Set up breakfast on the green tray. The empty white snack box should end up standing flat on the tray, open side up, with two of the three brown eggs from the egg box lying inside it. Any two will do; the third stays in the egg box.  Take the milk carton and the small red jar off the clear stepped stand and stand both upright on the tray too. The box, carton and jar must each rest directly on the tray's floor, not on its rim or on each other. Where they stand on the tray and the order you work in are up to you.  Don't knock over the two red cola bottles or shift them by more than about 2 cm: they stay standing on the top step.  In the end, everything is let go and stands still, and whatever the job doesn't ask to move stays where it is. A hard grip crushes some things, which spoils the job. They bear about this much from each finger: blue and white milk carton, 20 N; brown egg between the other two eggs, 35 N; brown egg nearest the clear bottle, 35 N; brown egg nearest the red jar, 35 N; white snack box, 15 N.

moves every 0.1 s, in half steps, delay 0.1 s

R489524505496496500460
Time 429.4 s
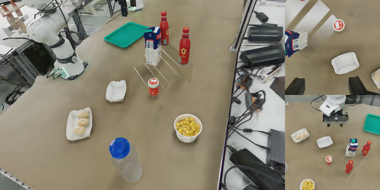C549 R478572418493600502465499406064e373517464

R478550509493494499460
R471566514488492498460
R473560514490492496462
R474556511490492498469
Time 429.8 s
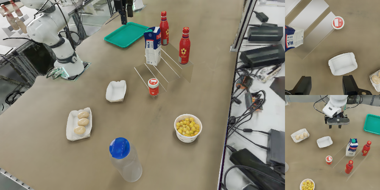C549 R474582420494600496469494405043e367516467

R473558509490492498477
R474560511488492498485
R475560513488492498492
R472558512488492498500
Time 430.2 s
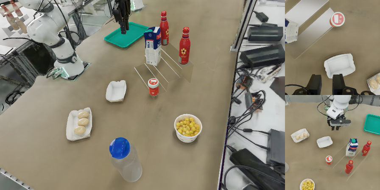C549 R468594422495599489475488404016e359515471

R474558511490492498500
R474558511490492498500
R474558511489492500500
R474558511489494500500
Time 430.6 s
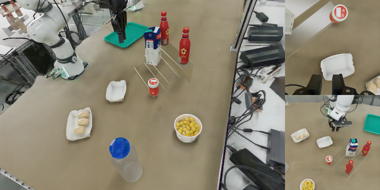C549 R463607425496598482481481404016e353515474

R475558513488494498500
R474556511490492498500
R472556512490492498500
R474556511489492500500
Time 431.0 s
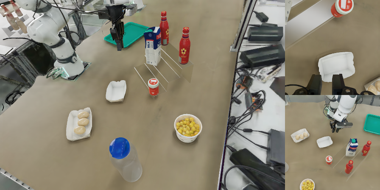C549 R457619427497597475486475404016e349516476

R477558512489492500500
R477558512489494500500
R476556510488494498500
R473556509488492498500
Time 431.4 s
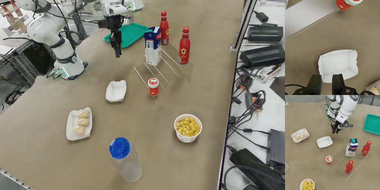C549 R452632430498595468492467406016e347516478

R473558509489492500500
R476558506489494500500
R481558506489494500500
R482560503489492500500
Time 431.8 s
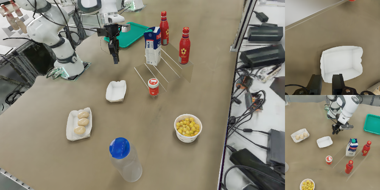C549 R447644432499592460497460408016e349516479

R483556501492494501500
R491536499496496500500
R496528495
R497526493
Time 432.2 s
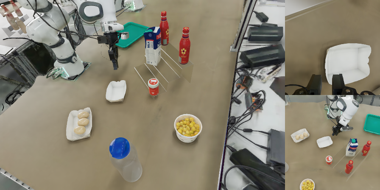C549 R444653433500590456501456410016e354515478

R493532494
R498526494
R498518494
R499516498
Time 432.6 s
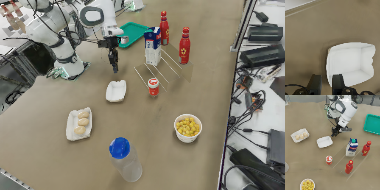C549 R442659432500590456501456410016e359515477

R499514498
R498514496
R498514496
R500512496
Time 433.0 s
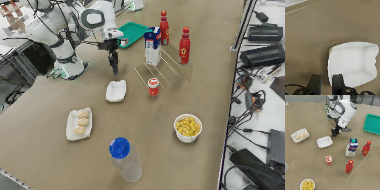C549 R442662431500590456501456410016e362515475

R502506499
hold
hold
hold
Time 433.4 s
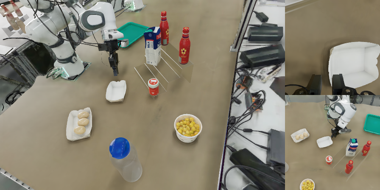C549 R442663431500590456501456410016e364515474

hold
R504516490
R507532480497500499500
R506528484
R505522487
R502516488
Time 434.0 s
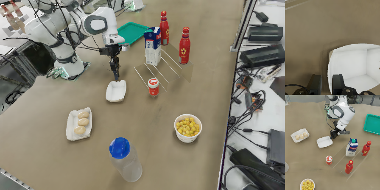C549 R443668428501589455501455411016e371516469

R499526487
R502524490
R502516490
R499514492
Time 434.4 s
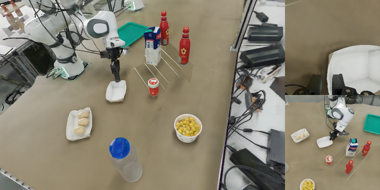C549 R442672426501589455501455411016e375517465

R501514493
R503512492
R501512493
R500508494
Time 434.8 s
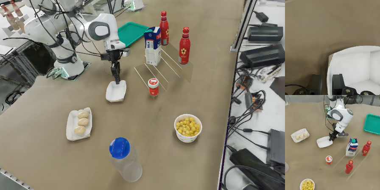C549 R443675425501589455501455411016e377518463

R501504497
hold
hold
hold
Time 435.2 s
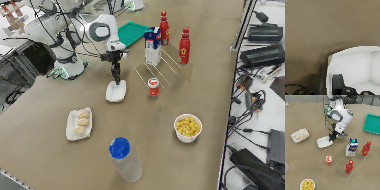C549 R443675424501589455501455411016e378518462

R500500500500500500486
R500500500500500500485
R500500500500500500487
R500500500500500500495
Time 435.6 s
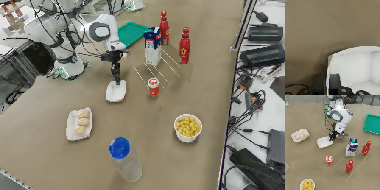C549 R443675424501589455501455411004e378518462

hold
hold
R500486500
R500472500
R498434501
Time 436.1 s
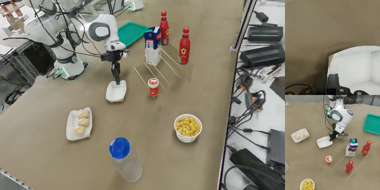C549 R443673424501589455501455411002e374517465

R494410502
R494438502
R491484504
R494514502
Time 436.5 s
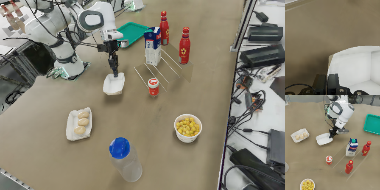C549 R442662425501589455501455411002e363515474

R503502497
R501496497
hold
hold
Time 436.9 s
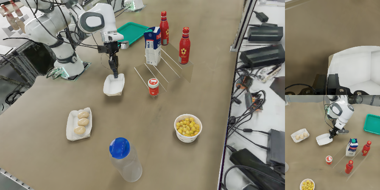C549 R443662424501589455501455411002e364515473

R501498528500504500498
R504496555501508502498
R506494576501510502498
R507492569500512500498
R508494564502510499498
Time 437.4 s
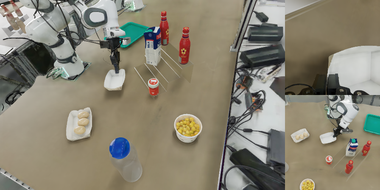C549 R444661435498590456496456410002e363515476

R507496567503510501498
R505496569501510502498
R507496567501510502498
R507498569503510501498
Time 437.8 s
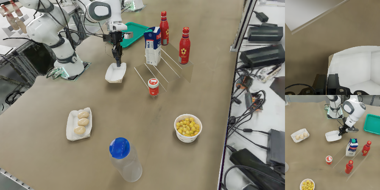C549 R445660449496590457489456411002e363515478

R507496569503510501498
R505496569500510500498
R507496569500512500498
R507498567501512502498
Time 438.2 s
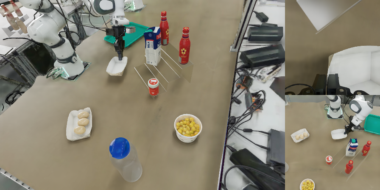C549 R447659465493590458482457412002e365516479

R507496569501510502498
R508496570501510502498
R505496569501510502498
R507498567501510502498
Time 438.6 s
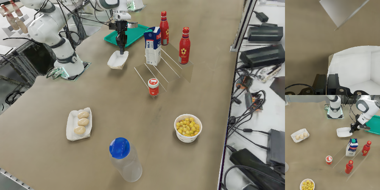C549 R448659478490591459476458413002e369516479

R507498569501510502498
R505496569501510502498
R505496569501510502498
R505496569501510502498
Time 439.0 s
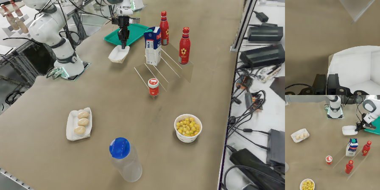C549 R450658492487591460470458414002e376517479

R505496569501510502498
R507496569501510502498
R507496567498510501498
R505496569498510501498
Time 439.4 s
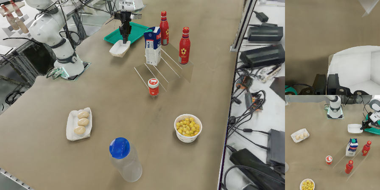C549 R451657507483591462463458417002e385520479

R507496569499510503498
R509496568501510502498
R508496566501510502498
R505496569498510501498
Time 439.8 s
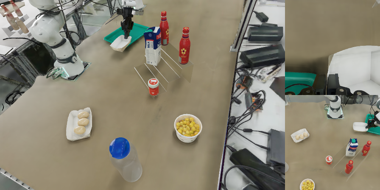C549 R453657520481591463458458419002e393524480

R505494569498510501498
R507496569499510503498
R510496565499510503498
R508498566499510503498
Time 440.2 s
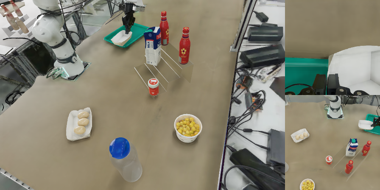C549 R454656536477590464452457423002e402529484

R507498569498510501498
R507500567498510501498
R509504568498508501498
R510512565499508503498
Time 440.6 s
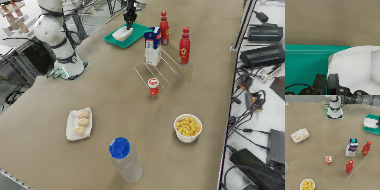C549 R456656550475590465447457427002e410537490

R510516565497510503498
R507532552496510502498
R506542539498508501498
R501532519
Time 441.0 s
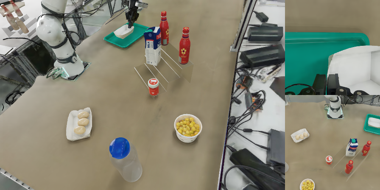C549 R457662561471589465442455432002e416545496

R505526507
R503526501
R499534503
R499530503
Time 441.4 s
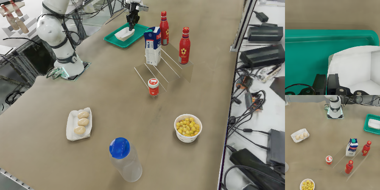C549 R457668562471589466442455432002e418548498

R501518502
R501514502
R500516500
R500518500
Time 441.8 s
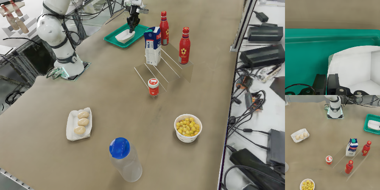C549 R457672562471589466442455432002e419550499

R499516503
R499514503
R499508503
hold
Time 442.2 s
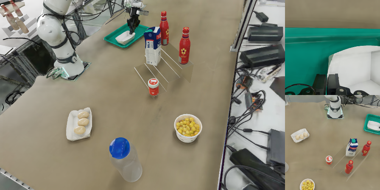C549 R457674562471589466442455432002e419551499

hold
hold
R501498502500500500540
R501496502500500500540
R514458518500500500540
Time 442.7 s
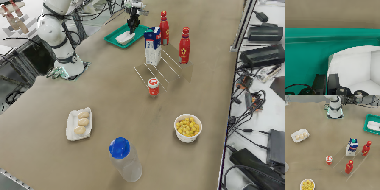C549 R457674562471590466442455432010e419551500

R526420530500500500540
R520404511500504500540
R507424480499506498538
R493464447501508497531
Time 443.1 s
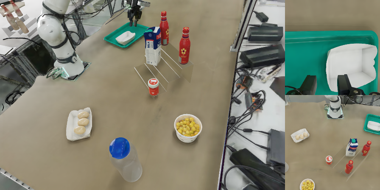C549 R462658564472590466440456433039e416546499

R484482437502508495523
R476494434502506495516
R475496435502506495509
R477498436503506497500
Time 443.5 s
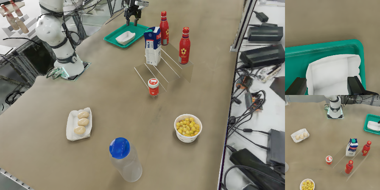C549 R459655550474591468435459437062e408536491

R478500433503506497500
R476500434502506495500
R475500437502506495500
R477500436502506495500
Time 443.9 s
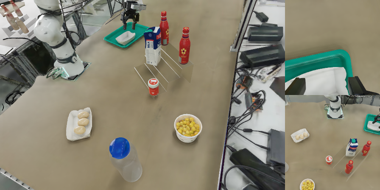C549 R455655537476592470430462439062e399528485

R478500433503508497500
R478500433503508497500
R478500433502506495500
R477500436502506495500
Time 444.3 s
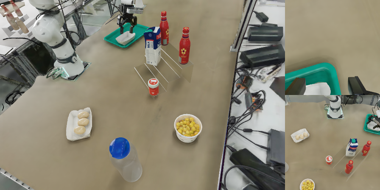C549 R451655524477593472426464443062e389522481

R477500436503506497500
R479500435505506496500
R481500434504506494500
R476502434502506495500
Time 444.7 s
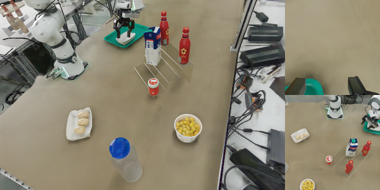C549 R448654511479594475422468446062e378518480

R476500434500508496500
R479500435503508497500
R481500434503506497500
R481502434502506495500
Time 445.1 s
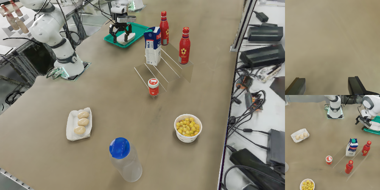C549 R443654497480595477418471450062e366516479

R479502435502506495500
R478500433503506497500
R478500433503508497500
R481500434502508495500
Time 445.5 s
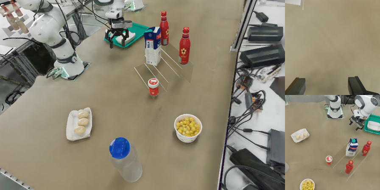C549 R439654483482596479415474454062e357516479

R479502435502506495500
R479500435503506497500
R481500434503506497500
R480500432502506495500
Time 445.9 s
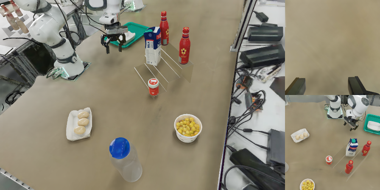C549 R436654469484597481412477459062e349516479

R477500431502506495500
R478500433502506495500
R482500432501506497500
R480502432501506497500
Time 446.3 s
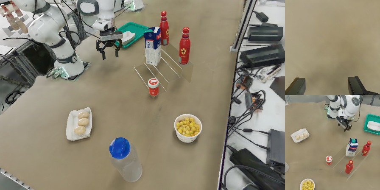C549 R431654453486598484409481463062e344517480

R480502432503508497500
R480500432502508495500
R478500433500506496500
R478500433501506497500
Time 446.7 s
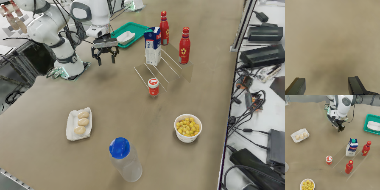C549 R427654439488598486406484469062e343517480

R478500433503506497500
R482500432503506497500
R483502433503506497500
R480502432501506497500
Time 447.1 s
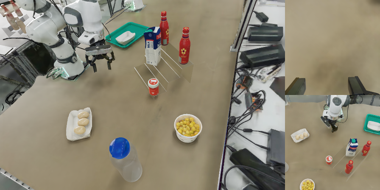C549 R423654426490599489404487473062e343517479

R480500432501506497500
R481500434503506497500
R483502433503508497500
R481502430503508497500
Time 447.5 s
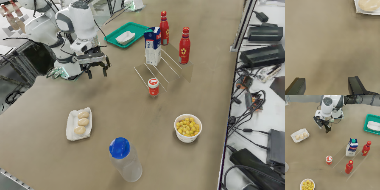C549 R420654414492599490403490478062e346516477

R480502432501506497500
R481500434503506497500
R481500434504506498500
R483500433504506498500
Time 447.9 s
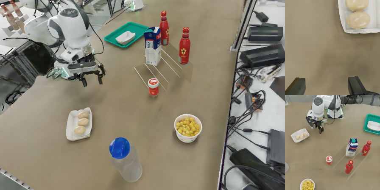C549 R415654398494600493402493484062e351515471

R483502433503506497500
R482502436503508497500
R482502436503508497500
R483500435504506498500
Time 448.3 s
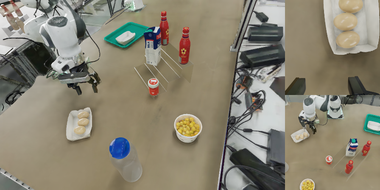C549 R411654384496600495401495490062e356515464

R483500435504506498500
R481502434506508498500
R482502436505508496500
R482504436503506497500
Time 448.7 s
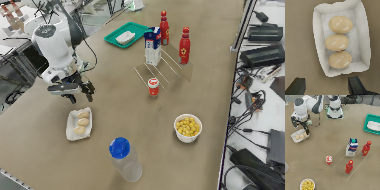C549 R408654371497600497400497494062e361516458

R482504436504506498500
R484508437506506498500
R487510443506506498500
R491510463
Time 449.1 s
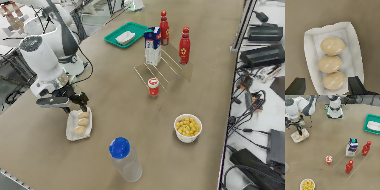C549 R404655358499600499400499499062e367518450

R494514476
R495518483
R493522479
R495518483
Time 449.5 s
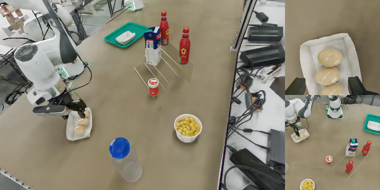C549 R403658352499600500400499500062e371520445

R499512487
R498510490
R498512490
R497512488
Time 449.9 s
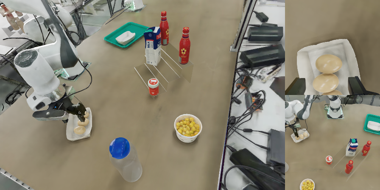C549 R402661350499600500400499500062e374522442

R497510488
R499508492
R501504497
hold
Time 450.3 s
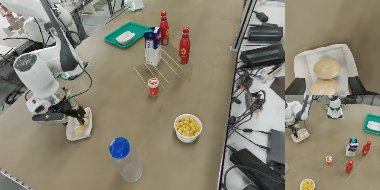C549 R401662348499600500400499500062e375523440

hold
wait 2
R500526500499512498500
R501546497499522498500
R500542496500514500500
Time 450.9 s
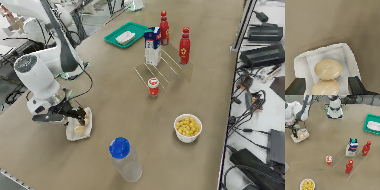C549 R401665348500600500400500506062e376523439

R505528496
R504518498
R499528503
R500528500
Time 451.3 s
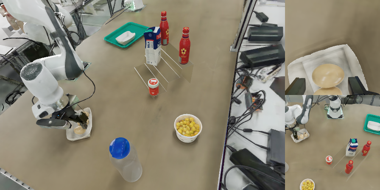C549 R402672348500600500401500510062e379526435

R502518499
R499514498
R499514498
R500516500
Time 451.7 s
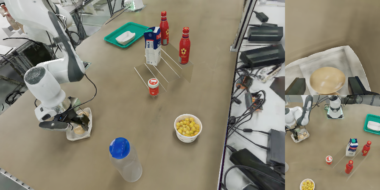C549 R402676348500600500401500510062e381528433

R502516499
R500510500
R499504498
hold
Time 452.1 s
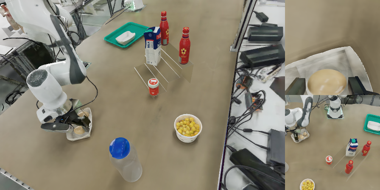C549 R402678348500600500401500510062e382529432

hold
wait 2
R501500502500500500494
R501500502500500500494
R500498500
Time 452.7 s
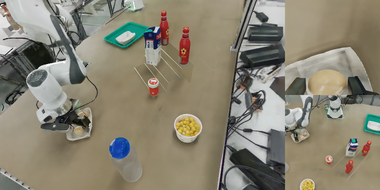C549 R402678348500600500401500510058e382529432

hold
R500484500
R500470500
R498434501
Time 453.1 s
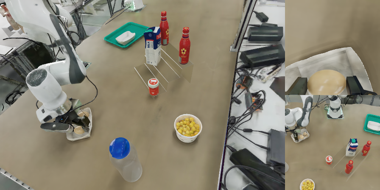C549 R402677347501600500401501510057e381528433

R497412503
R498438505
R495484504
R496516500
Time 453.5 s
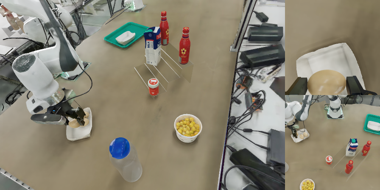C549 R402663348501600500401501510057e375523440

R501508497
R504496498
R501496502
hold
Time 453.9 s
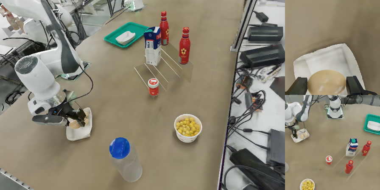C549 R402664348500600500401500510057e376523439

hold
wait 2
R506476519500492500500
R513450536500484500500
R522450556500482500500
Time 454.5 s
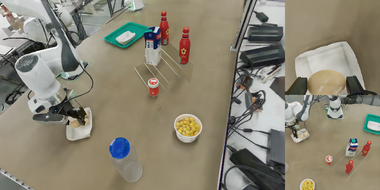C549 R404660351500600500400500504057e374522442

R521474560500484500500
R524498562500486500500
R528498560498486501500
R524494562498484501500
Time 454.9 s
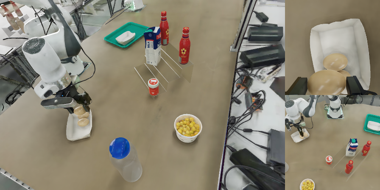C549 R409656364500600501400500492057e367518451

R525498563498484501500
R525502563500486500500
R526502561500486500500
R526500561497484499500
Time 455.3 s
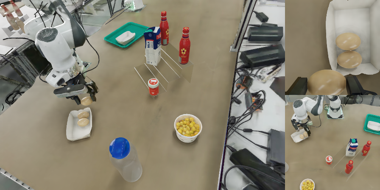C549 R414656378500600501402500480057e362516458

R524500562497484499500
R523500564500486500500
R522500562500486500500
R522500562498484501500
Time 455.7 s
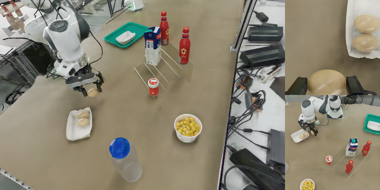C549 R419656390500600501404500470057e358515463

R521500565498484501500
R522500562499486498500
R522500562499486498500
R521500565500484500500
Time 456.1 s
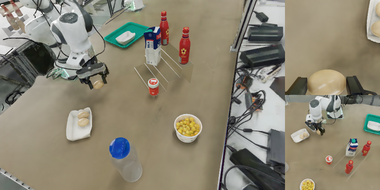C549 R424656405500600500409500458057e353515468

R522500567500484500500
R521498565500486500500
R519498566500486500500
R519500566500484500500
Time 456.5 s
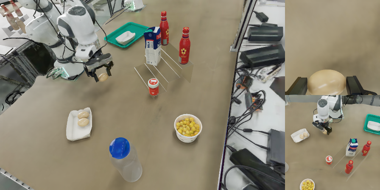C549 R428656419500600500415500447057e349516472

R519500566499484498500
R517500567499486498500
R517500567500486500500
R517500567500486500500
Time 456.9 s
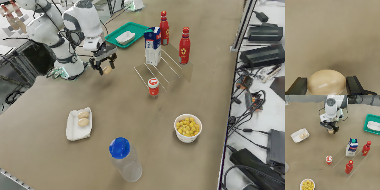C549 R431656431500600500421500438057e346516474

R517500567500486500500
R514498568500484500500
R514500568500484500500
R515500567502486499500
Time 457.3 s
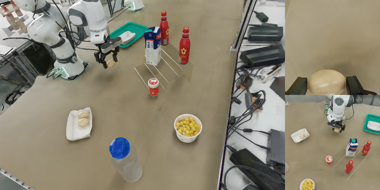C549 R435656447500600500430500428057e343517475

R514500568500486500500
R513500566499484498500
R514498568499484498500
R512500569502486499500
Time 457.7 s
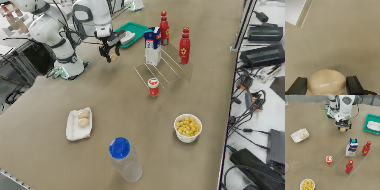C549 R437656460500600500438500421057e342517475

R512500569500486500500
R512500569500486500500
R512500569500486500500
R512502569500484500500
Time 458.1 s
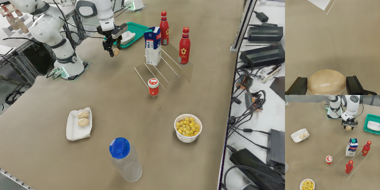C549 R439656474500600500448500415057e343517475

R512502569500484500500
R510502570500486500500
R509500568502486499500
R510502570502486499500
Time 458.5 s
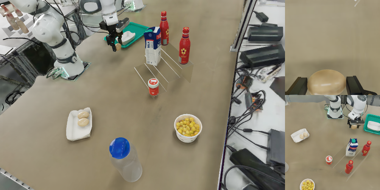C549 R441656490500600500460500409057e346516475

R508502570500484500500
R508502570501484502500
R508500570500486500500
R505502569500486500500
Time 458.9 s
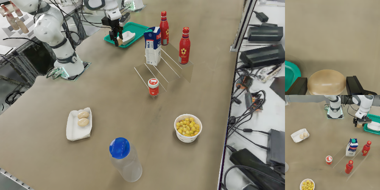C549 R442656505500600500471500404057e351516476

R504502570500484500500
R505502569500484500500
R507502569500486500500
R504504570500486500500
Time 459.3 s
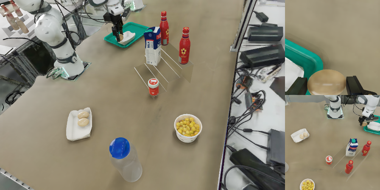C549 R442656518500600500481500402057e356515478

R504504570500484500500
R505506569500484500500
R505508569500486500500
R503516568500486500500
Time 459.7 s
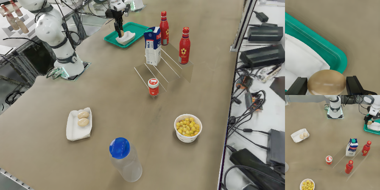C549 R442657532500600500493500400057e363516480

R503522568500484500500
R504538555500484500500
R506548539500488500500
R506536519500494500500
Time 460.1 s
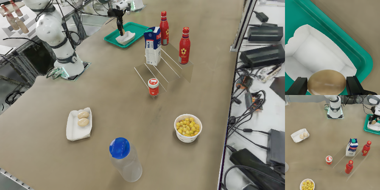C549 R442663544500600500504500400057e374518483

R504528509
R503524503
R503534501
R503530503
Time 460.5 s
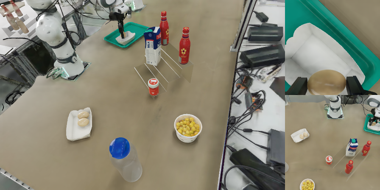C549 R442669546499600499506499400057e381520485

R503520503
R502514504
R502516504
R503516503
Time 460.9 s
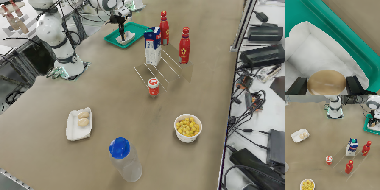C549 R442674546500600500506500400057e386521486

R503516503
R503512503
R503508503
R504502505
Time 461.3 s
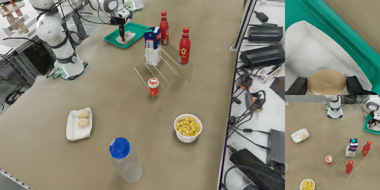C549 R443676545500600500506500400057e388522486

R502500506
hold
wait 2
R501500502502500499505
R500498500502500499505
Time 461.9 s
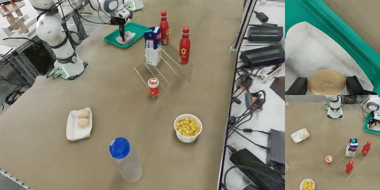C549 R443676546500600500506500400058e386522486

R499452498500498500505
R498408496
R495402472
R490438452503500501500
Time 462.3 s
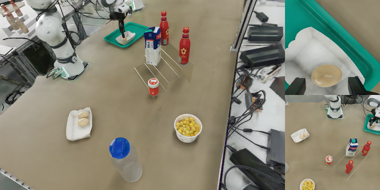C549 R443664545501600500507500400062e378519484

R497480432
R501486430
R497488432
R495492431503498501500
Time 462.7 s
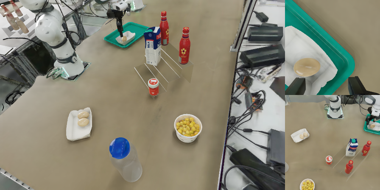C549 R443658532500600501507501400063e364516481

R496498428
R496500430
R497500432
R496500430503500501500
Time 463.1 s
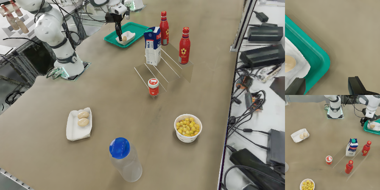C549 R443657516500600502507502400063e357515478

R496500428
R494500429504498498500
R493498431
R492500430
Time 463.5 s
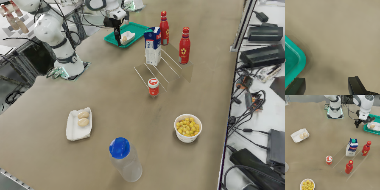C549 R442657503500600504508504400063e352515475

R492500430503500501500
R492500430
R492498430
R490498430
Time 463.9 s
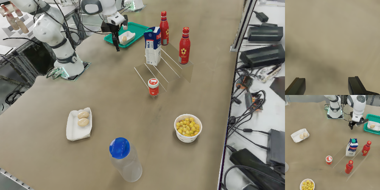C549 R441657489499600505507505400063e348516473

R487500429502498499500
R487500427
R485500428
R486498430501498502500
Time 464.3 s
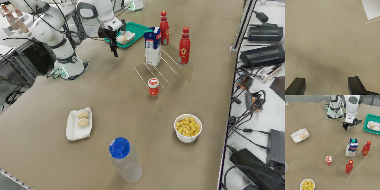C549 R438657472500600506508506401063e344516472

R485498433
R486498430
R484500431502500499500
R482500432
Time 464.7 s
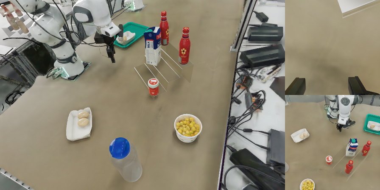C549 R436657458499600507508507401063e343516472

R479500431
R480498432502498499500
R480498432
R480498432
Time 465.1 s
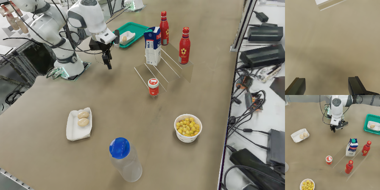C549 R432657445500600508509508401063e343516471

R480500432501498502500
R480500432
R479500431503500501500
R476500434
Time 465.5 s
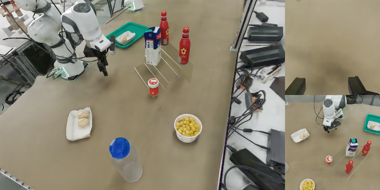C549 R428657429499600509509509401063e345516469

R475500435503498501500
R475500435
R476500434
R475502435
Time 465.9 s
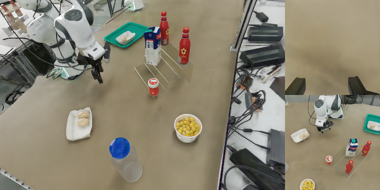C549 R423657415499599510509510401063e348516466

R473500437503498501500
R473500436
R473498436
R472500438502500499500
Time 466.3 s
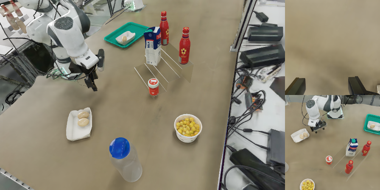C549 R417657402498599511510511401063e352516463

R470500439504500498500
R472500438
R472502438503498501500
R472504440
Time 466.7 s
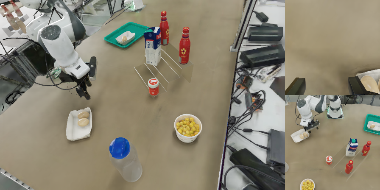C549 R411657390499599512510512401063e356516459

R473508442504498500500
R476510449
R484510463
R491514478
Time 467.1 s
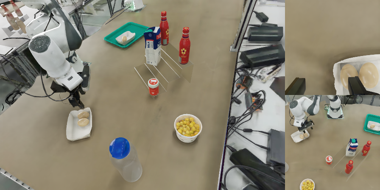C549 R405659378498599514511514402063e364517453

R491520484
R490522482
R494518485
R497512488
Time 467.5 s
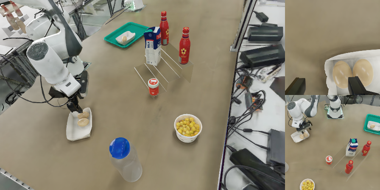C549 R403662375498599514511514402063e368518450

R496510491
R495510489
R496510491
R496512491
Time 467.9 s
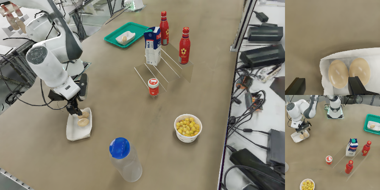C549 R402664373498599514511514402063e371519449

R498508494
R501504497
hold
hold
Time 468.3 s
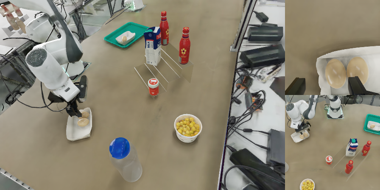C549 R402665372498599514511514402063e372519448

hold
R501510502499496498487
R500520504499494498487
R499524503500496500488
R500520500
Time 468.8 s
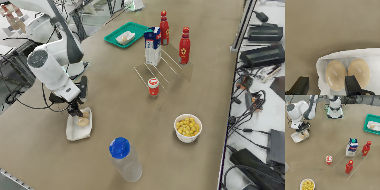C549 R402668373498599514514514402049e374520447

R502512495
R501510493
R503506477
R508500462
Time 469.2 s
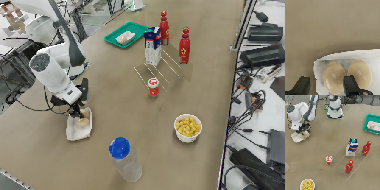C549 R402670371498599514514514402049e377522444

R508502451
R506506452
R506510454
R505510461
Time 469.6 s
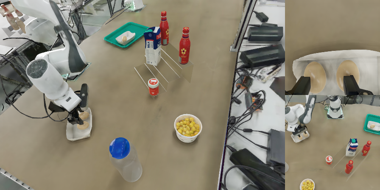C549 R403670360498599513514514402049e382525440

R504508474
R506488467486500497500
R506470454470500495500
R504474472477500497500
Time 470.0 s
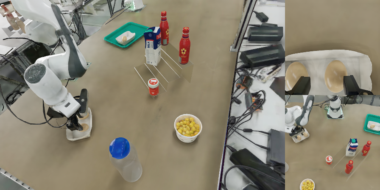C549 R405669352499600506514507401049e384526438

R497494503
R498504501
hold
hold
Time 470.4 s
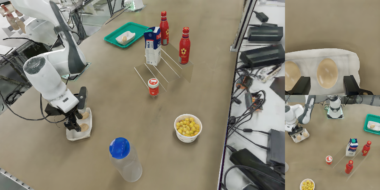C549 R405667351500600500514500401049e382525440

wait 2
R501504502499506498500
R499510503499512498500
R499524503500508500500
R500532500
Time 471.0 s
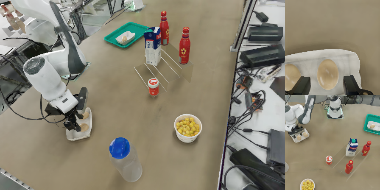C549 R405668351500600500509500400049e382525440

R503532497
R500524496
R498516496
R501516497
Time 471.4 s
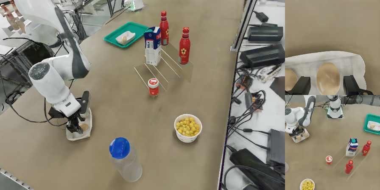C549 R405674351500600501508501400049e386527438

R501516497
R501516497
R498516496
R500510496
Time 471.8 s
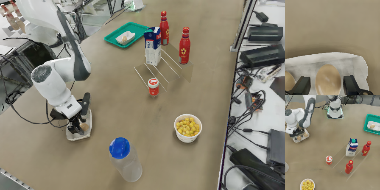C549 R405677351500600501508501400049e387528436

R501506497
hold
hold
hold
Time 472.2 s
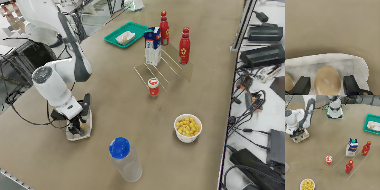C549 R405678351500600501509501400049e388529436

hold
R499500498500500500491
R499500498500500500491
R500500500500500500493
hold
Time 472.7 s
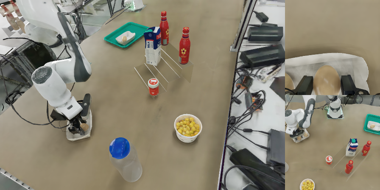C549 R405678351500600500508500400041e387529436

R500484500
R500470500
R498434501
R497410503
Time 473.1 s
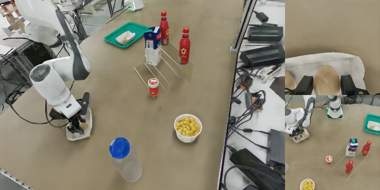C549 R405674350500600500509500400041e385527437

R498438505
R496482506
R496516500
R501506497
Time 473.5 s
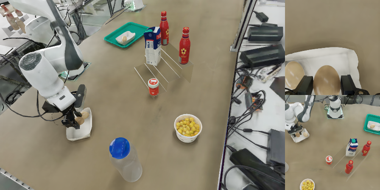C549 R405665351500600501509501400041e379523442

R502496499
hold
hold
hold
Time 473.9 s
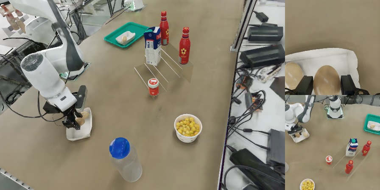C549 R405664351500600500509500400041e379523442

hold
R509488527500496500500
R521478550500492500500
R527472569500492500500
R520476563500492500500
R517482560498492501500
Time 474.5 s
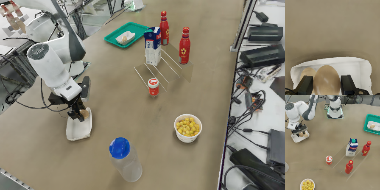C549 R409660361500600501514501401041e373520448

R520482563498494501500
R521482565498494501500
R520484563500492500500
R518484562500492500500
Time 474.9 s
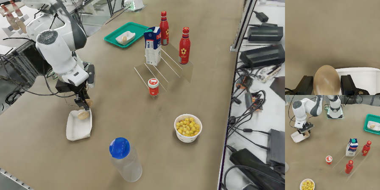C549 R414656376500600500521500402041e362517456

R519486566500492500500
R519488566498492501500
R519488566500492500500
R518488564500494500500
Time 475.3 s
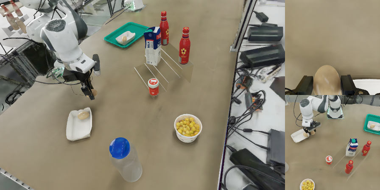C549 R418654388500600500526500403041e354516461

R517488565500494500500
R515490565498492501500
R515492567498492501500
R517492567498492501500
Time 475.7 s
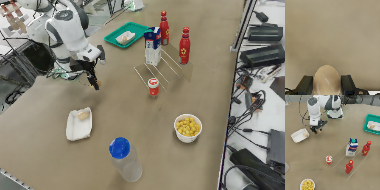C549 R422652403500600500533500405041e346516466

R517492567500492500500
R515494567500494500500
R515494567500494500500
R516494569500492500500
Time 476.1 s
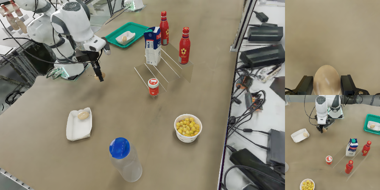C549 R425651415500600500537500407041e341517470

R517494567500492500500
R515496567500494500500
R514496568500494500500
R514496570500492500500
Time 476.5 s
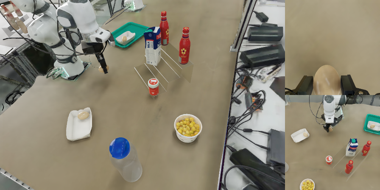C549 R428650430500600500543500410041e336518472

R515496567500492500500
R515498567500494500500
R515498567500494500500
R514498570500492500500
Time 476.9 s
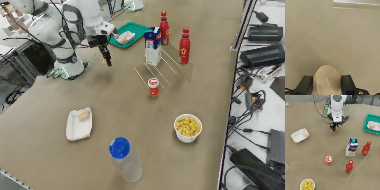C549 R432649444500600500548500412041e333519472

R513498571500492500500
R514500568500492500500
R514500568500494500500
R514500568500494500500
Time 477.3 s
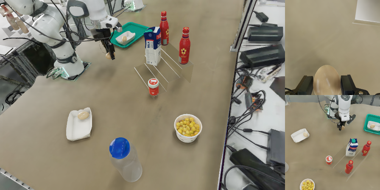C549 R434649458500600500554500416041e332519471

R514502568500492500500
R515502567500492500500
R516502569500494500500
R516502569500494500500
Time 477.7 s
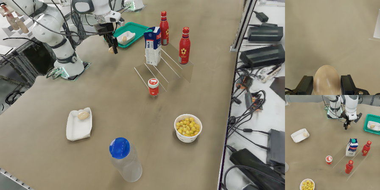C549 R437650472500600500559500419041e335518470

R516502569500492500500
R515504567500492500500
R516502569500494500500
R514504570500494500500
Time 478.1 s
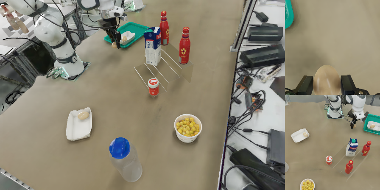C549 R440650488500600500564500423041e341517470

R514504570500492500500
R514504570500492500500
R515504567502494499500
R514504568502494499500
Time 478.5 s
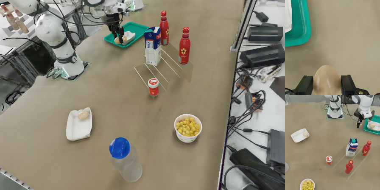C549 R442651501500600500568500427041e347516472

R512506569500492500500
R513506571500492500500
R515504572500492500500
R515506567500492500500
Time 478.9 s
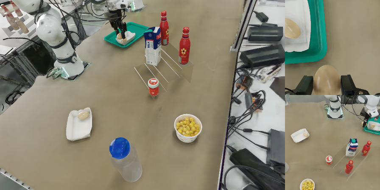C549 R445652517500600501573501432041e356515475

R514506568500494500500
R514506568499494498500
R514506568499492498500
R514508568498492501500
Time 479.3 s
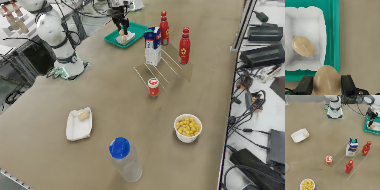C549 R447653529500600501577500436041e363516478

R515510567498492501500
R515512567500492500500
R512512569500494500500
R512520564500494500500
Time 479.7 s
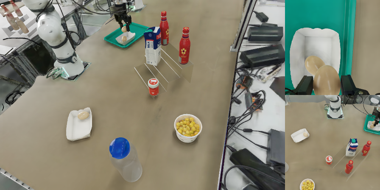C549 R450655545500600501581500441041e375518483

R514526564500492500500
R510542550500492500500
R509548537499494498500
R506536519
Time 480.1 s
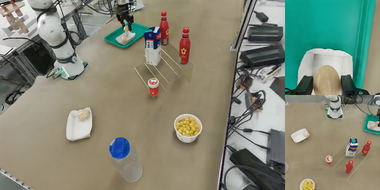C549 R451662555499600500584501445041e384521487

R506528508
R503526501
R501532502
R501528502
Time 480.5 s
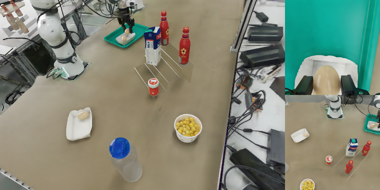C549 R451668557500600500584500446041e389524489

R503518501
R501514502
R501516502
R503516501
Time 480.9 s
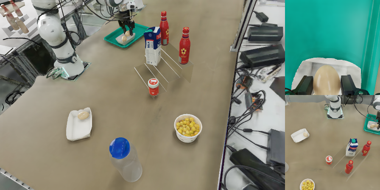C549 R452672556500600500584500446041e392525490

R501516502
R502514504
R501508502
R503502501
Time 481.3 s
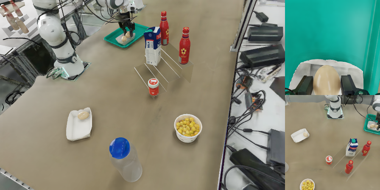C549 R451675556500600500584500446041e394526491

hold
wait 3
R501498502500500500505
R501496502500500500505
R500454500500500500505
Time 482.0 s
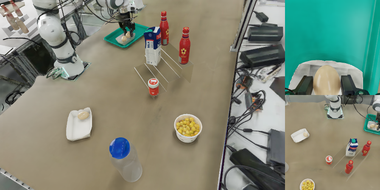C549 R452675557500600500584500446047e392525490

R499412498500502500500
R503392481499514503500
R507410465499526503500
R515442454501526502500
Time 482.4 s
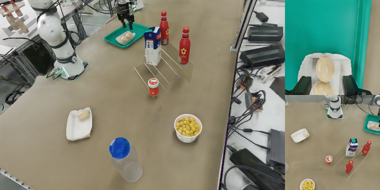C549 R454656553500600500578500437047e382520486

R516454456501522502500
R514458455501520502500
R517456454500520500500
R518458449500520500500
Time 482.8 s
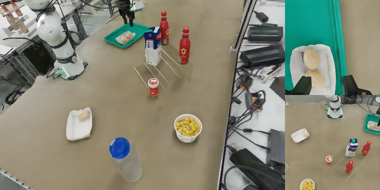C549 R458646544501600500567500425047e374517482

R516462450501520502500
R516464450501520502500
R518464451498520501500
R518462451498520501500
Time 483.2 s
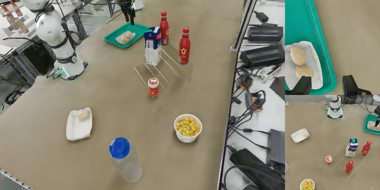C549 R462638533501600500554500416047e368516479

R520462450501520502500
R521464448501520502500
R518464449501520502500
R516464452500520500500
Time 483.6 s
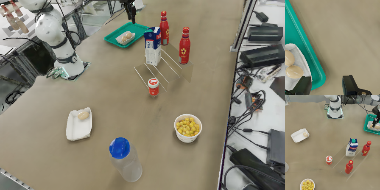C549 R467630522500600500541500409047e365516477

R519464448500520500500
R519466448501520502500
R520466450501520502500
R520466450500520500500
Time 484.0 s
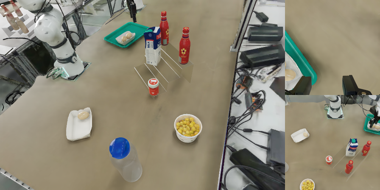C549 R471623512500600500528500404047e362515475

R519466448500520500500
R520468446499520503500
R522468445499520503500
R523468447498520501500
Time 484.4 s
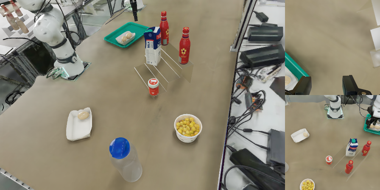C549 R476615500500600500510500401047e362515474

R524470449500520500500
R523472447501520502500
R523472447501520502500
R523474447501520502500
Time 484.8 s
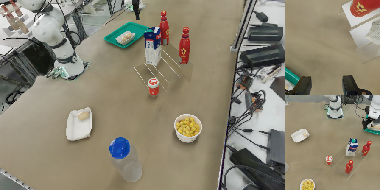C549 R482609488500600501494501400047e363515473

R523474447498518501500
R524474444498520501500
R525474446501520502500
R524476444501520502500
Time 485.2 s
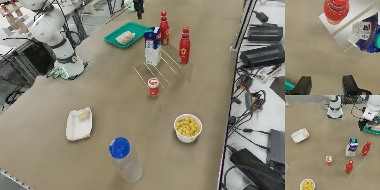C549 R486603478501600500481500402047e366515472

R526478443501520502500
R525480446500520500500
R524480444500520500500
R524482444499518503500
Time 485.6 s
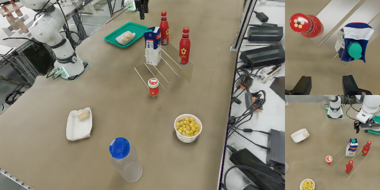C549 R491599466501600500466501406047e371516470

R523488451499516503500
R518494466501512502500
R511504474
R508510479
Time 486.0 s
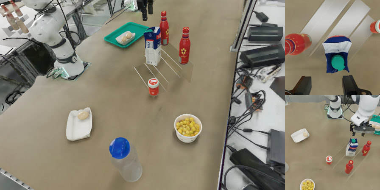C549 R495596456500600500456500410047e376517468

R511516480
R511512485
R508506488
R507506491
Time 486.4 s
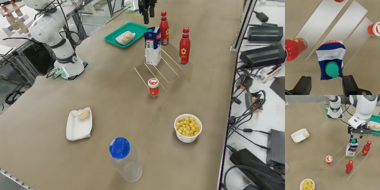C549 R497599452500600500456500410047e378517467

R506508489
R507510486
R508506488
R504504494
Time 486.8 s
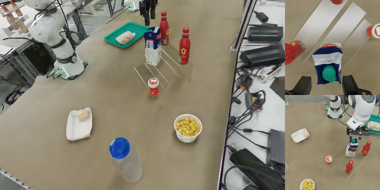C549 R498600450500600500456500410047e379518467

hold
hold
hold
R502526499500500500517
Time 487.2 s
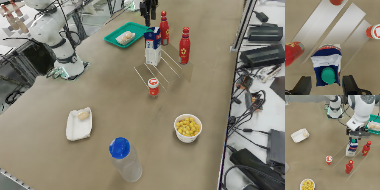C549 R498600449500600500456500410047e380518467

R502550499500500500517
R504566498500500500515
R501556497499500498508
R499530498
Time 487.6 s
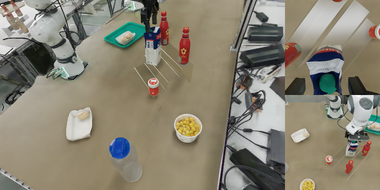C549 R498610449500600500456500410064e381518466

R500526500
R500526500
R500532500
R502526499
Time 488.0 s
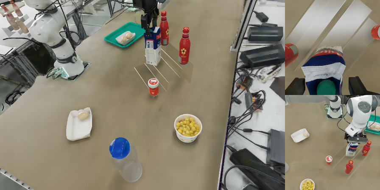C549 R498617449500600500456500410064e382519466

R502516499
R502514499
R500516500
R500518500
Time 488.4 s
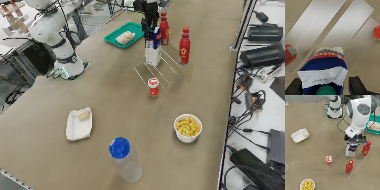C549 R498620449500600500456500410064e383519466

R500516500
R502510499
R502506499
hold
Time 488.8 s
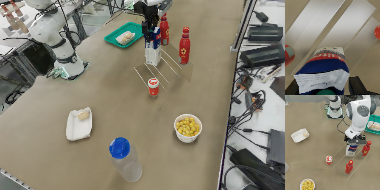C549 R498622449500600500456500410064e383519466

hold
hold
R502502499500500500476
R500500500500500500476
R500498500500500500478
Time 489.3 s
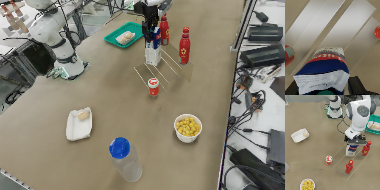C549 R498622449500600500456500410054e383519466

R500498500500500500486
R500498500500500500494
hold
R498484501
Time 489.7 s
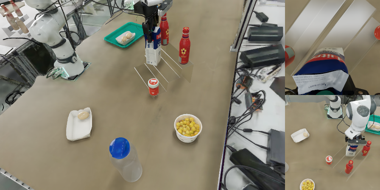C549 R499622449501600500456500410041e383519466

R498470501
R498434501
R498412501
R498440501
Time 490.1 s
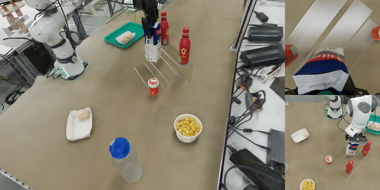C549 R499610449501600500456500410041e381518466

R498484501
R502516499
R504504498
R500496500
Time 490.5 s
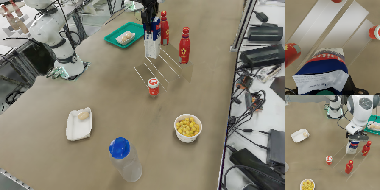C549 R498609449500600500456500410041e381518466

hold
hold
hold
R485476517501502502500
R470452532
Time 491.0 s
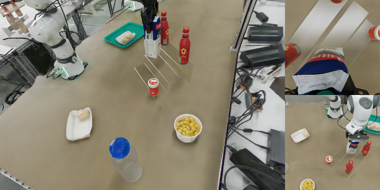C549 R498608449500600500455500411041e378518467

R457454547500504500500
R449482550
R450512552500504500500
R455510552
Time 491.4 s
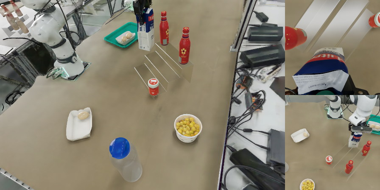C549 R489602458499600500454499411041e370516469

R458506555501504497500
R461510556501506497500
R469514561
R475514563500504500500
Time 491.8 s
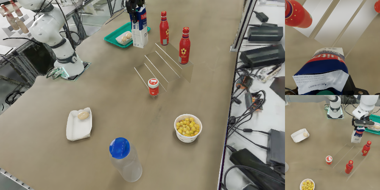C549 R481604470500600500451500413041e361515472

R480512565
R481512567500504500500
R483510568
R485510567502504499500
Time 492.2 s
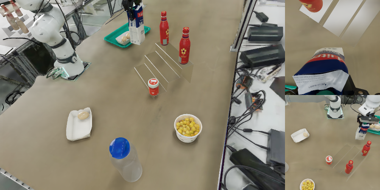C549 R476607485499600499449499414041e358515474

R489512566
R489512567502504499500
R490512569
R490512569499504498500
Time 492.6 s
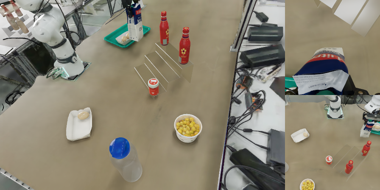C549 R473609500500600500447500415041e357515475

R494514568
R495512570500504500500
R497512569
R497510569502504499500
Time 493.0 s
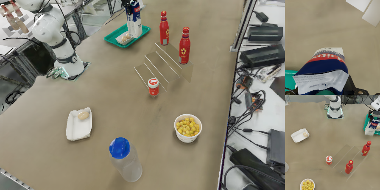C549 R471611512500600500445500417041e359515477

R497512571
R495510570500504500500
R499510570
R501510569500504500500
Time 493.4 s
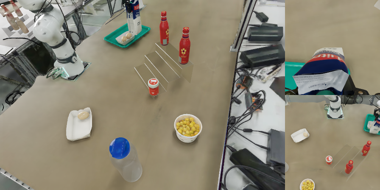C549 R470614529500600500443500418041e363516479

R498512568
R498512568500504500500
R501510569
R503510568500504500500
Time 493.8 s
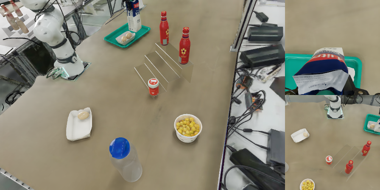C549 R469617541500600500441500419041e369516480

R501512569500506500500
R499512570
R501512569499504498500
R503512568
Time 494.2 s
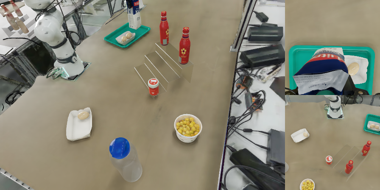C549 R469619556500600500439500421041e377518483

R502516566500504500500
R501518569
R501526565498504501500
R501530563
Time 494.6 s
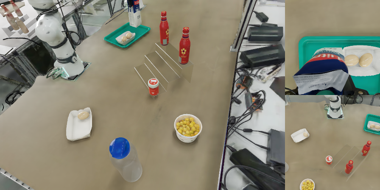C549 R468623570500600501437500423041e386522487

R501544549499504498500
R503548533
R503534516
R502528506
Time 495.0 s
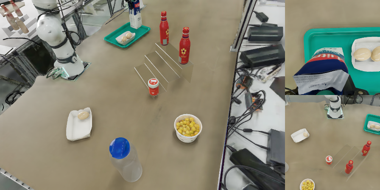C549 R468632579500600500435500424041e393526490

R503526501
R503534501
R503530503
R503518501
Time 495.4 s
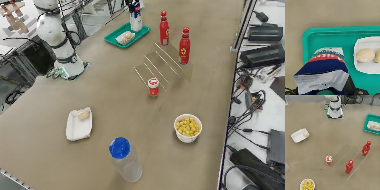C549 R468638579500600500435500424041e396527491

R500514500
R500516500
R503518501
R503516501
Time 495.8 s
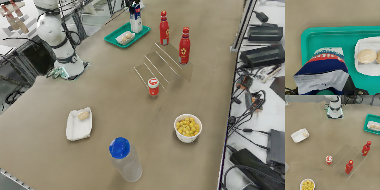C549 R468641579500600500435500424041e396528492

R501512502
R501506502
R501504502
hold
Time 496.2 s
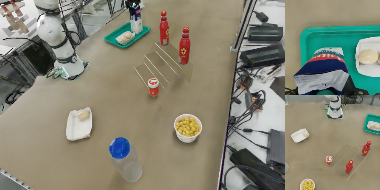C549 R468642579500600500435500424041e397528492

hold
R503500501500500500524
R503498501500500500524
R501454502500500500522
R500412500500500500514
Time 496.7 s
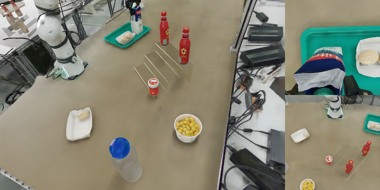C549 R469641579501600500435501424053e396528492

R497386493498500501507
R496398484
R503440466499498503500
R507464449501496502500
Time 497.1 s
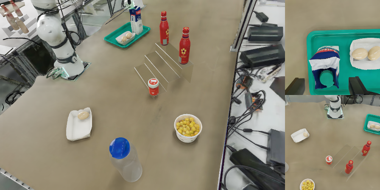C549 R469619576501600499435500424064e389523489

R508482436
R505488435501496502500
R505494435
R507498434503496501500
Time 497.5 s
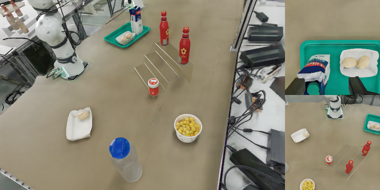C549 R471616563500600499437499422064e383520485

R509498433
R507500434502496499500
R506500437
R508502436500498500500
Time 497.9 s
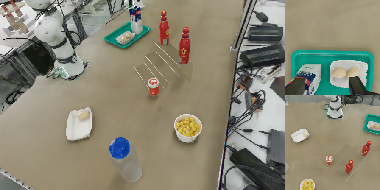C549 R473616549500600500439500421064e377518482

R509502433500496500500
R508502436
R508502436502496499500
R507502434
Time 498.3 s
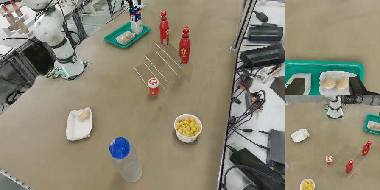C549 R475617534500600500441500419064e372517480

R507502434502496499500
R508502436
R508502436501498502500
R508504436501496502500
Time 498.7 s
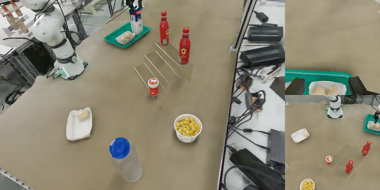C549 R477617522500600500443500418064e369516478

R508504436
R508504436502496499500
R508504436
R508506436500496500500
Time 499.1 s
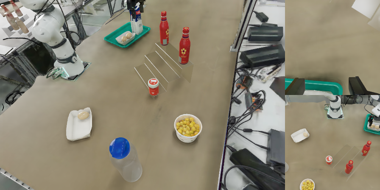C549 R479618508500600500445500417064e367516476

R508506436
R509506435500496500500
R509506433
R509506433500496500500
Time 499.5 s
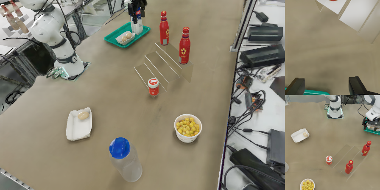C549 R482619492499600500447500415064e367516474

R509506435
R509506435501496497500
R511510434
R509510435500498500500
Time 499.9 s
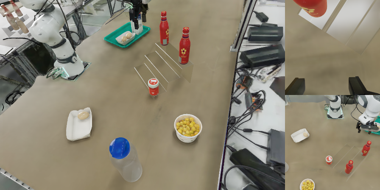C549 R483620480500600500449500414064e368516473

R510510437500496500500
R512508436
R511510433500496500500
R511510434
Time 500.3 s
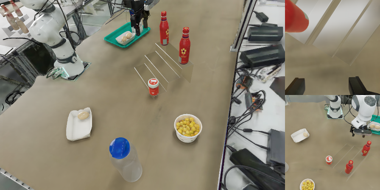C549 R485623466500600500450500413064e370516471

R515510437500496500500
R514510435
R511510434500496500500
R511510434
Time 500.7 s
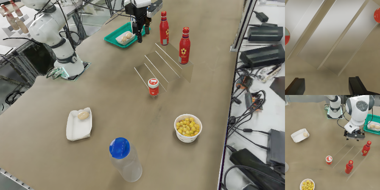C549 R487625452500600500453500412064e374517468

R511512434500496500500
R511512434
R512512436500496500500
R512512436
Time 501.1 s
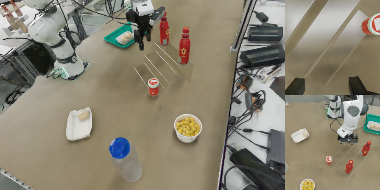C549 R490628436500600500455500411064e379518464

R512512436500496500500
R511514434
R512514436500496500500
R512514436
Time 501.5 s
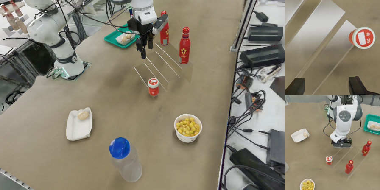C549 R491630424500600500457500410064e384520461

R512516436501498502500
R512518436501496502500
R514522440
R510522448502498499500
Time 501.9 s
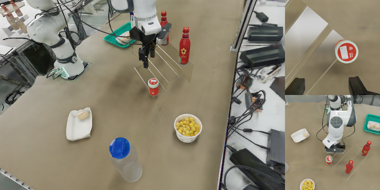C549 R494635409499600500459499409064e390523456

R507516466
R506518478
R506520484
R506524482
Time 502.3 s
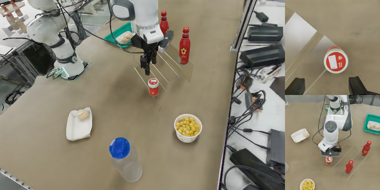C549 R495638404499600500460500409064e394525453

R504520483
R504512490
R503510492
R503510492
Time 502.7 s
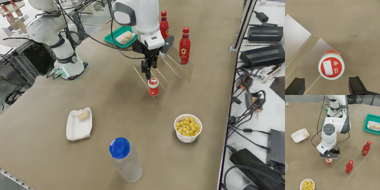C549 R495642401499600500460500409064e396527452

R504512490
R504510490
R503508492
R501504497
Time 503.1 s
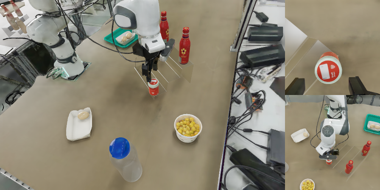C549 R495644399499600500460500409064e397528451

hold
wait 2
R506520500
R507540497500498500500
R507534497
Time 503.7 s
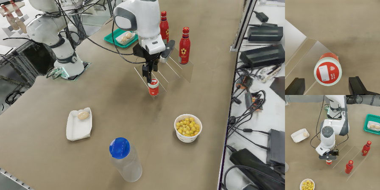C549 R496648398499600500460500408064e399529450

R504524498
R500516500
R499526503
R503528501
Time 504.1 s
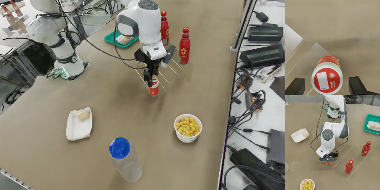C549 R496654398499600500460500408064e401531449

R503518501
R500512500
R500512500
R500516500
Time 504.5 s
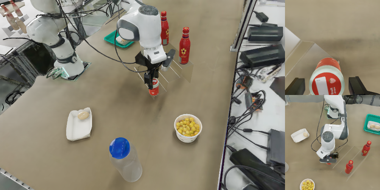C549 R496657398499600500460500408064e403532448

R502516499
R500510500
hold
hold
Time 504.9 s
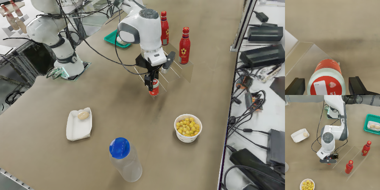C549 R496659398499600500460500408064e404533448

hold
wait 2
R501500502500500500460
R501500502500500500460
R501498502500500500460
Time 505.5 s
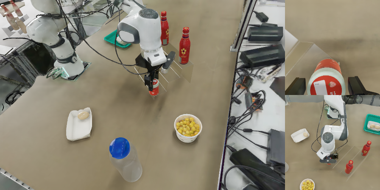C549 R496659398499600500460500408055e403533448

R500498500500500500460
R500486500500500500460
R500470500500500500460
R498436501
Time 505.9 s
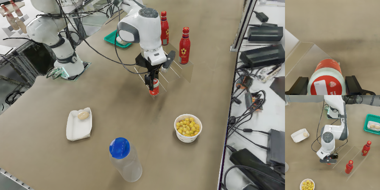C549 R497657398500600500460500408054e402532448

R498412501
R498440501
R497484499
R501516497
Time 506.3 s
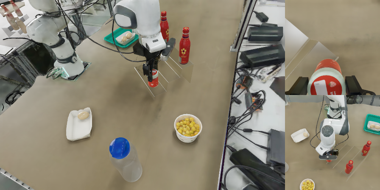C549 R496644399500600501460500408054e398528451

R503506497
R500492500
R498496501
hold
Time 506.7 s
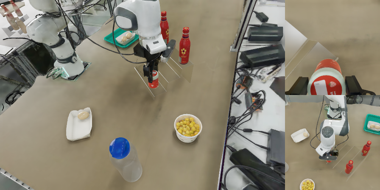C549 R496645398500600500461500408054e398529450

hold
hold
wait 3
R489500526
R477500553
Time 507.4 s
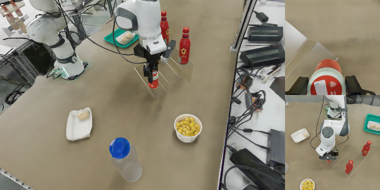C549 R496645399499600500460500408054e398528451

R465498571
R465498565
R467500560
R470502563
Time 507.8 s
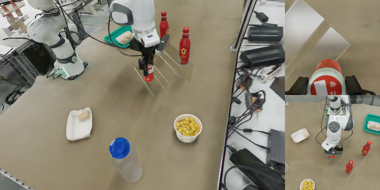C549 R490645412499600500461500408054e391524456

R469500565
R467498562
R467500562
R468500563
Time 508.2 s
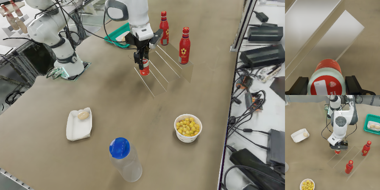C549 R485645425499600500461500408054e384520461

R468500563
R467500562
R467500562
R468500563
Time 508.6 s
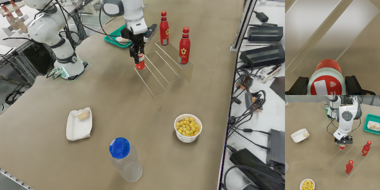C549 R478645439499600500461500408054e377518465

R470498563
R470500563
R468500563
R468500563
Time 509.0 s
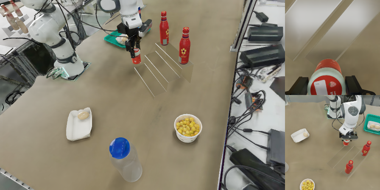C549 R472645454499600500461500408054e369516469

R468498563
R468500563
R468502563
R468500563
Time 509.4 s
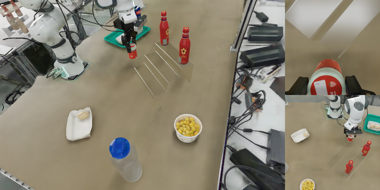C549 R466645465499600500461500408054e363515472

R468500563
R468500563
R468500563
R470500563
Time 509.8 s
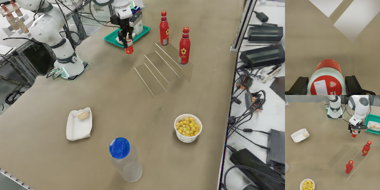C549 R460645479499600500461500408054e357515475

R468500563
R467500562
R467500562
R467500562
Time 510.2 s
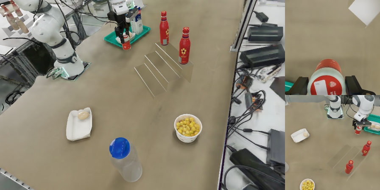C549 R454645492500600500461500408054e352515476

R468500563
R468500563
R467500562
R467500560
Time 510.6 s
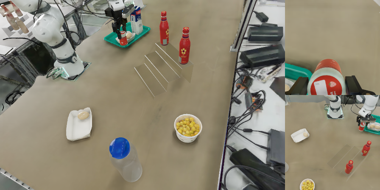C549 R448645506500600500461500408054e348516478

R467500562
R467500562
R467500562
R469498561
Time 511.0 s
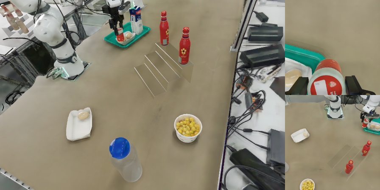C549 R441645520500600500461500408054e346516478

R469498561
R470500563
R470502563
R470502563
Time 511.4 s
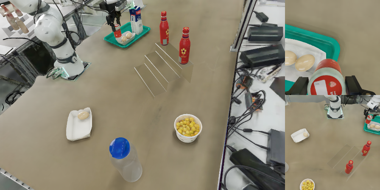C549 R435645534500600500461500408054e346516480

R470502563
R470504563
R472506562
R472508562
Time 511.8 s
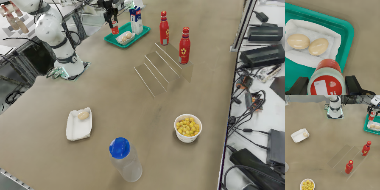C549 R429645545500600500461500408054e348516481

R473516559
R473522559
R481540547
R487546531
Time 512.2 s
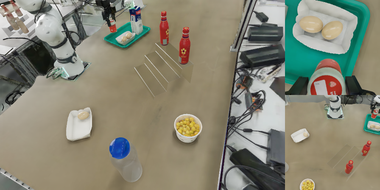C549 R423649558500600500461500408054e354516484

R497536514
R502530504
R502528499
R499534498
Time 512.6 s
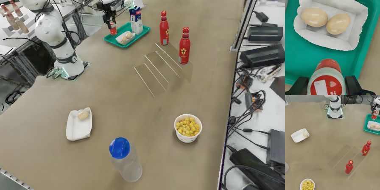C549 R422657561500600500461500408054e363517486

R503528497
R501520497
R499516498
R499516498
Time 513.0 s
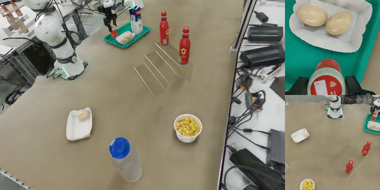C549 R422661561500600500461500408054e369517487

R501516497
R502518499
R501514497
R501508497
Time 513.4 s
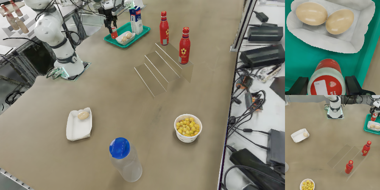C549 R422665561499600500461500408054e372518487

hold
hold
hold
R501498497499500498514
R501496497499500498510
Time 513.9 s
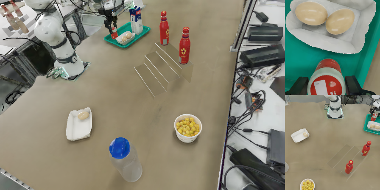C549 R422665561500600500461500408054e372518487

R499464498500500500510
R497434499500500500507
R495400498
R491394499
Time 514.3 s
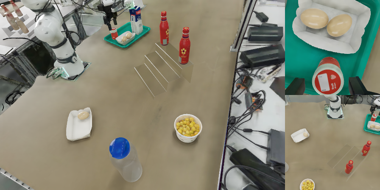C549 R423655561501600500460501408064e362517486

R495392498
R497394499
R496440500
R493484499
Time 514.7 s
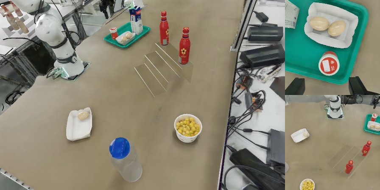C549 R423634561501600500460500408064e345517482

R497512499
R501504502
hold
hold
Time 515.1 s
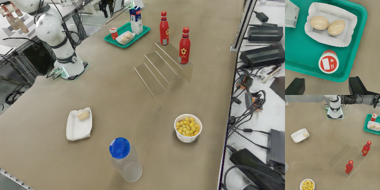C549 R423633561501600500460500408064e344517482

hold
hold
hold
hold
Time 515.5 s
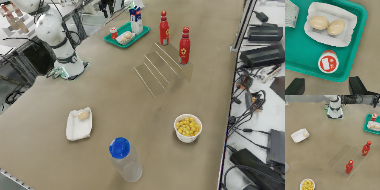C549 R422633561500600500461500408064e344517482

hold
hold
hold
hold
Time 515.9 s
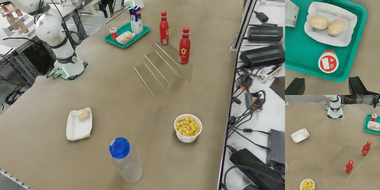C549 R422633561500600500461500408064e344517482

hold
hold
hold
hold
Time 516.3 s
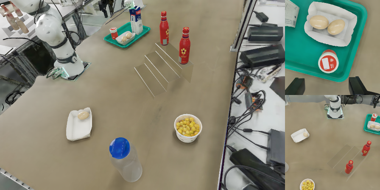C549 R422633561500600500461500408064e344517482

done
